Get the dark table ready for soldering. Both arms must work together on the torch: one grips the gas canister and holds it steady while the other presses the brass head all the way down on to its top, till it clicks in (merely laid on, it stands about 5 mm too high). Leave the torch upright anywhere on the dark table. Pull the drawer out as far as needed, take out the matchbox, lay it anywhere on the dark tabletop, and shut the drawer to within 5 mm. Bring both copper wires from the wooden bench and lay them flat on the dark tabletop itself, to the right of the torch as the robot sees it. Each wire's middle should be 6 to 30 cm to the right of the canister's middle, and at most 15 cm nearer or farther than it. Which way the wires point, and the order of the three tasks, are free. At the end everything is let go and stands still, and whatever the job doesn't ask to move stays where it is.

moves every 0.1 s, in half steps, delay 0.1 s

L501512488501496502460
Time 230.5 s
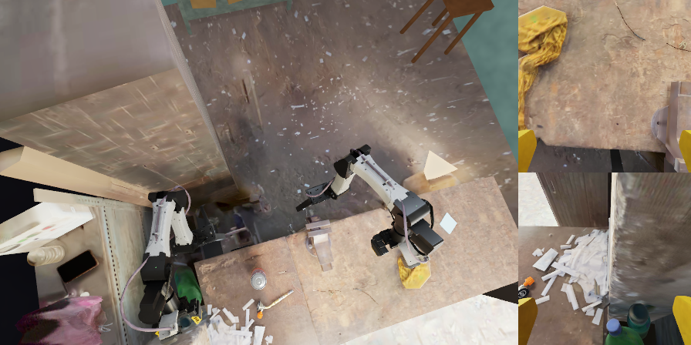C576 R437741171529554421407498464094 L617743237516588455406500466094

L502524476505494505460
L505552452509486513472
L504572431514480518489
L503596410519472522495
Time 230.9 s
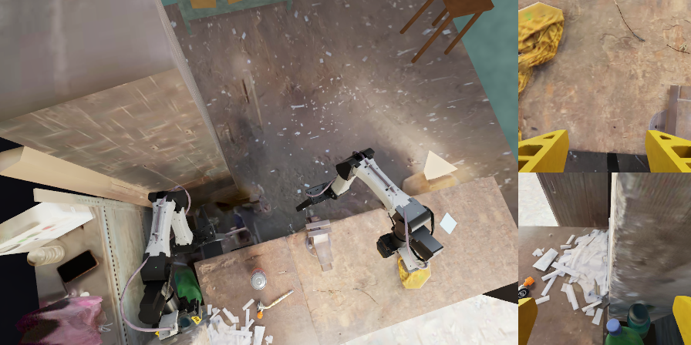C576 R437741171529554421407498464094 L618748232513590458407497464047

L506610398521464522500
L506618392523460523500
L508616390525456521500
L510606383523456514500
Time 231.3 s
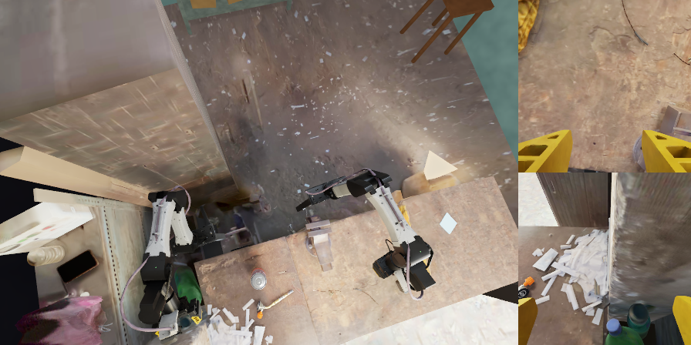C576 R437741171529554421407498464094 L618768216506597475414492450045

L513594375518456509500
L512592379517456505500
L510596383518456503500
L510598399516462500500
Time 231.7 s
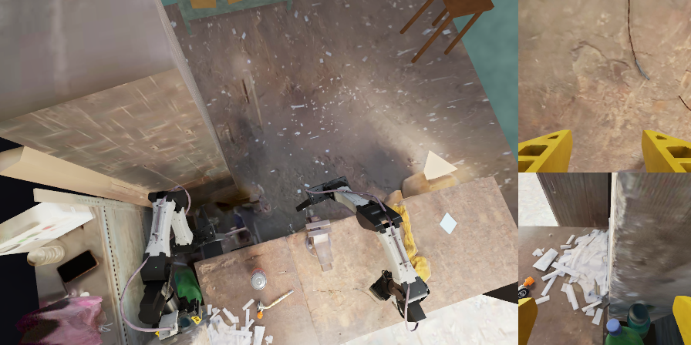C576 R437741171529554421407498464094 L620790195502600494427497431045

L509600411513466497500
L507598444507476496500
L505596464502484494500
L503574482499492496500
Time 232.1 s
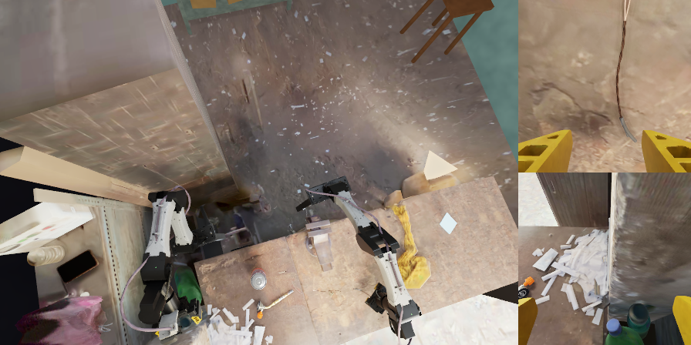C576 R437741171529554421407498464094 L621806185502600500436501423045

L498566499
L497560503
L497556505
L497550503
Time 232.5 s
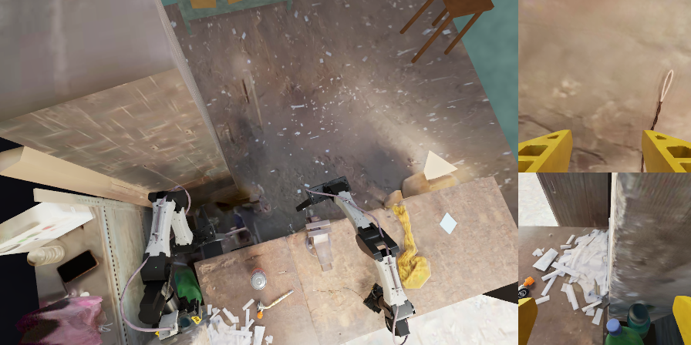C576 R437741171529554421407498464094 L621816183503600499438501422045

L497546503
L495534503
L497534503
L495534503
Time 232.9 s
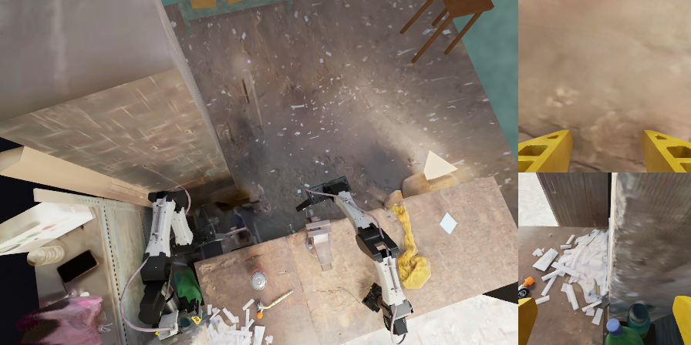C576 R437741171529554421407498464094 L621817183503600499438501421045

L495534503
L495534503
L495534503
L495534503
L497534503
L495498505
L495462505
L482422504
L479388486493502496500
L437404481489502495500
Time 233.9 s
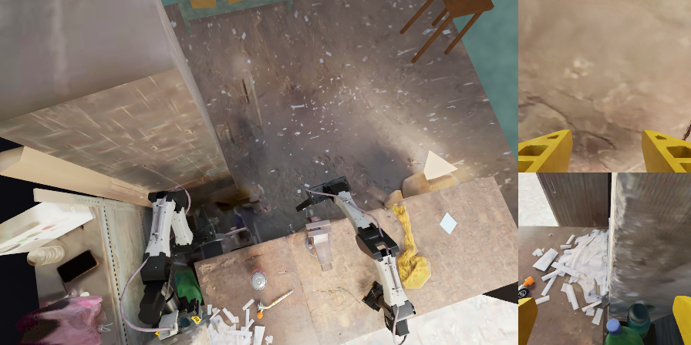C576 R437741171529554421407498464094 L620811187501600505438504421045

L397424483489502495500
L391472490491500495500
L406508496491498495500
L455540498493494496500
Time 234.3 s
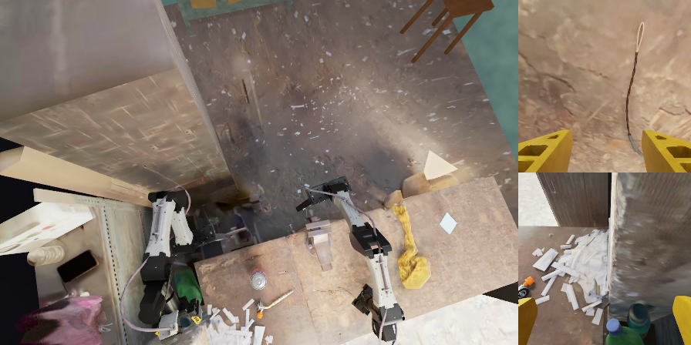C576 R437741171529554421407498464094 L605806185502600503435503424045

L486552505497492497500
L504538501497492497500
L506526500497496497500
L505520495497496497500
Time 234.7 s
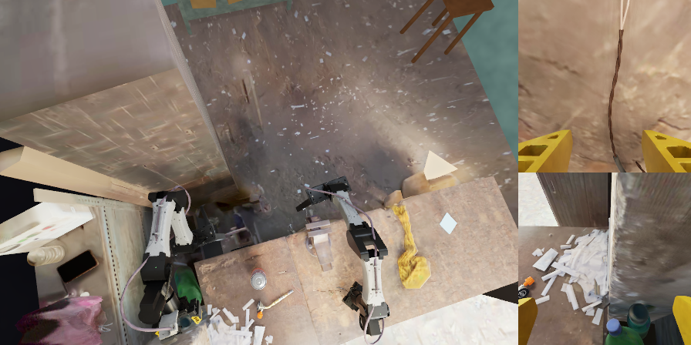C576 R437741171529554421407498464094 L600816185502600502436503423045

L504522499
L504524499
L506532502
L505532505
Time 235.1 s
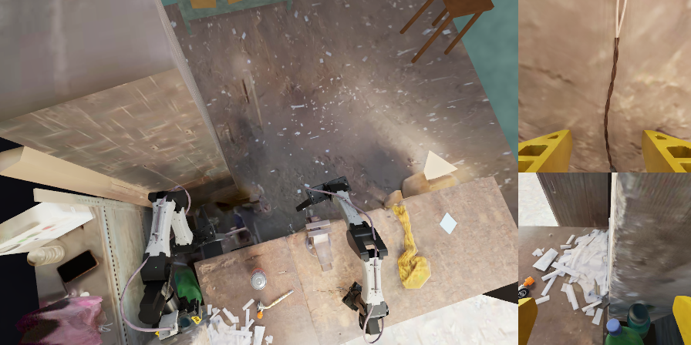C576 R437741171529554421407498464094 L600817184503600500436501423045

L505532505
L505520505
L505510505
L503510503
L505510503
L505510503
L505510503
L503510503
L505510503
L505510503
L505510503
L505510503
L503510503
L503510503
L503510503
L503510503
L503510503
L503510503
L503510503
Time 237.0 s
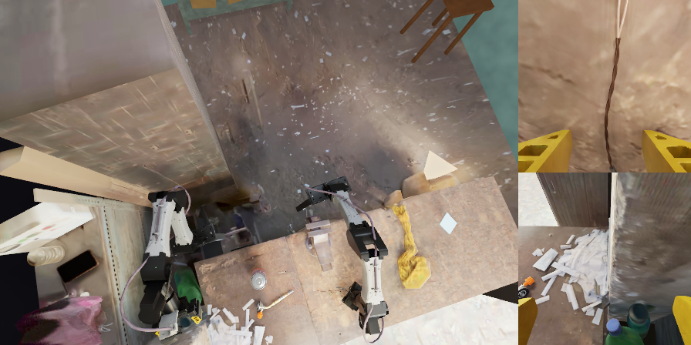C576 R437741171529554421407498464094 L600817184503600499437501422045

L503510503
L503510503502500499460
L503510503502500499460
L501508502502500499480
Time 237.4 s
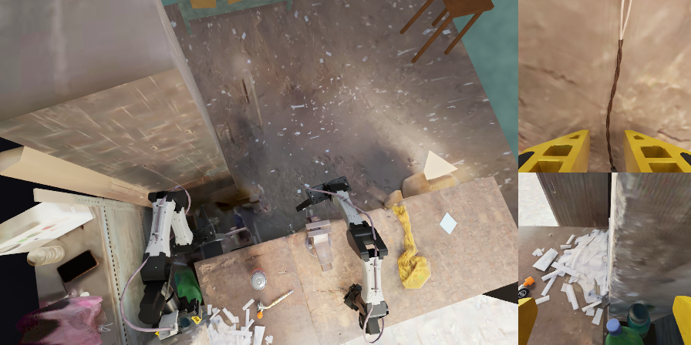C576 R437741171529554421407498464094 L601817184504600499437502422011

L501508502
L501508502
L501508502
L502508501
L501508502
L502508501
L501508502
L502508501
L501508502
L502508501
L502508501
L502508501
L500488500501506498499
L500470500499512498499
L500434500497524497499
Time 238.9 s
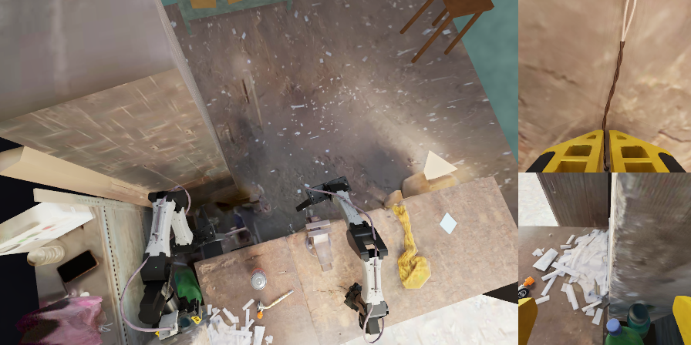C576 R437741171529554421407498464094 L601817186504600501437504422002

L498400491490534497499
L489358487483548495499
L481326485474556495499
L459308506469566494499
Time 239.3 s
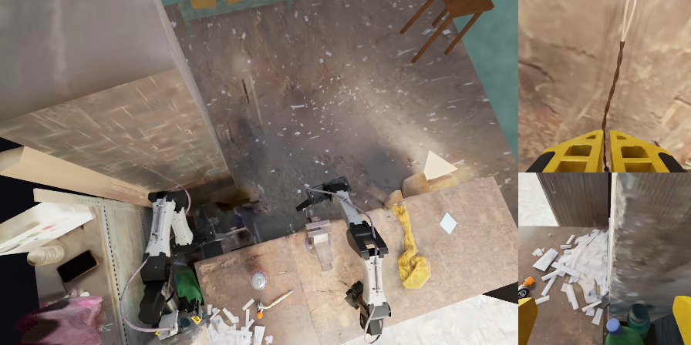C576 R437741171529554421407498464094 L601810189505600507427508432002

L433304519464572495499
L401334554469574494499
L385376583476574496499
L373414595483570495499
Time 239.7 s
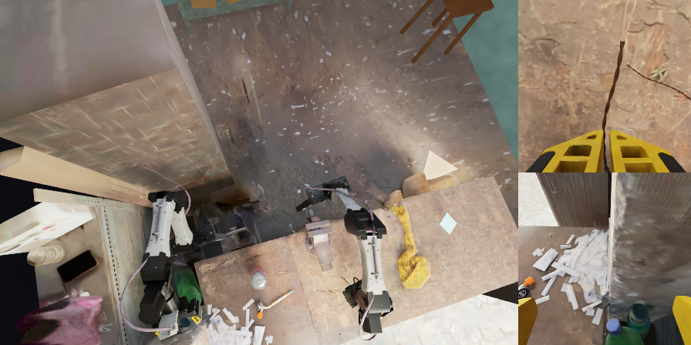C576 R437741171529554421407498464094 L591787195507600494409504459002

L369430589483568495499
L362442583481566495499
L357448578478564496499
L354458573478560498499
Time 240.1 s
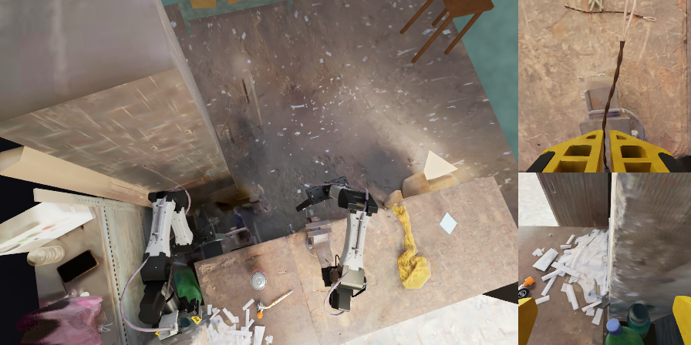C576 R437741171529554421407498464094 L566780212507599487400507498002

L353464569480558499499
L354472565480556499499
L353476562480556499499
L355478561479554501499
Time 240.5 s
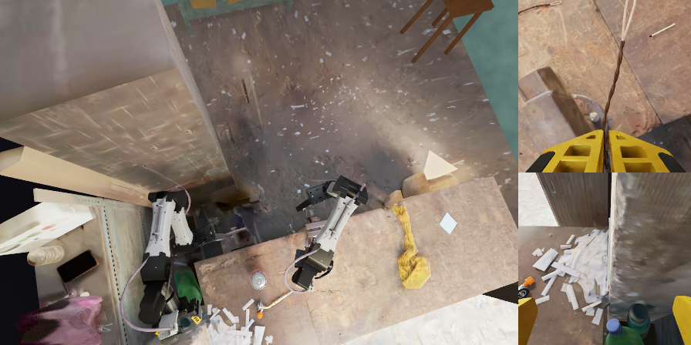C576 R437741171529554421407498464094 L544780221505598480404510526002

L354478558481552501499
L353484554482552499499
L345490546482554499499
L337490521481556501499
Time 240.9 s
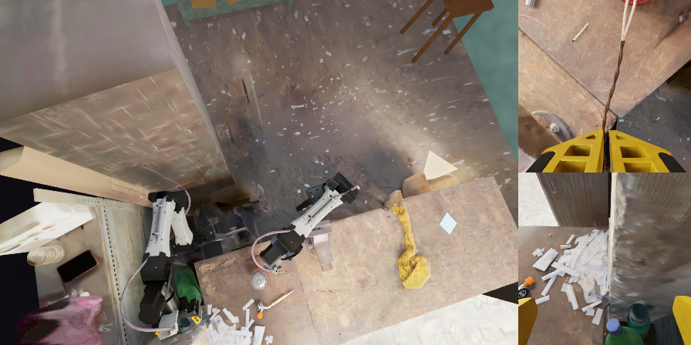C576 R437741171529554421407498464094 L520781232501596473417516553002

L335490504479560503499
L344500465479562503499
L354508441479566501499
L372516414481564501499
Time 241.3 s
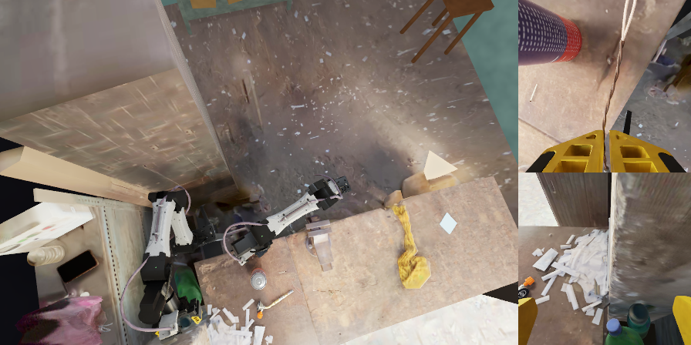C576 R437741171529554421407498464094 L494786231494594467436522574002

L383520403482564499499
L402532408485554500499
L420540411487544503499
L441552426492532506499
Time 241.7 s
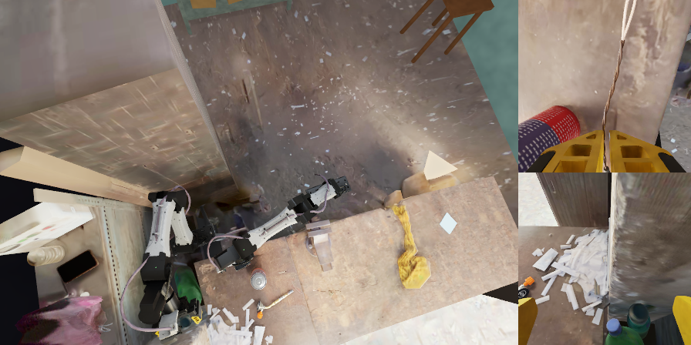C576 R437741171529554421407498464094 L477797216488592463459530586002

L449556441495524509499
L457554453497516510499
L458552456497512510499
L462534463497510510499
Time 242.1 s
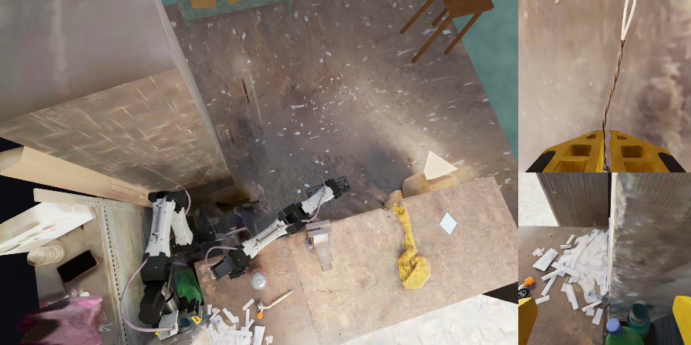C576 R437741171529554421407498464094 L471814206487591462468532589002

L469524469499508510499
L482534483502506507499
L492542492505504505499
L495540497507504504499
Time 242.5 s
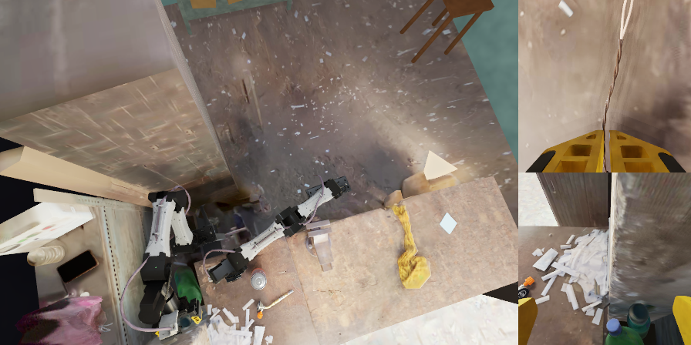C576 R437741171529554421407498464094 L467815202482589459468535588002

L503540505510504501499
L503538505510504501499
L505538505510504501499
L504538507510504501499
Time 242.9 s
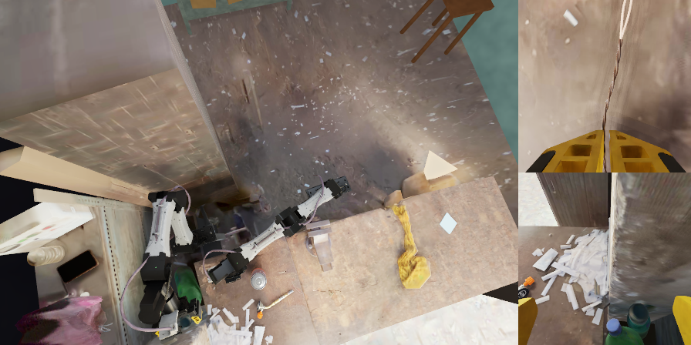C576 R437741171529554421407498464094 L466816201481589458468535588002

L504538507511504499499
L506534508511502499499
L504532507510502501499
L504532507510502501499
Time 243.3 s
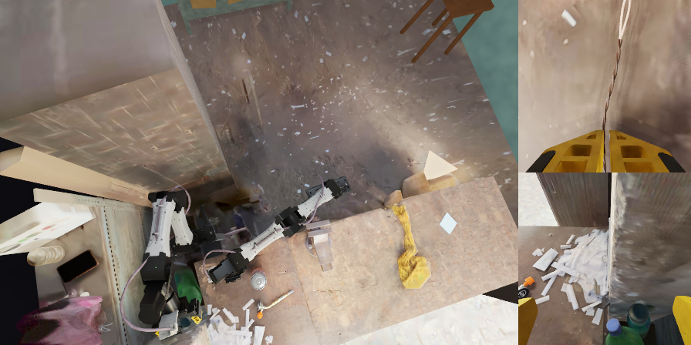C576 R437741171529554421407498464094 L466816201481588457468535588002

L511498528514504495540
L518466548515506491540
L522424566515508491526
L520392582514512493500
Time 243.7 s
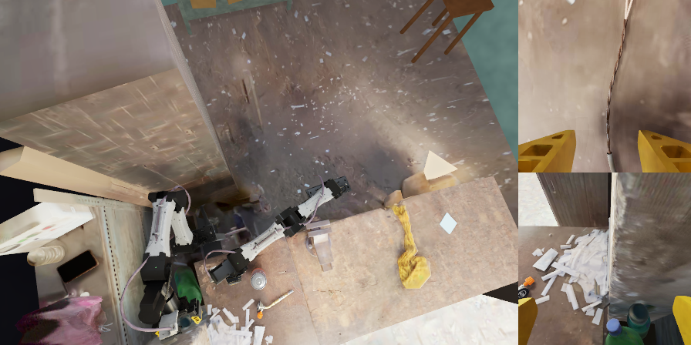C576 R437741171529554421407498464094 L470816203487591461470534589041

L530364591511514499500
L535340592506514508500
L566338588506514510500
L586354583506514510500
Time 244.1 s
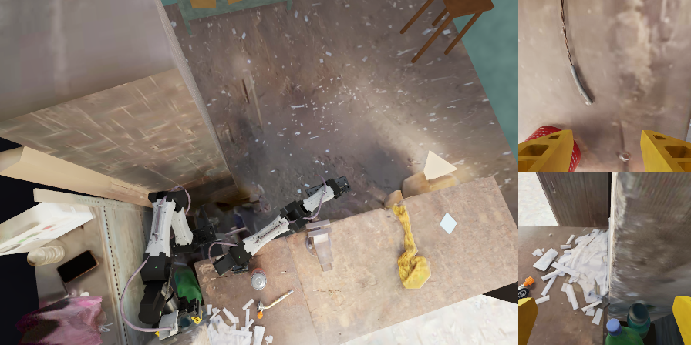C576 R437741171529554421407498464094 L481806217498596471477528593043

L611382565508514508500
L626402542513516507500
L634416501512516509500
L643424470512516509500
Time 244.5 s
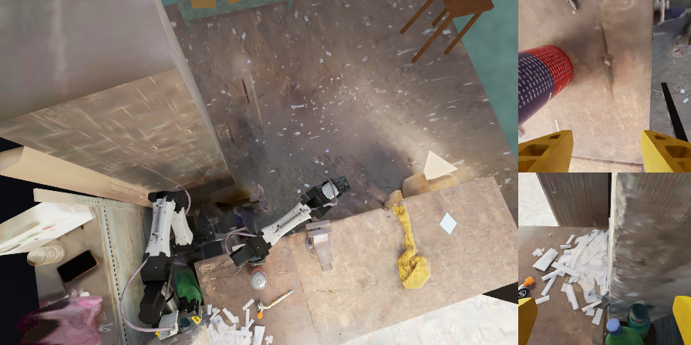C576 R437741171529554421407498464094 L501792226499597477481523596043

L639434450512518509500
L631442444513522512500
L624452438511524513500
L621456435510526517500
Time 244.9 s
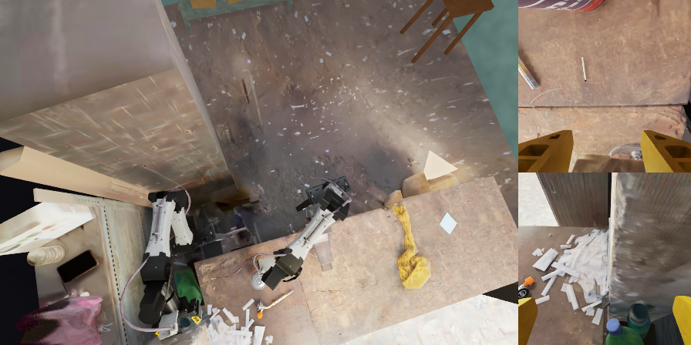C576 R437741171529554421407498464094 L531787214502599488482512598043

L616462429505528520500
L610472422503528521500
L605498418505528520500
L603520418507528519500
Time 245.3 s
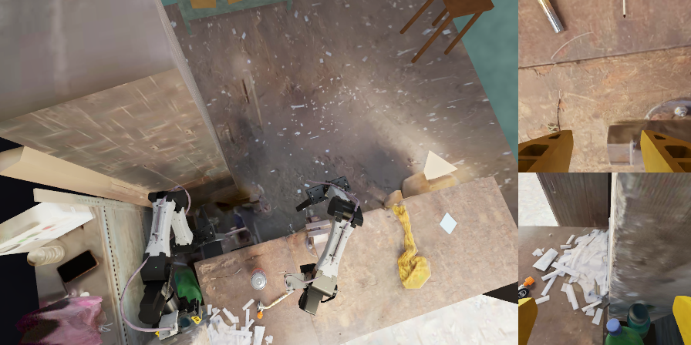C576 R437741171529554421407498464094 L552786203498600493485506599043

L598534420505526520500
L592538419501524521500
L565550435496522522500
L539564446495520519500
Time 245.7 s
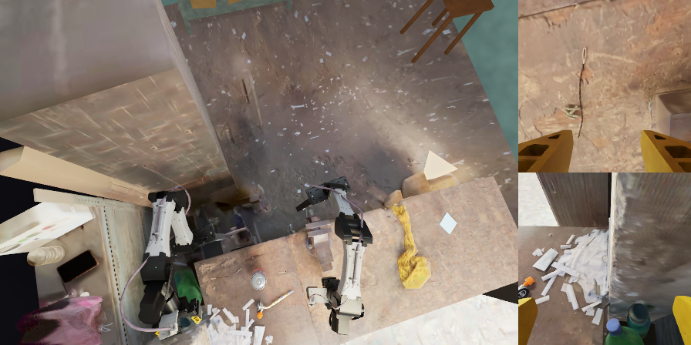C576 R437741171529554421407498464094 L573797191494600502490497599043

L501572465493518517500
L478576480494514515500
L472562497496510514500
L472550505499506512500
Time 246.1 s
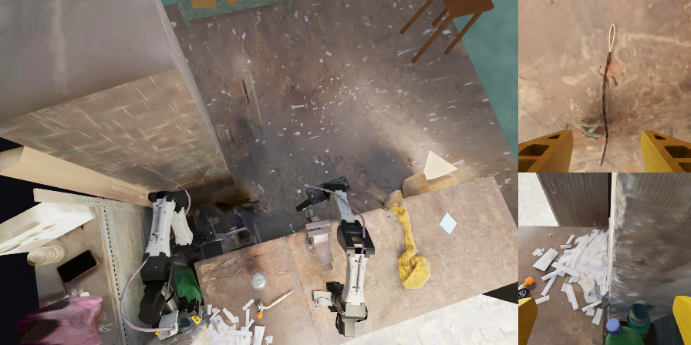C576 R437741171529554421407498464094 L577812185491600501495498600043

L476532504497506512500
L477524500497506512500
L477522502499504512500
L478530505501504511500
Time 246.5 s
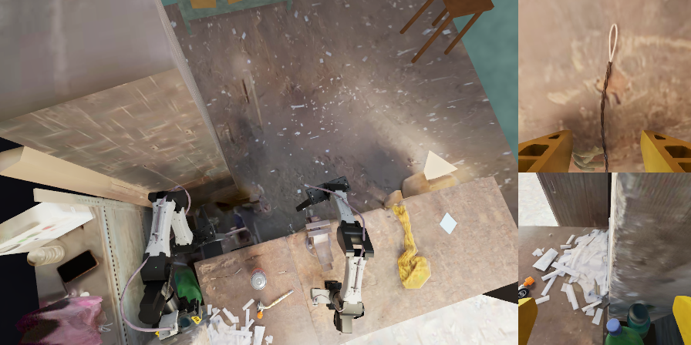C576 R437741171529554421407498464094 L577817185491600500496500600043

L477530508501504511500
L478530511503504511500
L478518511504504509500
L478508511506504510500
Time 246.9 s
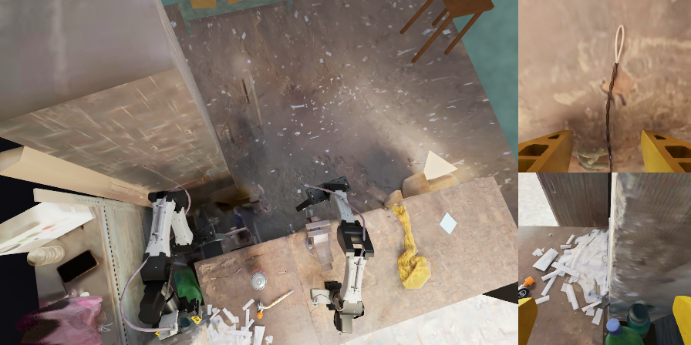C576 R437741171529554421407498464094 L577817184491600498496501600044

L478508511506506510500
L479508509503506511500
L478508506503504511500
L480508507503504511500
L479508509503504511500
L478508506503504511500
L479508509503504511500
L479508509503504511500
L479508509503504511460
L479508509504504509460
L480508507504504509480
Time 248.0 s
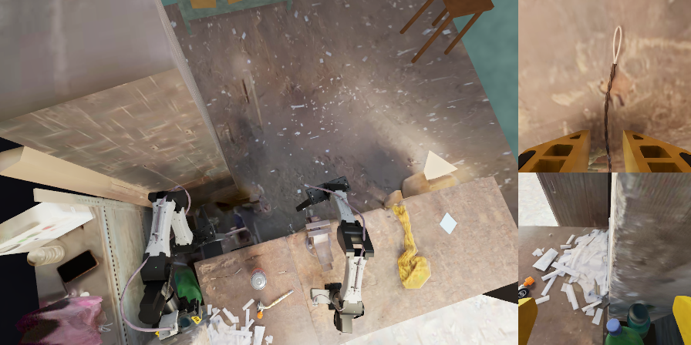C576 R437741171529554421407498464094 L577817185490600499496501600011

L480508507504504509500
L480508507502504509500
L480508505502504509500
L480508507504504509499
L480508507504504509499
L480508507502504509499
L480508505502504509499
L480508507504504509499
L480508507504504509499
L480508507502504509499
L480508505502504509499
L480508507504504509499
L481490507502504509499
L486472507502504509499
L489436503500502508499
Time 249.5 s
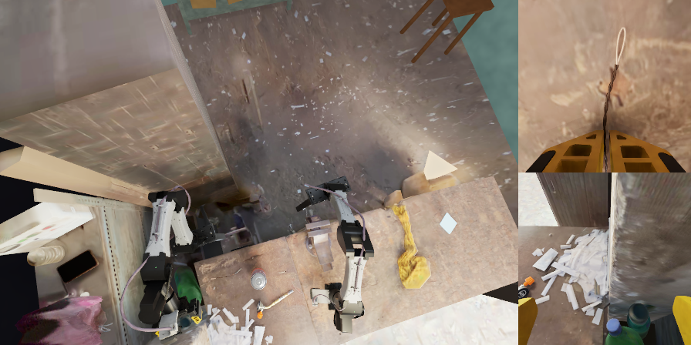C576 R437741171529554421407498464094 L577817185490600500496499600002

L493400494496500507499
L484362483486498505499
L474340489482496504499
L443340512479492503499
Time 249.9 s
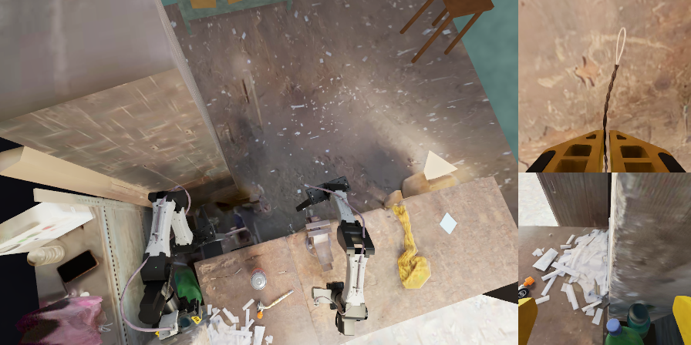C576 R437741171529554421407498464094 L577806190491599509494490599002

L408338527472492503499
L371352550472492503499
L356376574480492505499
L357412588486488505499
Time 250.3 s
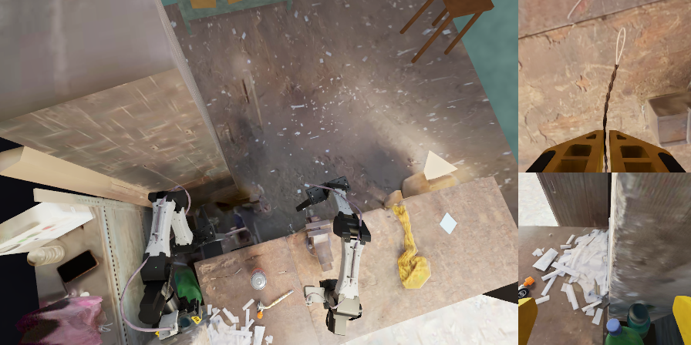C576 R437741171529554421407498464094 L563789194493600501493499600002

L362434592490484506499
L362446592490482508499
L360450589485480509499
L360458589485480510499
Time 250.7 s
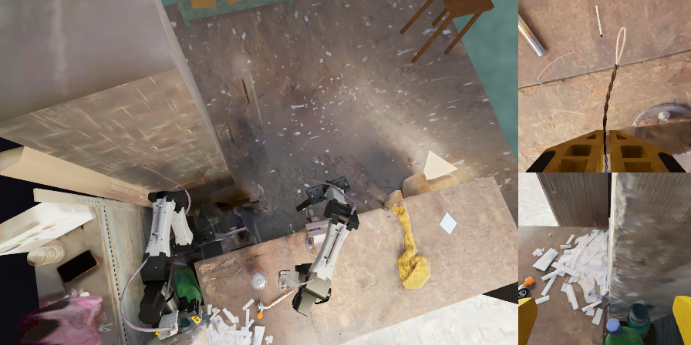C576 R437741171529554421407498464094 L540784209496600499491500600002

L360464591487480511499
L361470587487480511499
L360476583488478513499
L353488562488478513499
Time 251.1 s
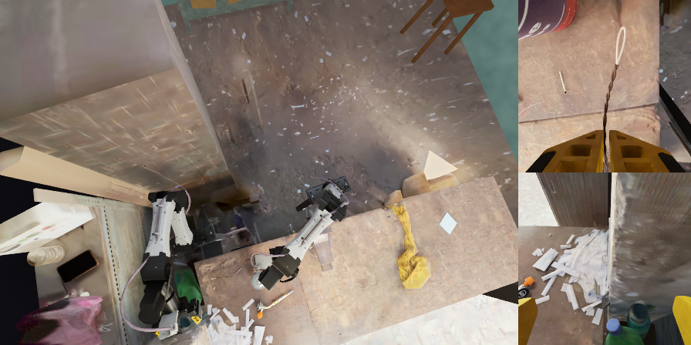C576 R437741171529554421407498464094 L517784224496600495487505599002

L347500540490478514499
L352518498492480514499
L363526470492480514499
L386534453494484515499
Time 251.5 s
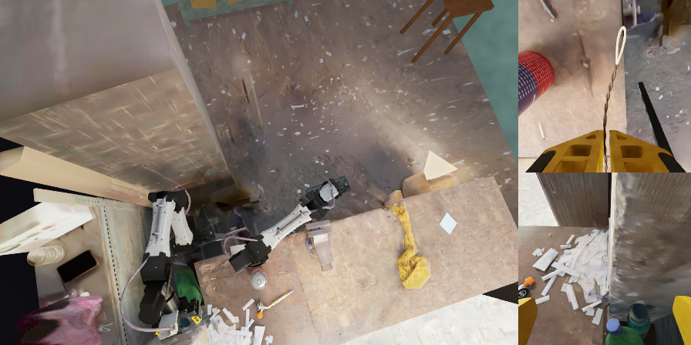C576 R437741171529554421407498464094 L493790229495599490480509598002

L402542447494488515499
L425554462495494511499
L441566472495496511499
L457568482497500510499
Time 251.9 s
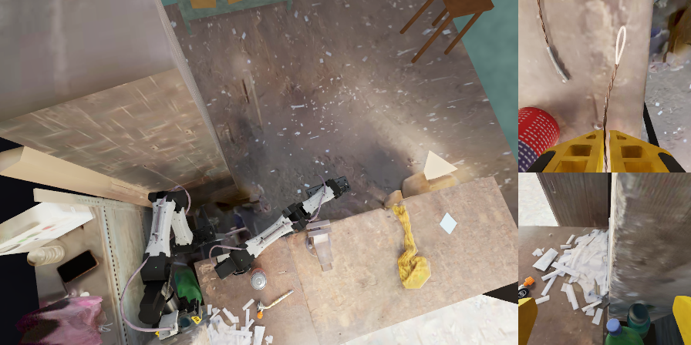C576 R437741171529554421407498464094 L479806220494599487473511596002

L466564489497500510499
L480556499
L486550505
L490534506
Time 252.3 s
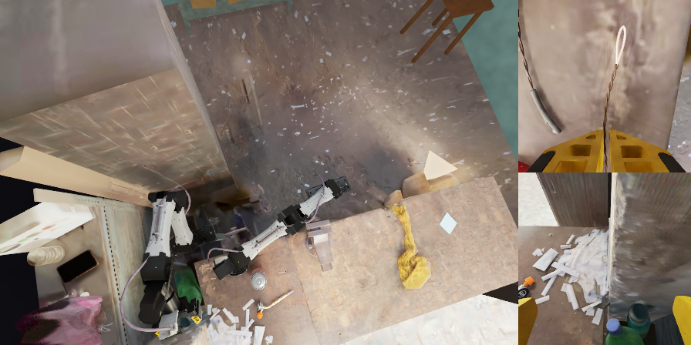C576 R437741171529554421407498464094 L475816217491599485472512595002

L490522506
L494518509
L497518512
L497518512
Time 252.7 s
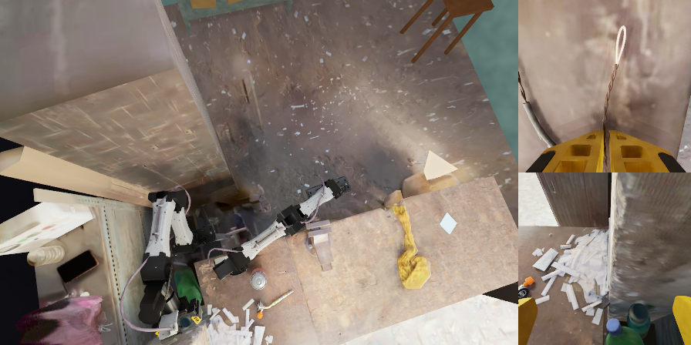C576 R437741171529554421407498464094 L475818217490598484472512595002

L497518512
L497518512
L497518512
L497518512
L497518512
L498500514495508503529
L500480516488516507529
L503458528479524509518
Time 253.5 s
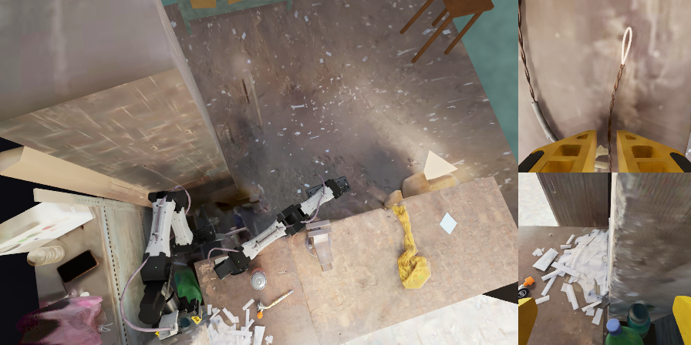C576 R437741171529554421407498464094 L475817215488597478471518594029

L505440543475532508500
L502430561466536512500
L494422571459538516500
L489426588451536520500
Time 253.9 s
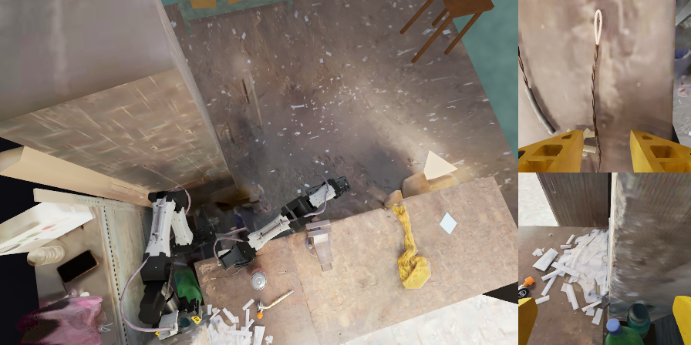C576 R437741171529554421407498464094 L477817220481593468482528594029

L484432599446536523500
L488450600447532521500
L493466595447528519500
L499484574450522518500
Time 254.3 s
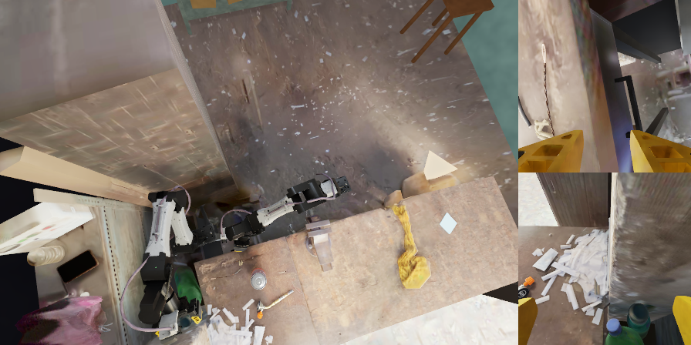C576 R437741171529554421407498464094 L474814236463578450493551586029

L501494558452518518500
L500504537456514517500
L500518525459510514500
L504550516464508509500
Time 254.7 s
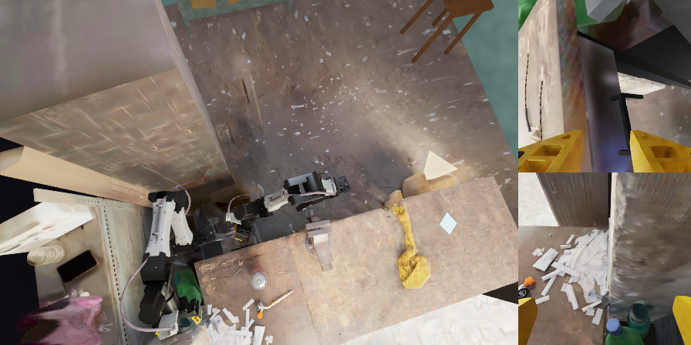C576 R437741171529554421407498464094 L472817245447557437490570571029

L511572513468508504500
L514578493470508502500
L514576479472508505500
L515560460479508501500
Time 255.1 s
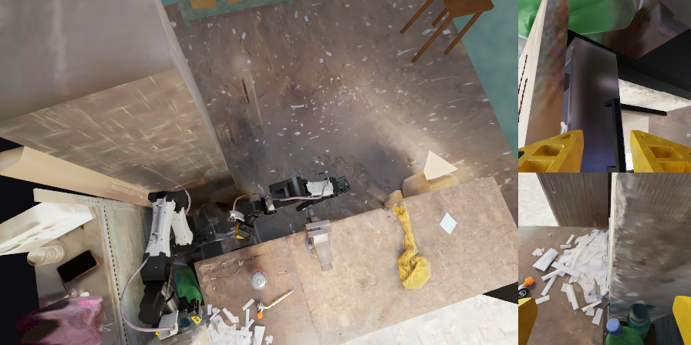C576 R437741171529554421407498464094 L473829245441540430485580558029

L519546445486506496500
L505510443492506500500
L488490453493508504500
L473478476495512509500
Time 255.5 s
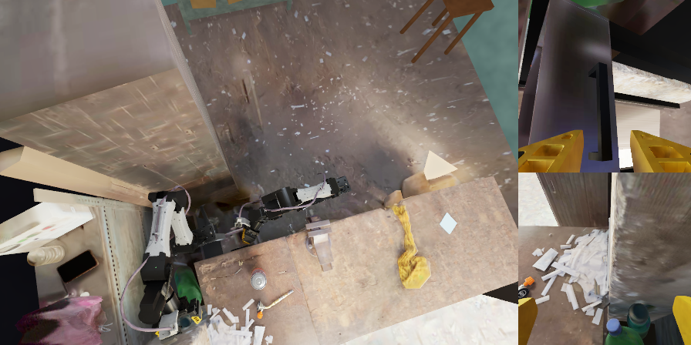C576 R437741171529554421407498464094 L480841237444538426487584553029

L469474492495512509500
L469474498498510508500
L471472499497508510500
L471472499497508510500
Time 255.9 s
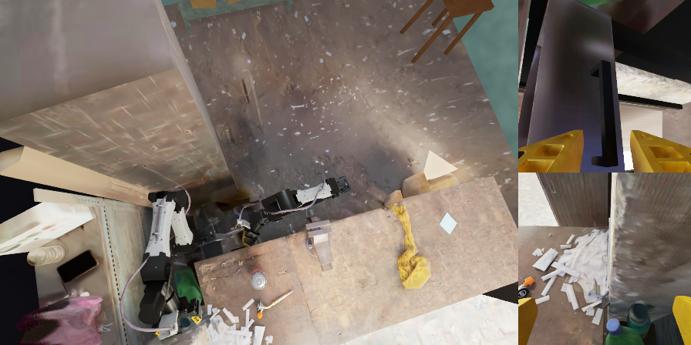C576 R437741171529554421407498464094 L480841236443537427488584552029

L471474499497508510500
L471472499497508510500
L472472497497508510500
L472472497497508510500
L472472497497508510500
L474472497497508510500
L474472497497508510500
L478476498498506508500
L480478497498504506500
L481476495497504505500
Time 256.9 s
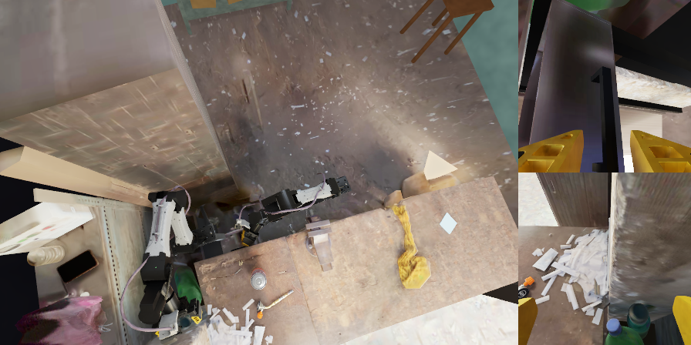C576 R437741171529554421407498464094 L479841236442537428488584552029

L482478497497504505500
L482478497498504506500
L482478497498504506500
L482478497498504506500
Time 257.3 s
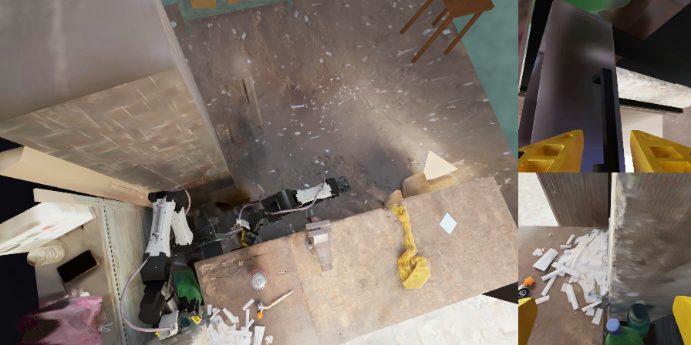C576 R437741171529554421407498464094 L479840236441536427488584552029

L482478497498504506500
L482478497498504506500
L482478497498504506500
L484480498498504506500
L488482497498504506500
L490482497
L493482496
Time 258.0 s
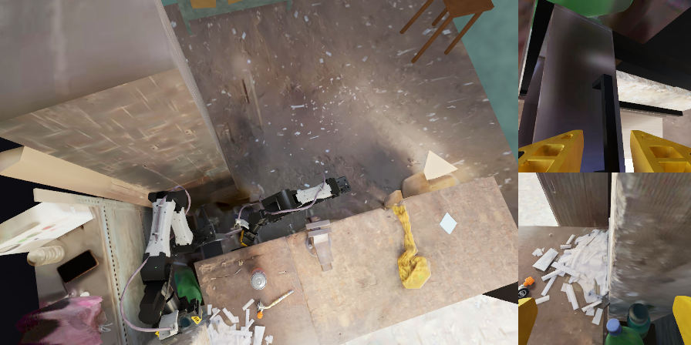C576 R437741171529554421407498464094 L478840236440536428488584552029

L493482496
L493482496
L498496483
L501508471
L507518458
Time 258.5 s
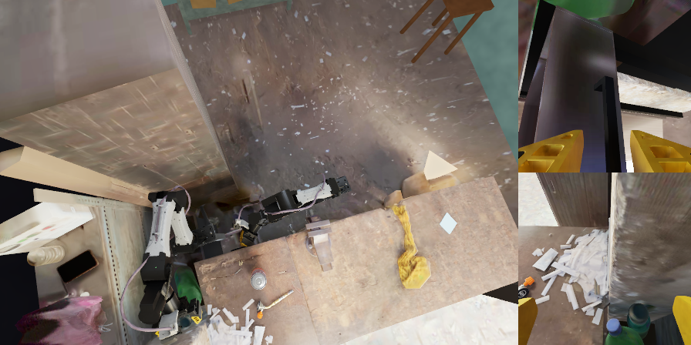C576 R437741171529554421407498464094 L477839235439535429487584552029

L516536457
L516534465
L513526468
L516516469
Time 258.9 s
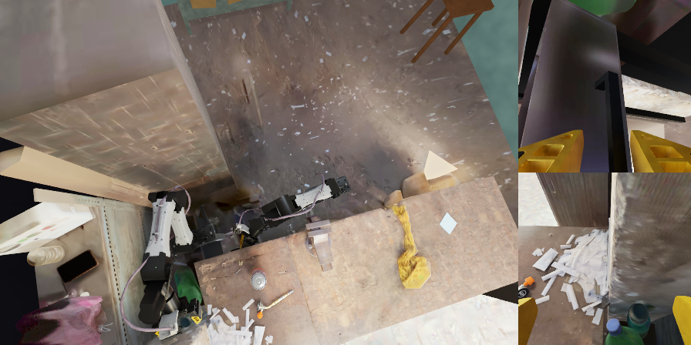C576 R437741171529554421407498464094 L477843230437534431488584553029

L520512470498492499500
L523508469498488499500
L525506469498486499500
L525506469498486499500
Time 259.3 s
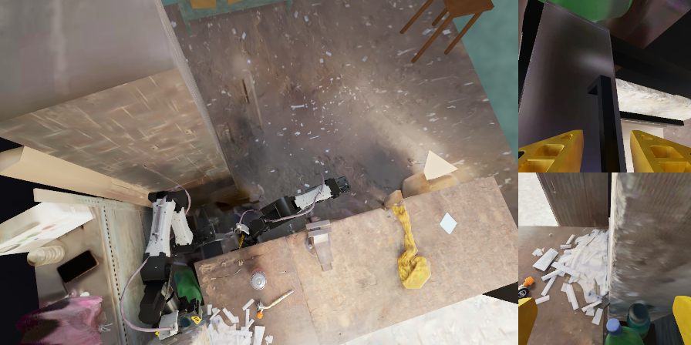C576 R437741171529554421407498464094 L476844230434534433490584553029

L525506469498486499500
L525506469498486499500
L525506469498486499500
L525506469498486499500
L524506471498486499500
L524506471500486500500
R508506510503492503466 L524506471500486500478
R517514521507486506466 L524506471500486500478
R534524542512468516483 L523504475498486499491
R549530557517454521500 L524500471496484499500
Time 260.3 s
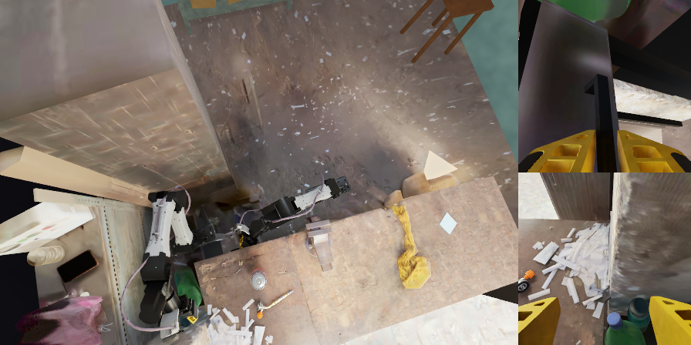C576 R438744173530559425408498462061 L476844230434535434490583554013

R567534574517436529500 L517498482496484499500
R575528582512426534500 L510494494496484499500
R574532588509418537500 L504494518496484499504
R566536586506418541500 L497494541496486499500
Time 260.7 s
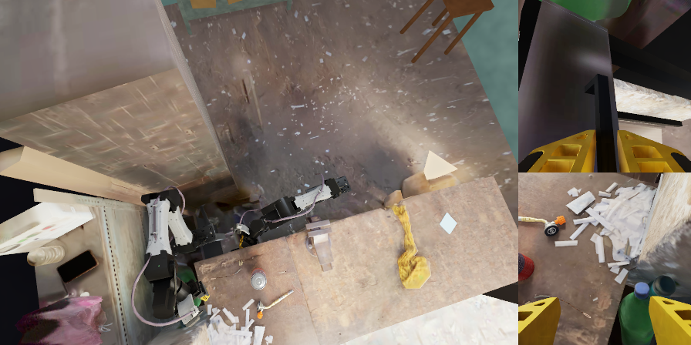C576 R448753187541575447426494433061 L476844230435535433489583554013

R555542581503418544500 L488494577497488497500
R547548579500420546500 L477496616497492497500
R538554576498422547500 L468494653
R531562577497424549500 L460494675501502498500
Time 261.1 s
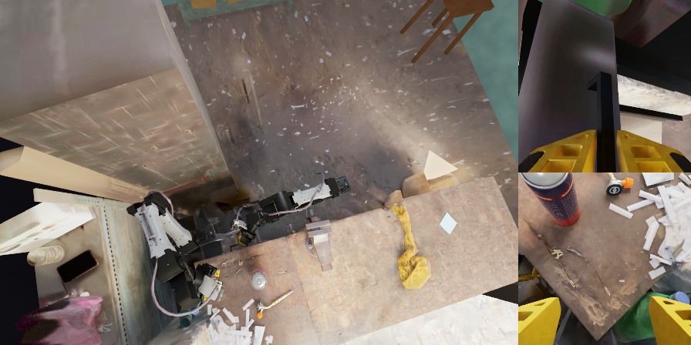C576 R459761204543586473467486406061 L474844238440534427485584551012

R525572579495424550500 L457494683508504502500
R521576578495424550500 L457492683514504504500
R513576576491426549500 L459492677517504507500
R512576573487426548500 L458490673520506511500
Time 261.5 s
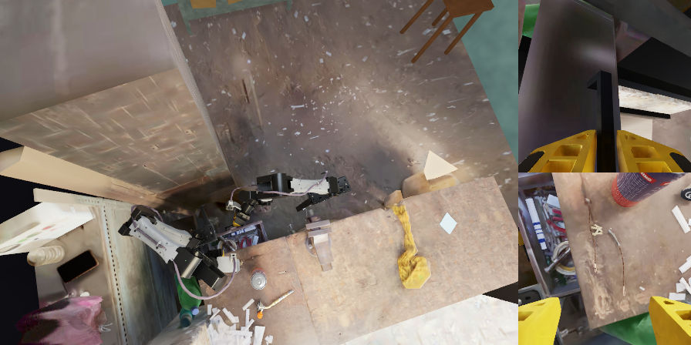C576 R466771219529595490517485403061 L467844261442536426486584552012

R508576572484424545500 L462492666522508512500
R506576572482424545500 L462492660523508514500
R504574569480424542500 L464492650523508514500
R507572568477422539500 L467494640523510514500
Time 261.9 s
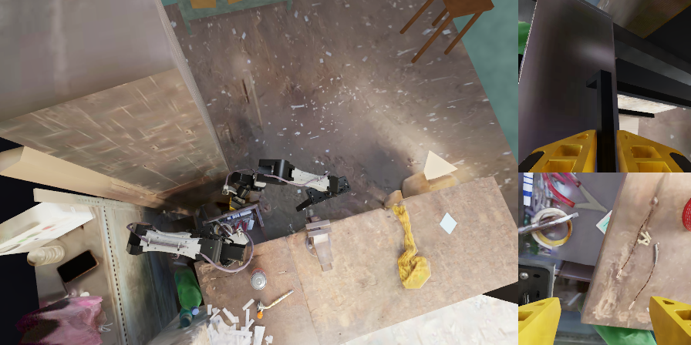C576 R468784234507600493561491421061 L462844281444539427484582555012

R505566559479430534500 L471494623519510513500
R503558550480436530500 L478494608517510513500
R503544536482450522500 L484494583514510510500
R502534525485460517500 L489496565510510509500
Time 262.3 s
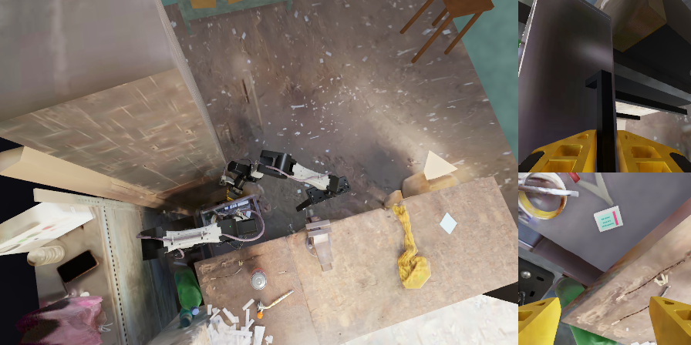C576 R470794246493599484587499451061 L458844293442541430482578560012

R499520510489476510500 L492496554507510506500
R498512501492486506500 L493496548505508505500
R499506498493494502500 L493496548505508505500
R499506498495496503500 L493496548505508505500
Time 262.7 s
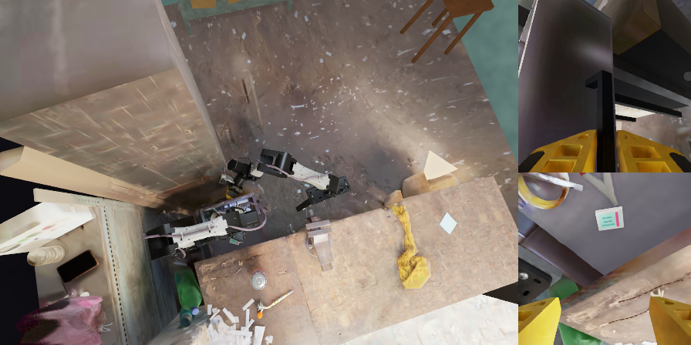C576 R470797248490597480592502462061 L458844294441542430481577562011

R499506498496496501500 L493496548505510505500
R499506498 L493496548505510505500
R497506497 L493496548505510503500
R497506497 L493496548503510503500
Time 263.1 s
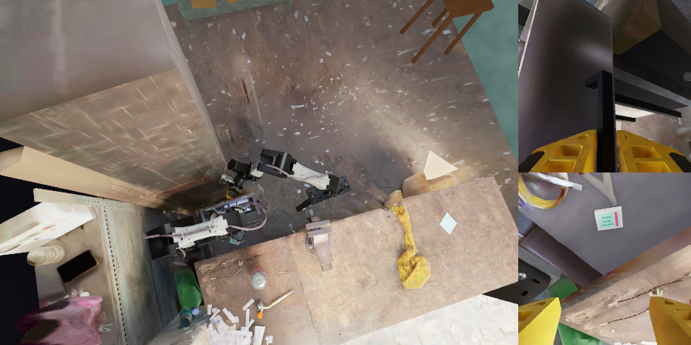C576 R470797248490597479593501463061 L458844294441542430481576562011

R497506497 L493496548505510503500
R497506497 L493496548505510503500
R497504497 L493496548505510503500
R497504497 L493496548505510505500
R497504497 L493496548505510503500
R497504497 L494496546503510503500
R497506497 L494496544503510503500
R496504499 L495496542503508503500
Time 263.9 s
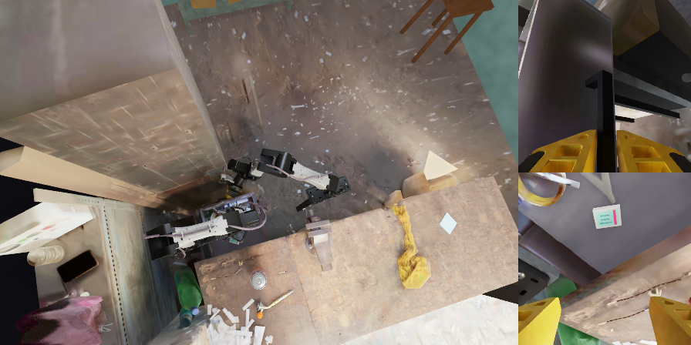C576 R470797248490597478593501463061 L458844295441542431481576562011

R498502499 L496496540501508502500
L496496540501508502500
L496496540501508502500
L496496540501508502500
L496496540501508502500
L496496540501508502500
R501518502499496504508 L496496540501508502500
R504532507498492508508 L496496538501508502500
R508562510497486512505 L496496538501508502500
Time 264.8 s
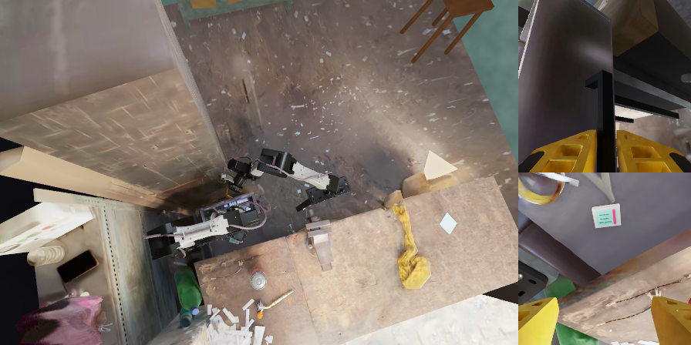C576 R470799248490597477594502465066 L457844295441542431481576562011

R510582511496480515500 L496496538501508502500
R499604498496482515500 L496496538501508502500
R490616485496484514500 L496496538501508502500
R481616472497490510500 L497496536501508502500
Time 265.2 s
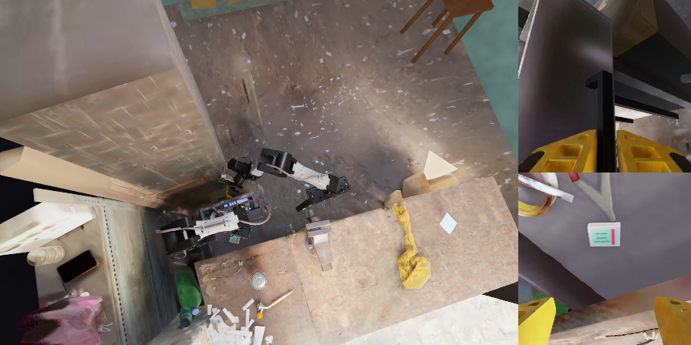C576 R473815250487596475596506473068 L457844295441542431481575563011

R474612464498494508500 L498496532502508501500
R474590464496498507500 L499496529500506500500
R476572467496500507500 L499496527500506500500
R486552476 L499496527500506500500
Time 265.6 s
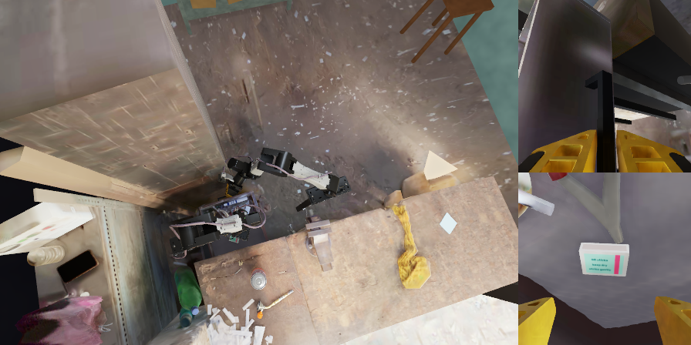C576 R469834246486595474597508477068 L457844296440542432481575563011

R490542477 L499496527500506500500
R492522483 L499496527500506500500
R495510488 L499496527500506500500
R500502492 L499496527500506500500
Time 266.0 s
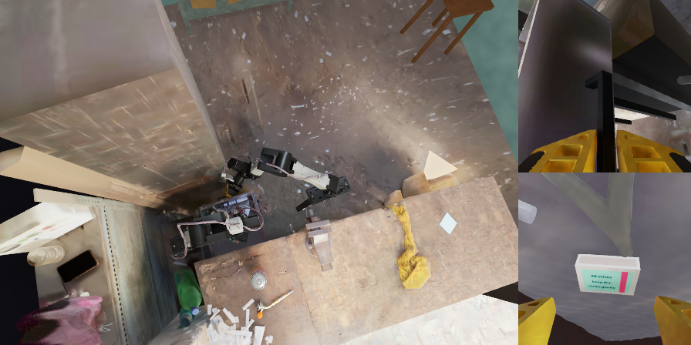C576 R468840244485595473597510478068 L457844296440542432481575563011

R502500494 L499496527500506500500
R502500494 L499496527500506500500
R502500494 L499496527500506500500
R502500494 L499496527500506500500
R502500494 L499496527500506500500
R502500494 L499496527500506500500
R502500494 L499496527500506500500
L499496527500506500500
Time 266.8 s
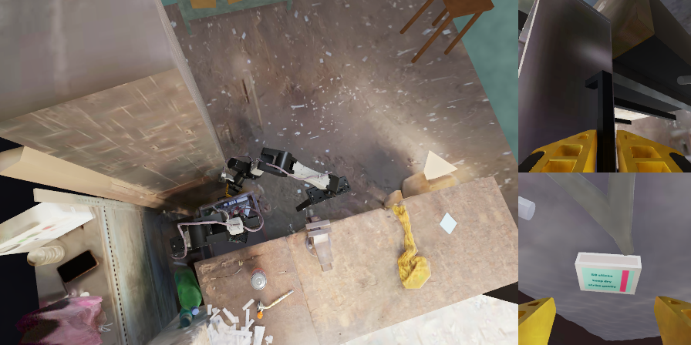C576 R468840244484595473597510477068 L457844296440542432481575563011

L499496527500506500500
L499496527500506500500
L499496527500506500500
R498514499 L499496527500506500500
R496524499 L499496527500506500500
R490528497 L499496527500506500500
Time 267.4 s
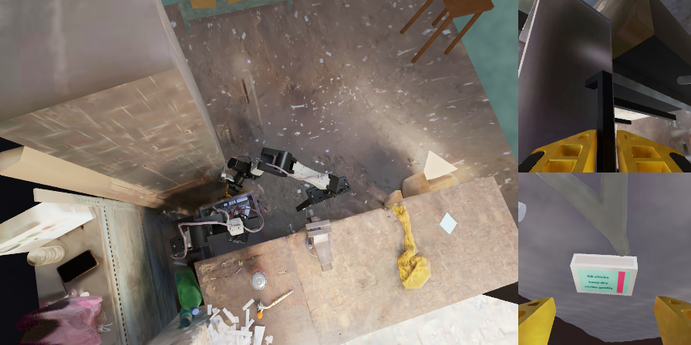C576 R468842243485595473597509477068 L457844296440542432481575563011

R486524496 L499496527500506500500
R492514498 L499496527500506500500
R492512498 L499496527500506500500
R494514498 L499496527500506500500
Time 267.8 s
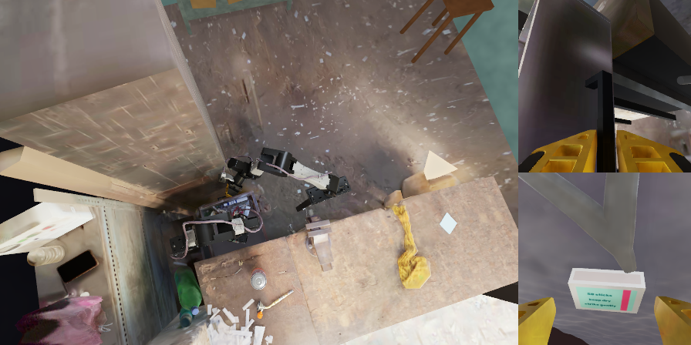C576 R467845243485595473597509477068 L457844296440542432480575563011

R492518500 L499496527500506500500
R490518499 L499496527500506500500
R492514500 L499496527500506500500
R494508500 L499496527500506500500
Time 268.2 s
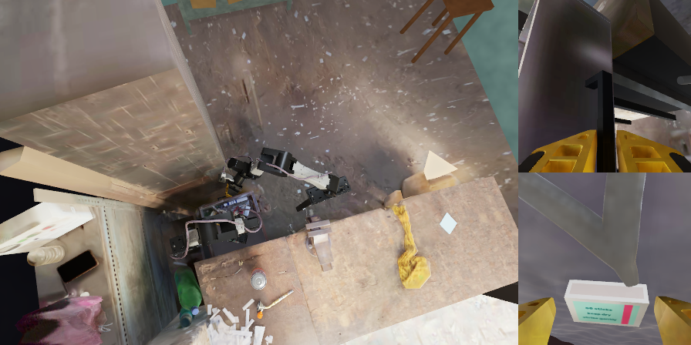C576 R467848243484595473597509477068 L457844296440542432480575563011

R494504500 L499496527500506500500
R496502501 L499496527500506500500
R496502501 L499496527500506500500
R496502501 L499496527500506500500
R496502501 L499496527500506500500
R496502501 L499496527500506500500
R496502499 L499496527500506500500
R496502499 L499496527500506500500
R496502499500500500476 L499496527500506500500
R496502501500500500476 L499496527500506500500
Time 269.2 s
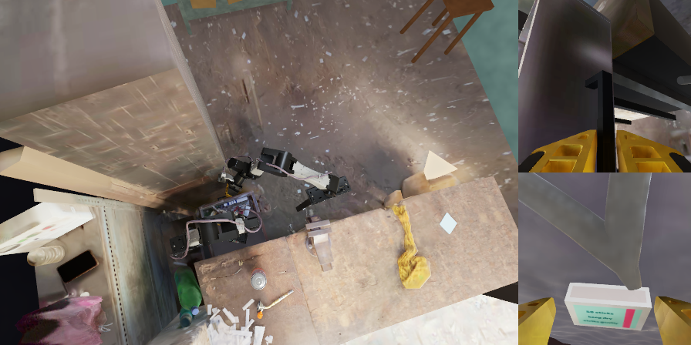C576 R467848243485595473597509477063 L457844296440542432480575563011

R494502500501500502487 L499496527500506500500
R494500500501500502495 L499496527500506500500
R494500500501500502495 L499496527500506500500
R494500500501500502495 L499496527500506500500
R496500501501500502505 L499496527500506500500
R494500500 L499496527500506500500
R496502501 L499496527500506500500
R496502501 L499496527500506500500
R497496503 L499496527500506500500
R499490504 L499496527500506500500
R506480508 L499496527500506500500
R511468511 L499496527500506500500
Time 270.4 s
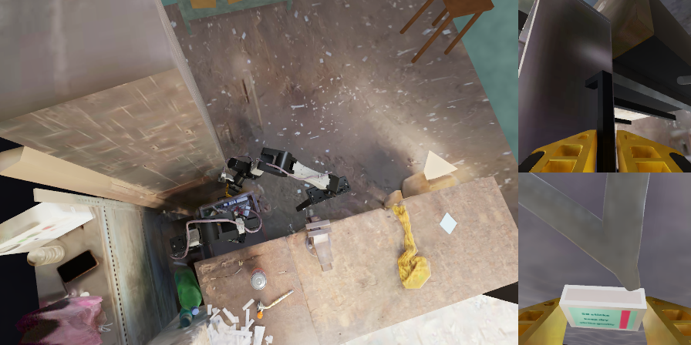C576 R466848243484595473597510477049 L457844296440542432480575563011

R532446521503500495500 L499496527500506500500
R552428530506502487500 L499496527500506500500
R560398539507502483500 L499496527500506500500
R559376545506502485500 L499496527500506500500
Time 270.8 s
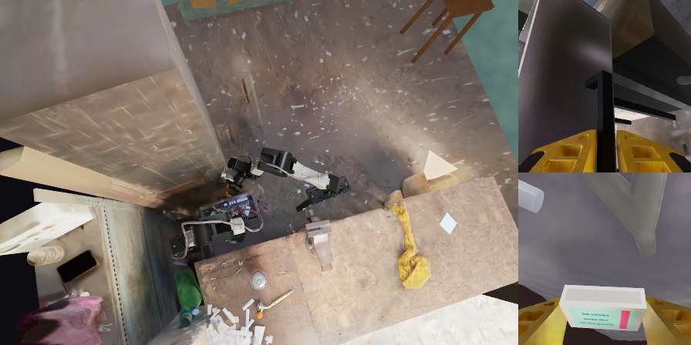C576 R465840243478593471596515477049 L457844296440542432480575563011

R560362547507502483500 L499496527500506500500
R564360546507502481500 L499496527500506500500
R582368520507504481500 L499496527500506500500
R597374493509506482500 L499496527500506500500
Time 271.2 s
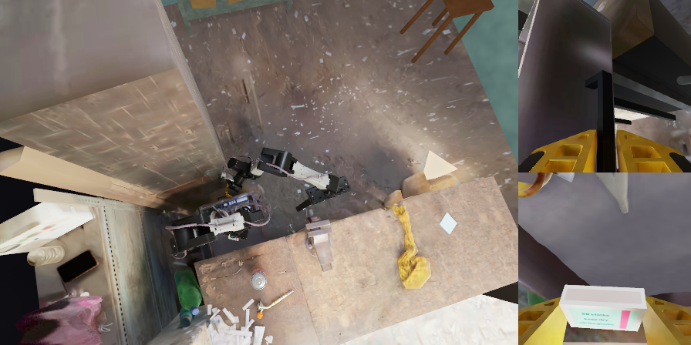C576 R471819246479593470596514477049 L457844296440542432480575563011

R620396462509506482500 L499496527500506500500
R632412438507502483500 L499496527500506500500
R642456432503498488500 L500496525500506500500
R642496434500496494500 L499496527500506500500
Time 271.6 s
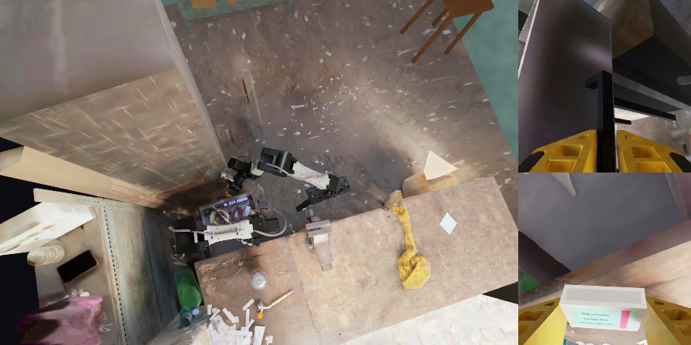C576 R490803240485596475595508471049 L457844296440542432480575563011

R614538443497494497500 L499496527500506500500
R590558451497494495500 L500496525500506500500
R549556463497494495500 L500496525500506500500
R525548469 L500496525500506500500
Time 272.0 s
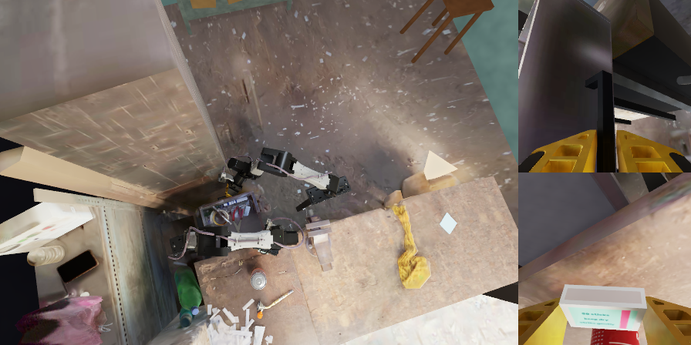C576 R506812231485595474595508471049 L457844296440542432480575563011

R509530482 L500498525500506500500
R495528488 L499496527500506500500
R495524495 L499496527500506500500
R499520496 L499496527500506500500
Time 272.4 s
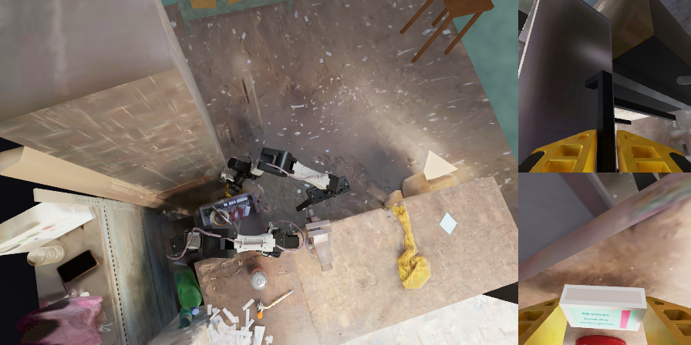C576 R508818229487596474596505472049 L457844296440542432480575563011

R497516495 L500496525500506500500
R497516495 L500496525500506500500
R497516495 L499496527500506500500
R497514495 L499496527500506500500
R497514495 L500496525500506500500
R497514495 L500496525500506500500
R497514495 L500496525500506500500
R497514495 L500496525500506500500
R497514495499500504516 L503496513500506500500
R497514495499500504516 L506496502498506499500
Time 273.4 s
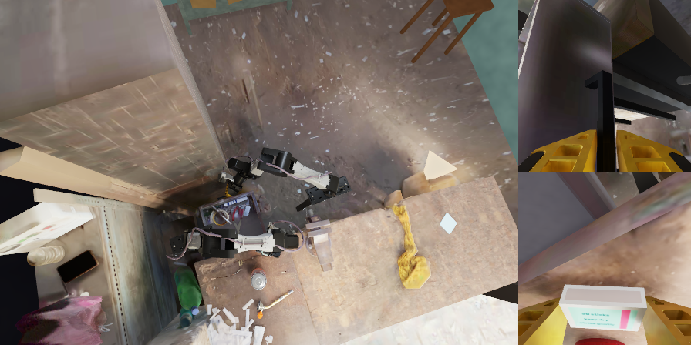C576 R508819229488596474596505473052 L457844296440542432480575563011

R500494500501506502510 L516498471494506498500
R502478507504514499500 L525498438491506495500
R515444514507530496500 L539498392484502490500
R534412521509544488500 L552498352476498483500
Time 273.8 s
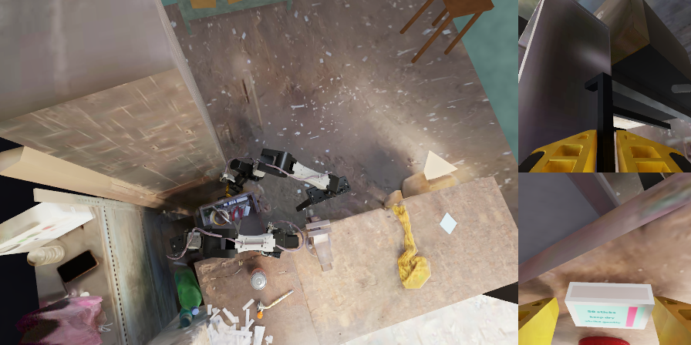C576 R506818229484595473595508471064 L457844296434540437480572567011

R578414494510560478500 L566498306468492479500
R604432468512568476500 L572498285465490476500
R605464423514574479500 L572498285464488474500
R595486399515576483500 L570498291464486474500
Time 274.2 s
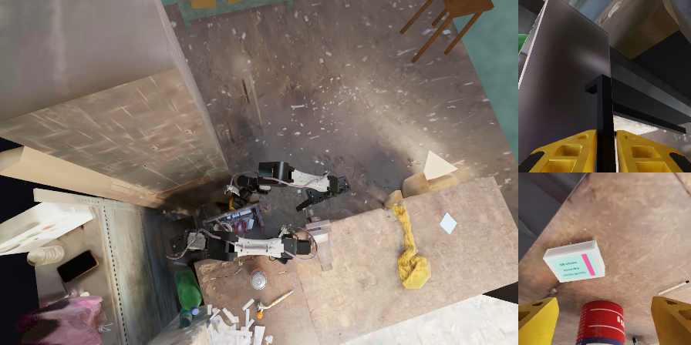C576 R517805225483597481584504446064 L463844276432537437482575564011

R573492381515576483500 L564496308471488478500
R559492373513574481500 L559496325478492480500
R525490368513572481500 L552496352486496484500
R503488364513570481500 L546496374487500486500
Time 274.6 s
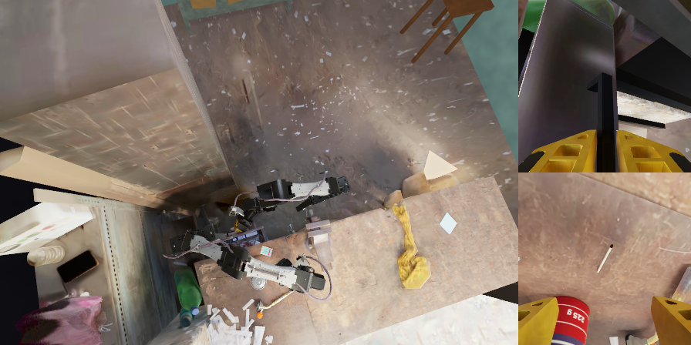C576 R528805202483598492557503418064 L471844249437535430483581556011

R464486372512556487500 L538496396490502489500
R443486381509544488500 L534496412490502491500
R428486406508524492500 L530496425490500491500
R420482427508510494500 L529496431490500491500
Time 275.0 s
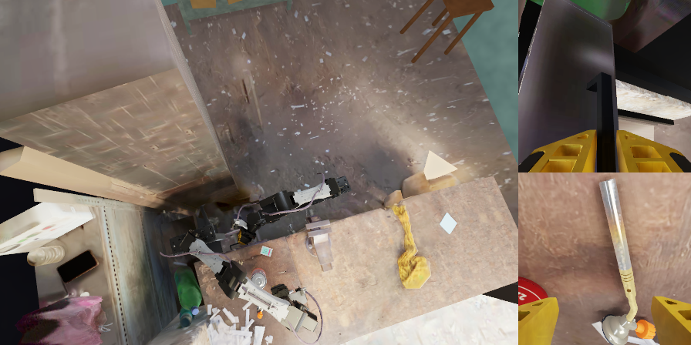C576 R519807179485599502529506405064 L475844235437536431484581556012

R443476456503500490500 L527496437489498493500
R470468471500496485500 L527496439489498493500
R494464490497494487500 L526496443489498493500
R506464502499496489500 L525496445489496493500
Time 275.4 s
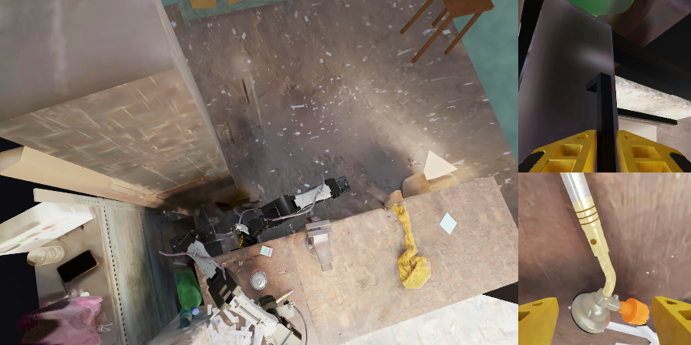C576 R508810170484599505526510404064 L476844230437535431485581556012

R509464505499498489500 L525496447489496493500
R512462503497498489500 L525496447489496493500
R512462503497498489500 L522496456491494494500
R512460501497498489500 L520496464491494494500
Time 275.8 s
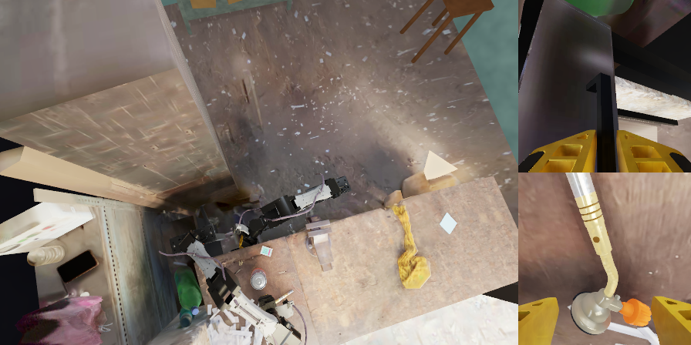C576 R508811170483598506526510404064 L476844230436535431485582556012

R512458501497500489500 L520496464491494494500
R514458502497500487500 L518496463491494494500
R514458502497500487500 L518496463491494494500
R514458502497500489500 L518496463491494494500
R514458502497500489500 L518496463491494494500
R514458502497500487500 L518496463491494494500
R515458500495500486500 L518496463491494494500
R512458501497500489500 L518496463491494494500
R512458501497500489500 L518496463491494494500
R512458501497500489500 L518496463491494494500
R515458500497500487500 L518496463491494494500
R515458500497500487500 L518496463491494494500
R515458500497500489500 L518496463491494494500
R514458502497500489500 L518496463491494494500
R515458500495500486500 L518496463491494494500
R515460500495500486500 L518496463491494494500
R512458501497500489500 L518496463491494494500
R512458501497500489500 L518496463491494494500
R512458501497500489500 L518496463491494494500
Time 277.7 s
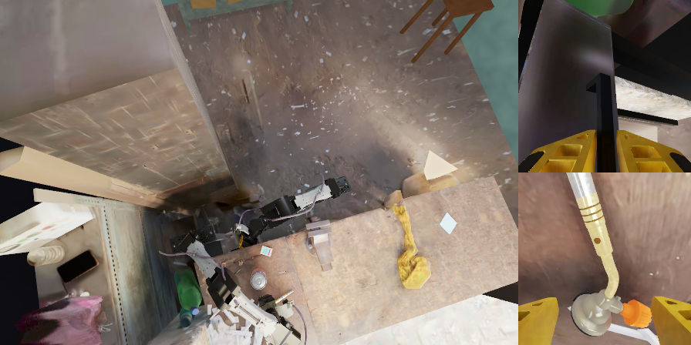C576 R508811170484598506526510404064 L476844230436535431485582556012

R515458500497500489500 L518496463491494494500
R515458500497500489500 L518496463491494494500
R515458498495500486500 L518496463491494494500
R515458498495500486500 L518496463491494494500
R515458500497500489500 L518496463491494494500
R512458501497500489500 L518496463491494494500
R512474501497500489476 L518496463491494494500
R512490503497500489476 L518496463491494494500
R506508508497500489488 L518496463491494494500
R504516509499500489500 L518496463491494494500
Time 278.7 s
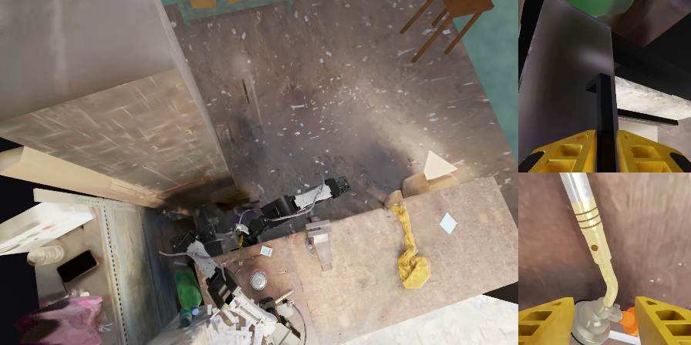C576 R508814170484599506527510404041 L476844230436535431485582556012

R504514507498500491500 L518496463491494494500
R507512504498500491500 L518496463491494494500
R507522504500500492500 L518496463491494494500
R507532506 L518496463491494494500
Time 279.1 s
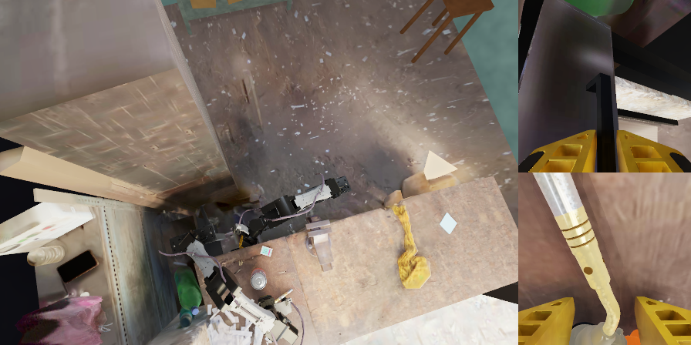C576 R507818170487599503527507404041 L476844230436535431485582556012

R502530509 L518496463491494494500
R501530511 L518496463491494494500
R499528510506500502500 L518496463491494494500
R499528510506500502500 L518496463491494494500
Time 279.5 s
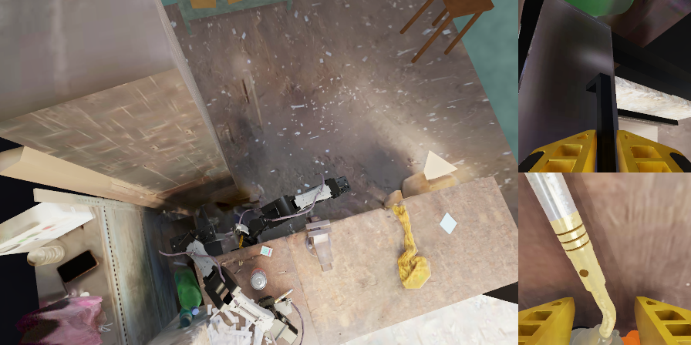C576 R508818170489599502527504404041 L476844230436535431485582556012

R499528510506500502500 L518496463491494494500
R499528510506500502500 L518496463491494494500
R499528510508500502500 L518496463491494494500
R499528510506500502500 L518496463491494494500
R501528511506500502460 L518496463491494494514
R499528510508498502460 L518496463491494494513
R495528517510498503484 L519498466493494494507
R495528517510500503489 L521500468497492497500
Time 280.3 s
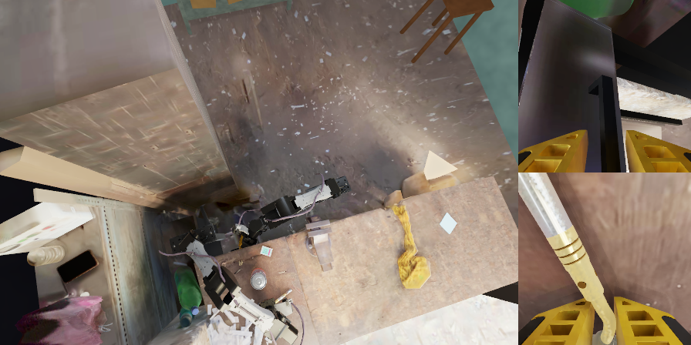C576 R509819169490600500527502404012 L476844230435535432489584554024

R495528517510500503489 L520498470498490499500
R495528517510500503489 L522498471498488501500
R495528517512500503490 L520494480499488502500
R495528517512500503490 L519488491499486502500
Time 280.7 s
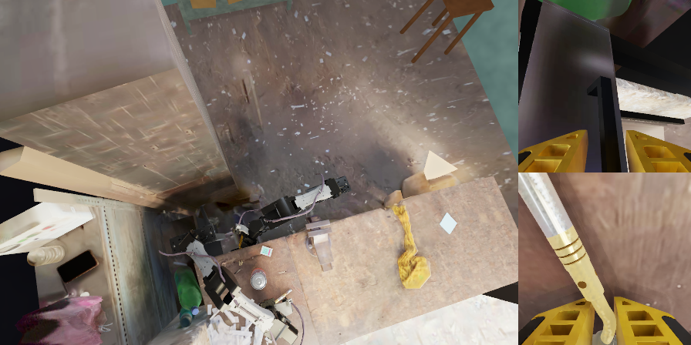C576 R509819169490600500527502404012 L476844230435535433490584553024

R497510518508504492490 L516476510499486502500
R500494516507508481490 L515466531499486502500
R504460516504514462490 L515442554504482509500
R510428515504518445490 L509418569506482518500
R514388518503522428490 L513394570508478533500
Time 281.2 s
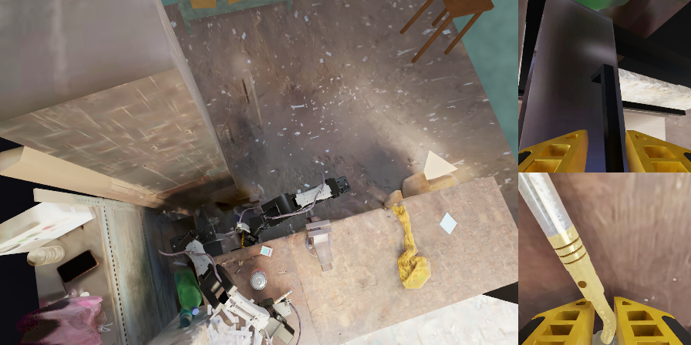C576 R508817169504600498523497403012 L478839235440535428487585552024

R522350518498522415490 L526384559511472542500
R523318523495518403490 L540382546514466549500
R518312532495512401490 L543380540517464554500
R508320550497502404490 L548380531518464558500
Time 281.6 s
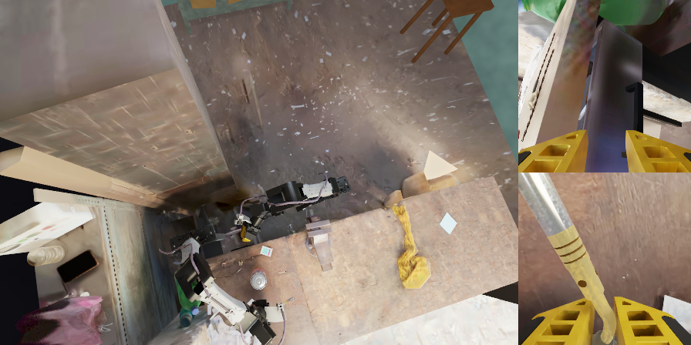C576 R510796169547587487507481402012 L482822242444526421464578551024

R501328560499494404490 L553382525517464560500
R496328569496484406490 L560392510517466562500
R491322574494478407490 L562400500517466562500
R489332582490470413490 L565408482515468562500
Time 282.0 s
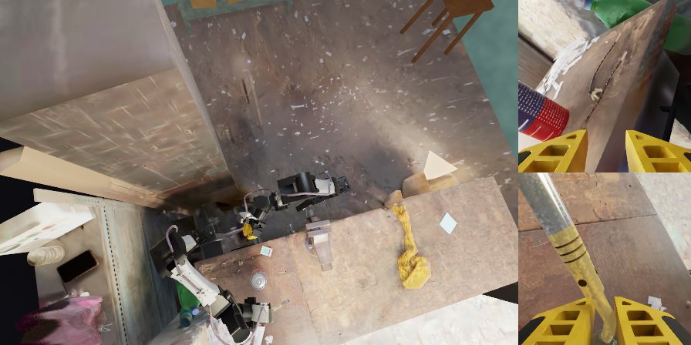C576 R509775173580557480498470405012 L487806243451517414438562547024

R485344589488462420490 L566410470514470564500
R480384598488458435490 L569418452513474561500
R474414605488458445490 L572422439513474561500
R471452610487460455490 L569428434511476561500
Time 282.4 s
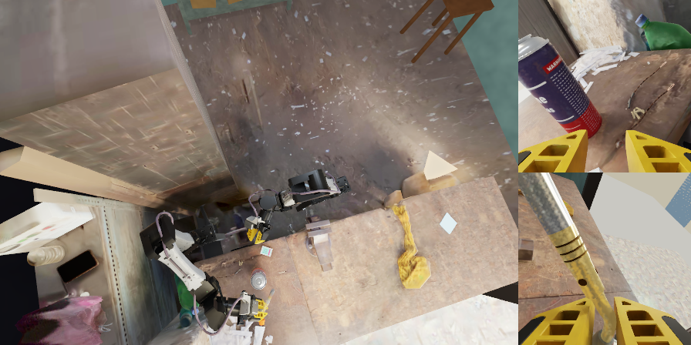C576 R506753183598515487495457410012 L495792237462508408416538538024

R469476610487462463490 L563432436511480561500
R472504596490468475490 L546458442508488550500
R478520583492472483490 L527476445506494541500
R486524554498480491490 L504496462505502528500
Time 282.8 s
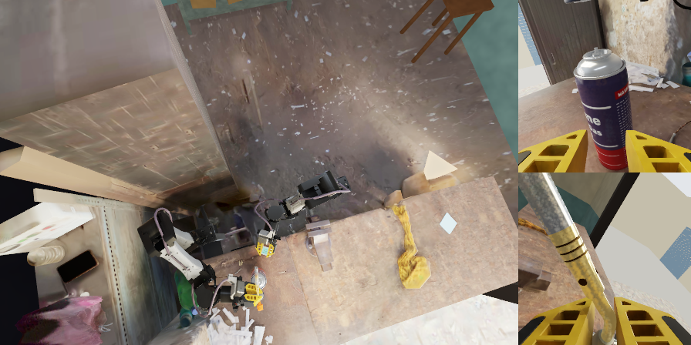C576 R501751198600491503498445416012 L506783223476501403404511524024

R495528534503484497490 L489504472503506519500
R501516521504490499490 L482512489504508509500
R502502515504492501490 L485512500503508505500
R503490513501494498490 L488506505503508505500
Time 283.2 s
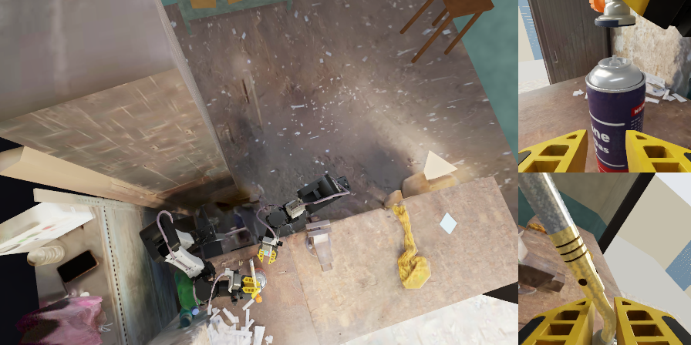C576 R500756201599491507501446416012 L506783219477500403403505523024

R503486513501494498490 L488506505503506505500
R503486513499494498490 L490506506501506504500
R503486513499494498490 L491506504501506502500
R503486513499494498490 L492508506501506502500
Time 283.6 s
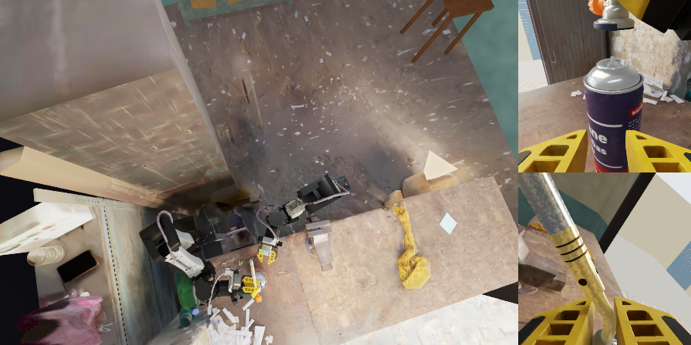C576 R500756201599491508502446416012 L506783219476500403403504524024

R503486513499494498490 L490506506501506502500
R503486513499494498490 L492508506501506502500
R503486513499494498490 L492508506501506502500
R501486511 L492508506502506501500
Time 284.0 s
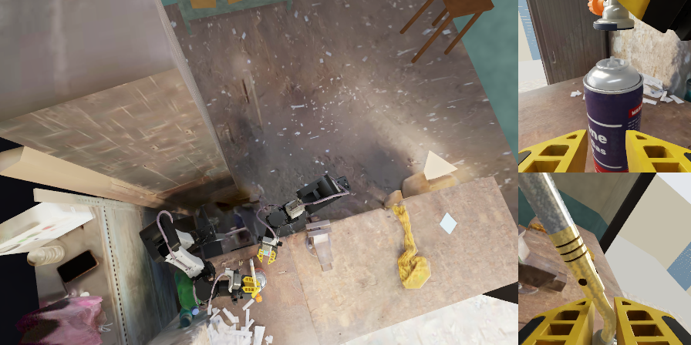C576 R500756202599491509502446416012 L506783219476500403403503524024

R500486508 L492508506504506501500
R501486504 L492508506504506501500
R501486504 L492506506502506501500
R501486502 L492504506501506502500
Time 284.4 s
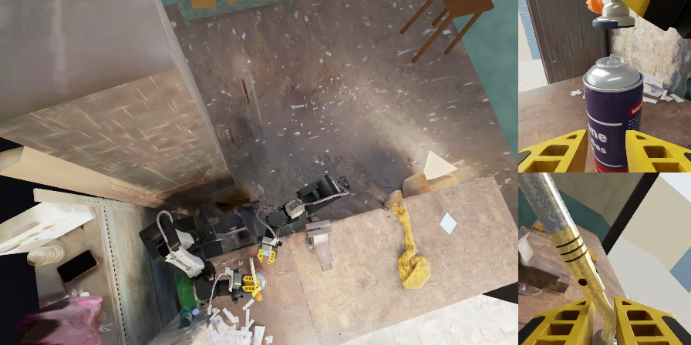C576 R500756203599491510503446416012 L506783219476500403403504524024

R499486502 L492504506501506502500
R499486502 L492504506501506502500
R499486502 L492504506501506502500
R499486502 L492504506501506502500
R499486502 L493504504
R499488502 L495504505
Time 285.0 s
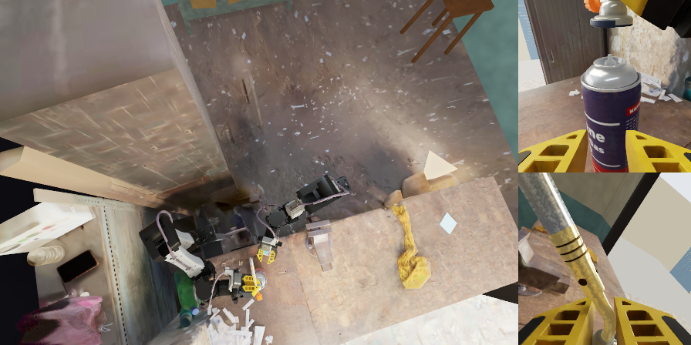C576 R500756203599491510503446416012 L505783219475500403403503525024

R502492501 L497504503
R502494499 L499504504
R502494499 L499504504
R502494499 L499504504
R504498501504500501490 L499516498502500501540
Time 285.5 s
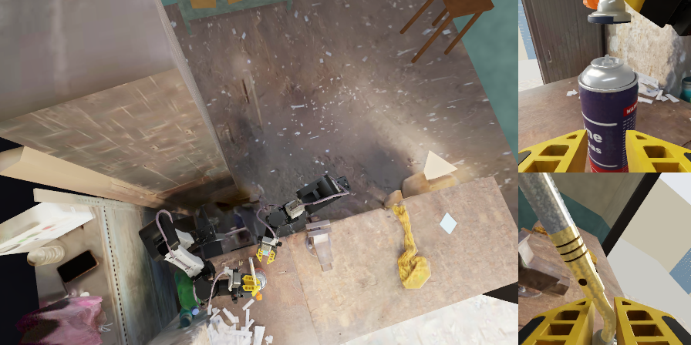C576 R500755203599491510503446416012 L505783219474500403403503526024

R508502502506500502490 L498530493502500501540
R510510503507500504490 L494554484502500499540
R510520501509502505490 L495566474501500498531
R509526498509502505490 L492570461501500498519
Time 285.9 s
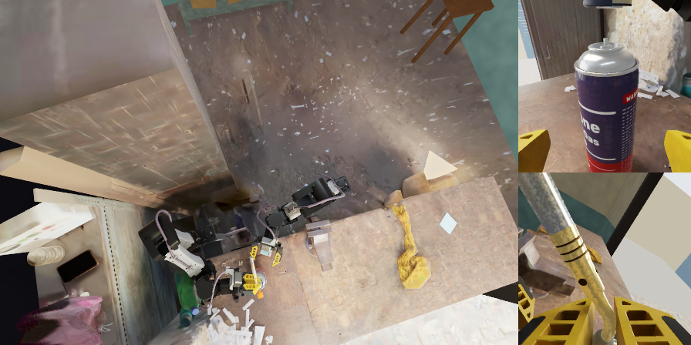C576 R501756205599492512506449414012 L504789218474500403403502526082

R507532496509504505490 L488568453501502498505
R504530493507506504490 L481548439
R502526492507506504490 L475534429
R500520492505506503490 L477516432
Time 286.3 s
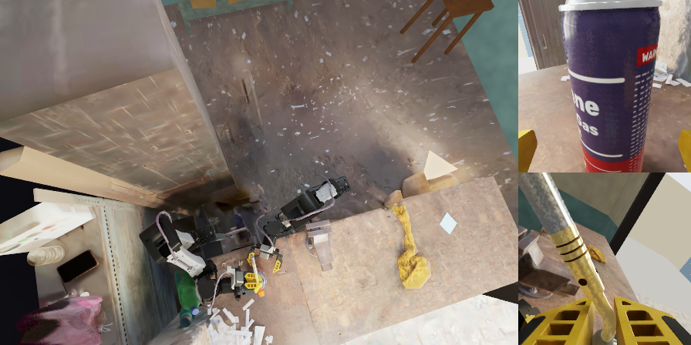C576 R502758205599492513507450414012 L503799209475501403403502525093

R500518492505504503490 L479512440
R500518492505504503490 L484510467
R500518494505504503490 L491508485
R500518494503504503490 L495510497
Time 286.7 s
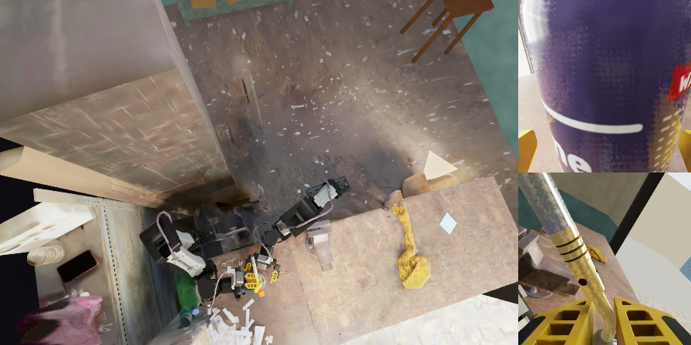C576 R502758205599493512507451413012 L500800200474500403403501526093

R500516494503504503490 L497510497
R500518494503504503490 L499510498
R500516494503504503490 L501510498
R500516494503504503490 L501508498
R500516494503504503490 L501510498
R500516494503504503490 L501510498
R500516494503504503490 L501510498
R500516494503504503490 L501510498
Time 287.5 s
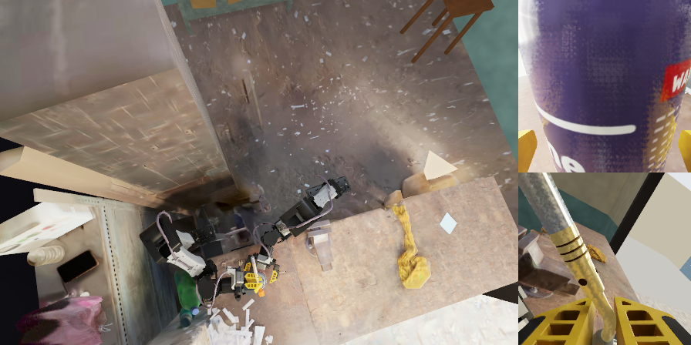C576 R502759205599493512507451413012 L499800200473500404404501527093

R500512494 L501510498
R502504494 L501508498
R501502496
hold
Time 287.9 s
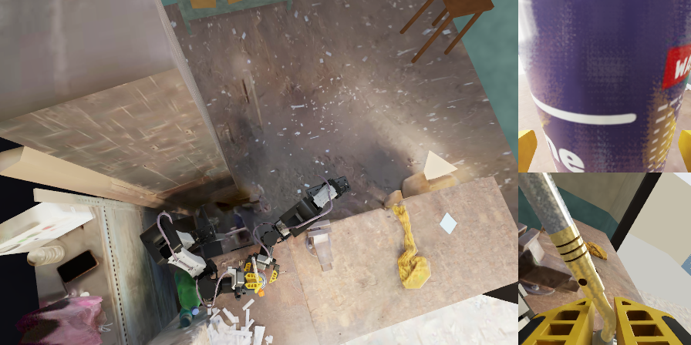C576 R502760205599494511507453412012 L499801200473501404404502527093

hold
L501500498500498500461
L501500498500498500461
L500500500500498500481
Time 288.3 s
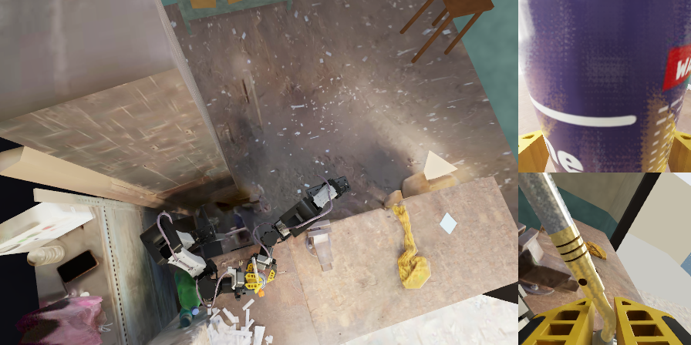C576 R502760205599494511507453412012 L499801200473501404404502527068

L502500501500498500491
L502500501500498500491
L502500501500500500491
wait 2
R500506500
R500512500
R500520500
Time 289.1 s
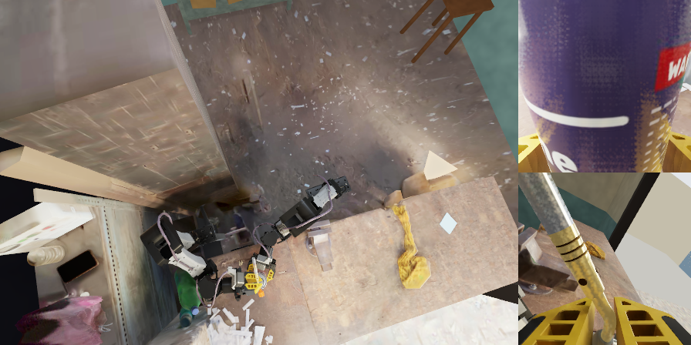C576 R502761204599493511506452413012 L499801200473501404404502527064

R500522500
R499528502505500503490
R499536502511500507490
R497540503515500512490
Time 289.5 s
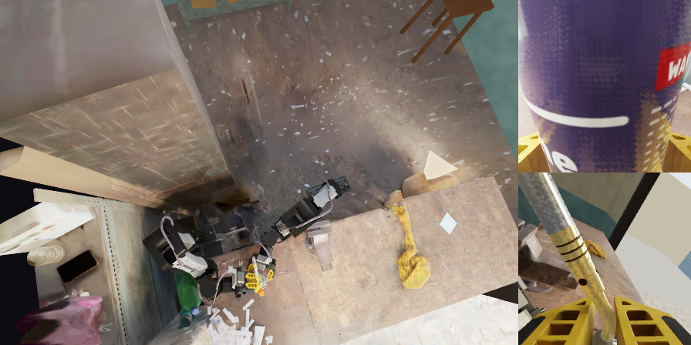C576 R502763204599493511506451413012 L499801200473501404404502527064

R497554503522498518490
R496562507526498519490
R494566509527498522490
R494572509531498523490
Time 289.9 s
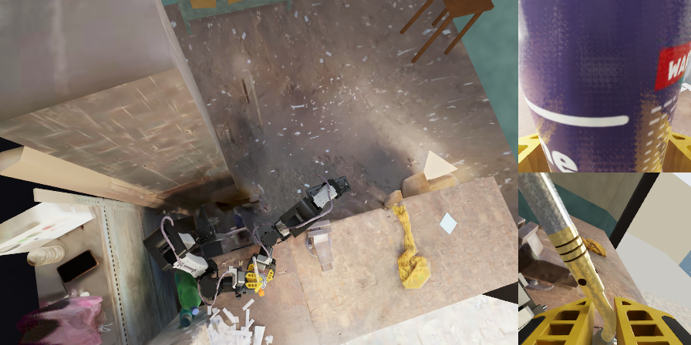C576 R502764204599494510506452413012 L499801200473501404404502527064

R493576511533498525490
R493572511531498523490
R491570512531498523490
R494552509523498514490
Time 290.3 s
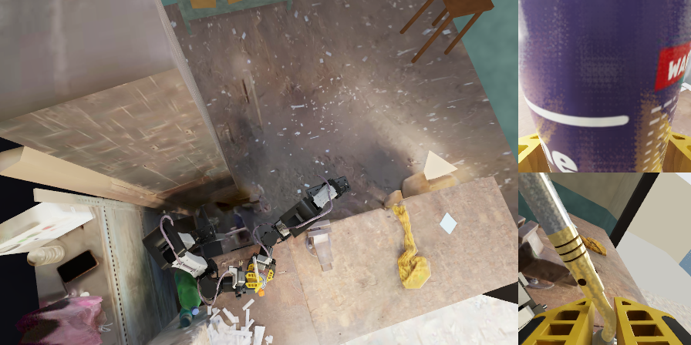C576 R502764204599495510506452413012 L499801200473501404404502527064

R494536507516498508490
R495522505511498505490
R498512501508498502490
R498512501507500504490
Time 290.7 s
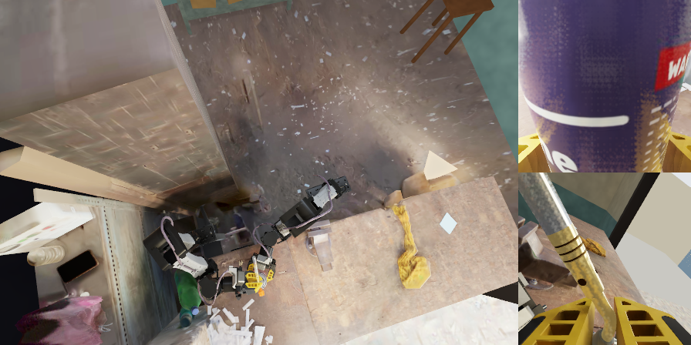C576 R502764204599494510506451413012 L499801200473501404404502527064

R498506501506500502490
R498506499
R498508499506500502490
R498508499506500502490
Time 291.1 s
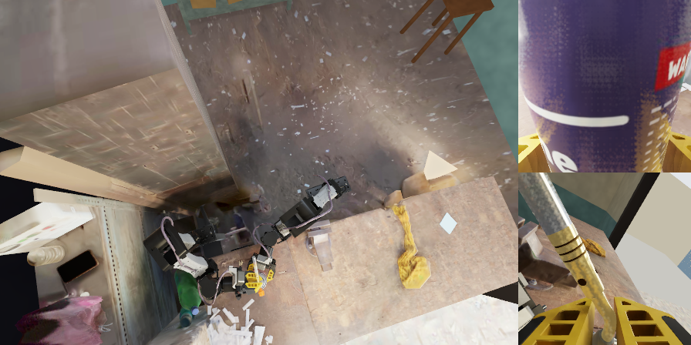C576 R502764204599493510506451413012 L499801200473501404404502527064

R498508499507500504490
R498508499507500504490
R498506499507500504490
R498506499507500504490
R498506499505500503490
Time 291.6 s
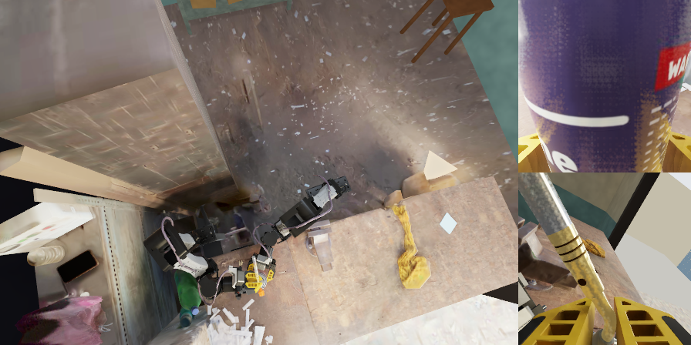C576 R502764204599493510506451413012 L499801200473501404404502527064

R498506499505500503490
R498506499505500503490
R498506499505500503490
R498506499505500503490
R498506499505500503490
R498506499
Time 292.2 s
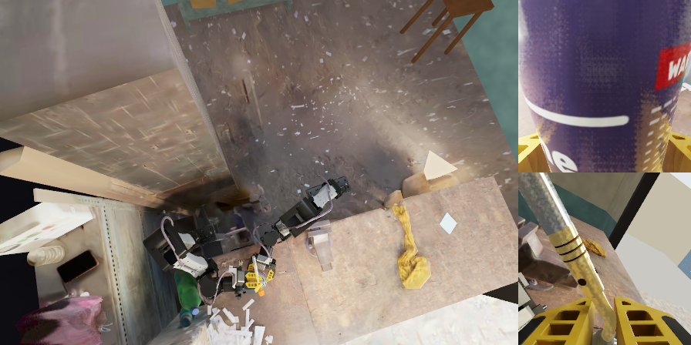C576 R502764205599493510506451413012 L499801200472501404404502528064

R498506499
R500506500
R499506502
R500500500502500501529 L501500498502498501531
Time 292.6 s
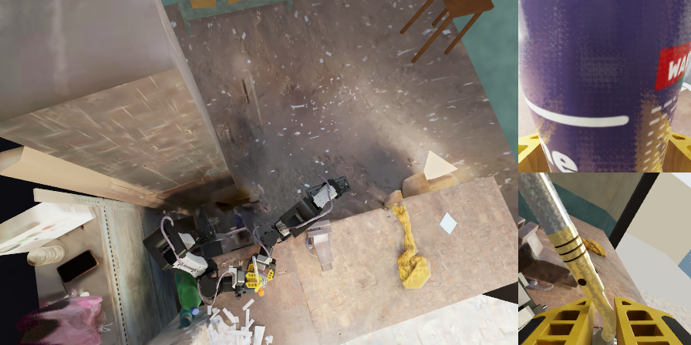C576 R502764205599494510506452413012 L499801200472501404404502528064

R500496500500500500529 L502500499502498501531
R488496499501500498520 L501490511499500502517
R476498498501500498500 L498478524
R457492499 L498466545495504505500
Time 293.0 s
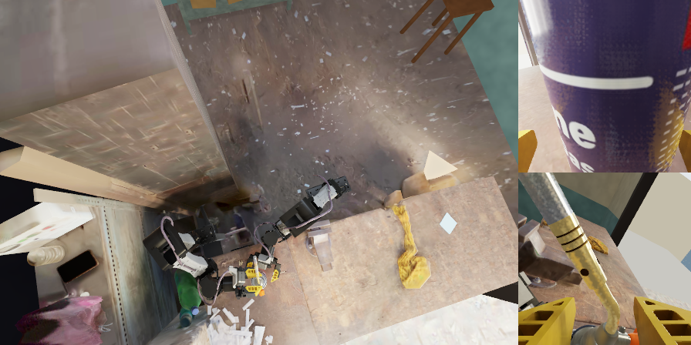C576 R502766204599495509506454411039 L502804201475504403403504525093

R443482497497496495500 L497446559494504507500
R441466503493494494500 L493420573492506508500
R446460508495492497500 L492402577491506510500
R457460513494492498500 L490394561491504510500
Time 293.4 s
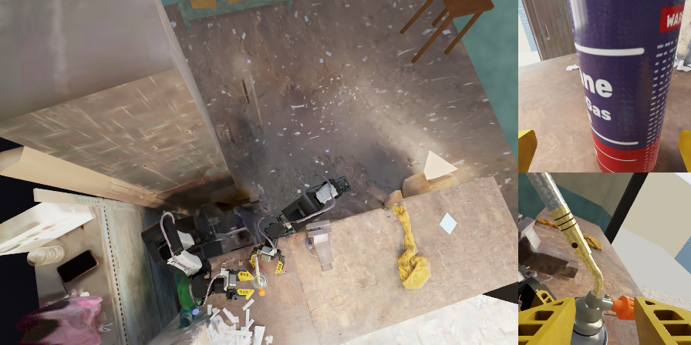C576 R493764202600494506503454411039 L506801211476506403403506524093

R465464514494492498500 L488398546494504509500
R478476511494492498500 L485412531494504509500
R490484508496492499500 L485424525494506509500
R496488507496494499500 L481448518496506507500
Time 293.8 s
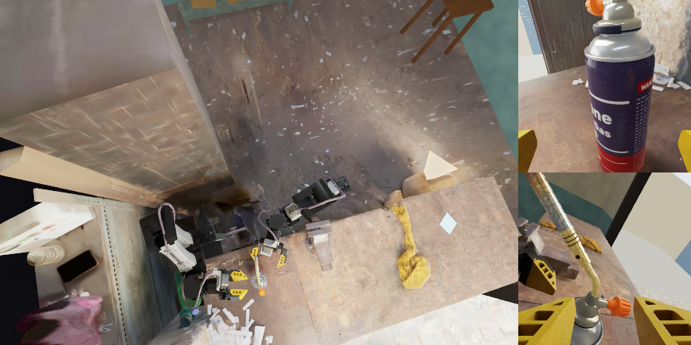C576 R488760203600494508504453412039 L508789217477504403403505523093

R497486503497496497500 L478464513496506507500
R498484501495496497500 L477472510496508507500
R498486501495496497500 L475474510496508507500
R498488501 L475474510496508507500
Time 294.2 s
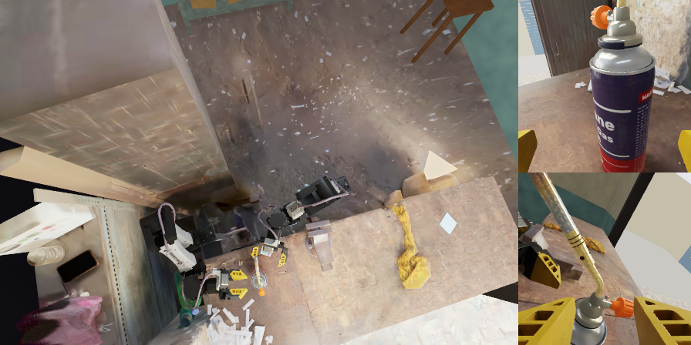C576 R488760203599494509505454411039 L508787218478503403403505523093

R498490499 L475474510496508507500
R496490499 L475474510495510505500
R496490499 L475474510495510505500
R498490499 L475474510495510505500
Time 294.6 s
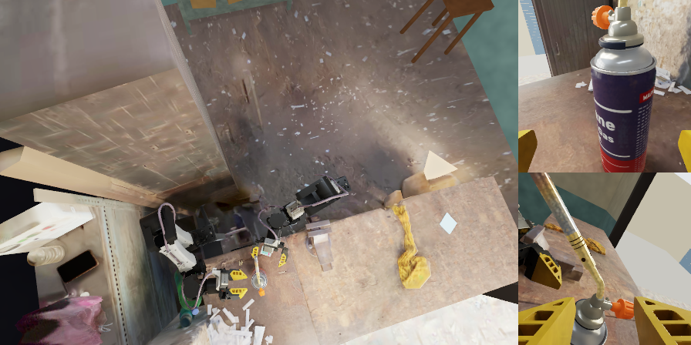C576 R488760204599494510506454412039 L508787218478503403403504522093

R498490499 L473474509496510507500
R498490499 L473472509496510507500
R498490499 L473472509494510507500
R498490499 L473472509494510507500
R498490499 L473474509495510505500
R499492498 L473474509497510505500
R499492498 L473474509497510505500
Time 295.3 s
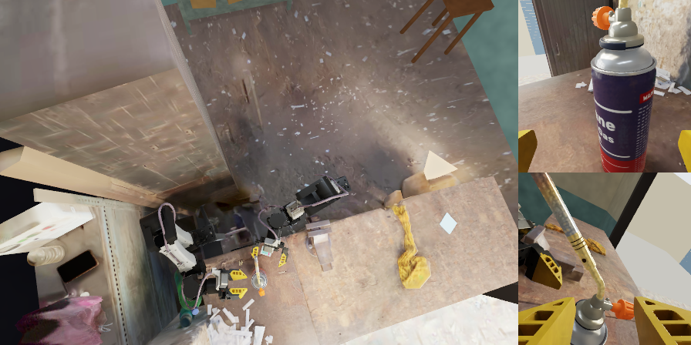C576 R488760204599494510506453412039 L508787218478503403403504522093

R499492498 L473474509497510505500
R499492498 L473472509494510507500
R499492498 L473472509494510507500
R499492498 L473472509494510507500
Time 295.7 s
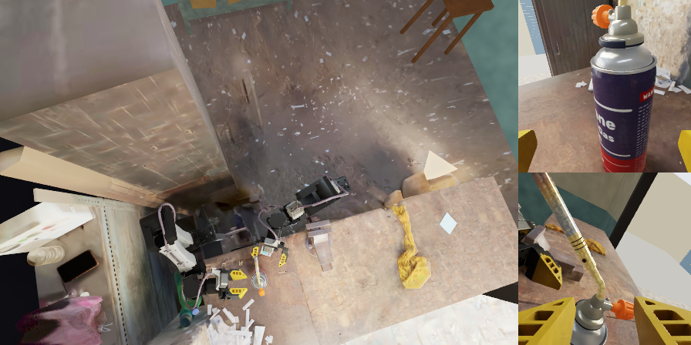C576 R488760204599494510506453412039 L508787218478503403403504522093

R499492498 L473474509497510505500
R499492498 L473474509497510505500
R499494498 L473474509497510505500
R501494498 L473472509494510507500
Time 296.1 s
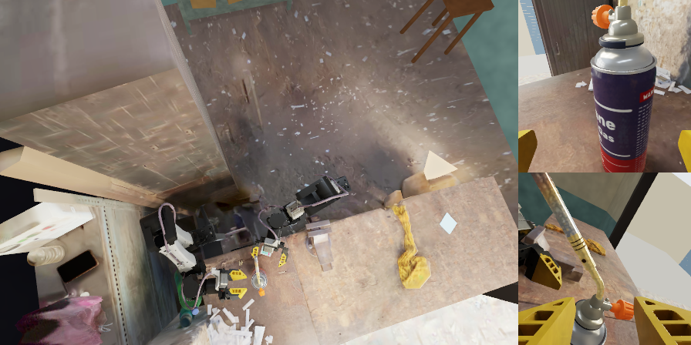C576 R488759204599494510506453412039 L508787218478504403403505522093

R501494498 L473472509494510507500
R501494498 L473472509494510507500
R501494498 L473474509497510505500
R501494498 L473474509497510505500
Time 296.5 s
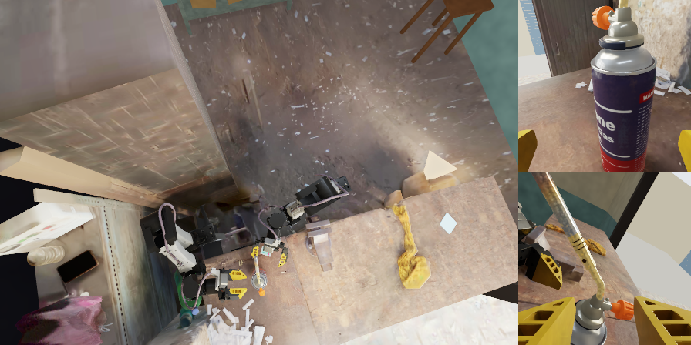C576 R488759204599494511507453412039 L508787218478503403403504522093

R501494498 L473474509497510505500
R501494498 L473472509494510507500
R501494498 L473472509494510507500
R501494498 L473472509494510507500
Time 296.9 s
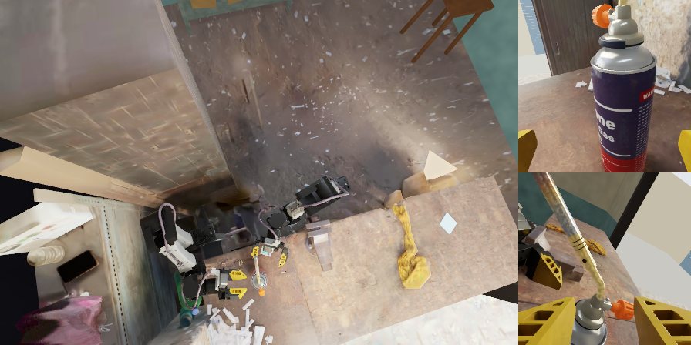C576 R488759204599494511507453412040 L508787218478503403403504522093

R501494498 L473474509497510505500
R501496498 L473474509497510505500
L473474509497510505500
L473472509494510507500
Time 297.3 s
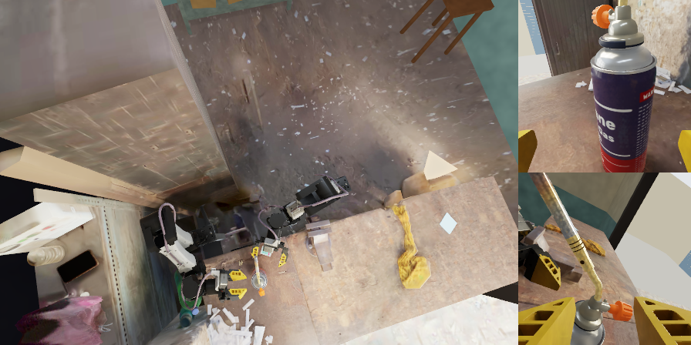C576 R488759203599494511506452412040 L508787218478504403403505522093

L473472509494510507500
L473472509494510507500
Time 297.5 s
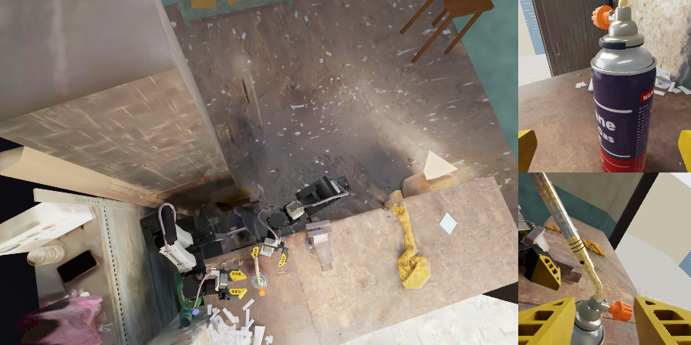C576 R488759203599494511506452412040 L508787218478503403403504522093

done
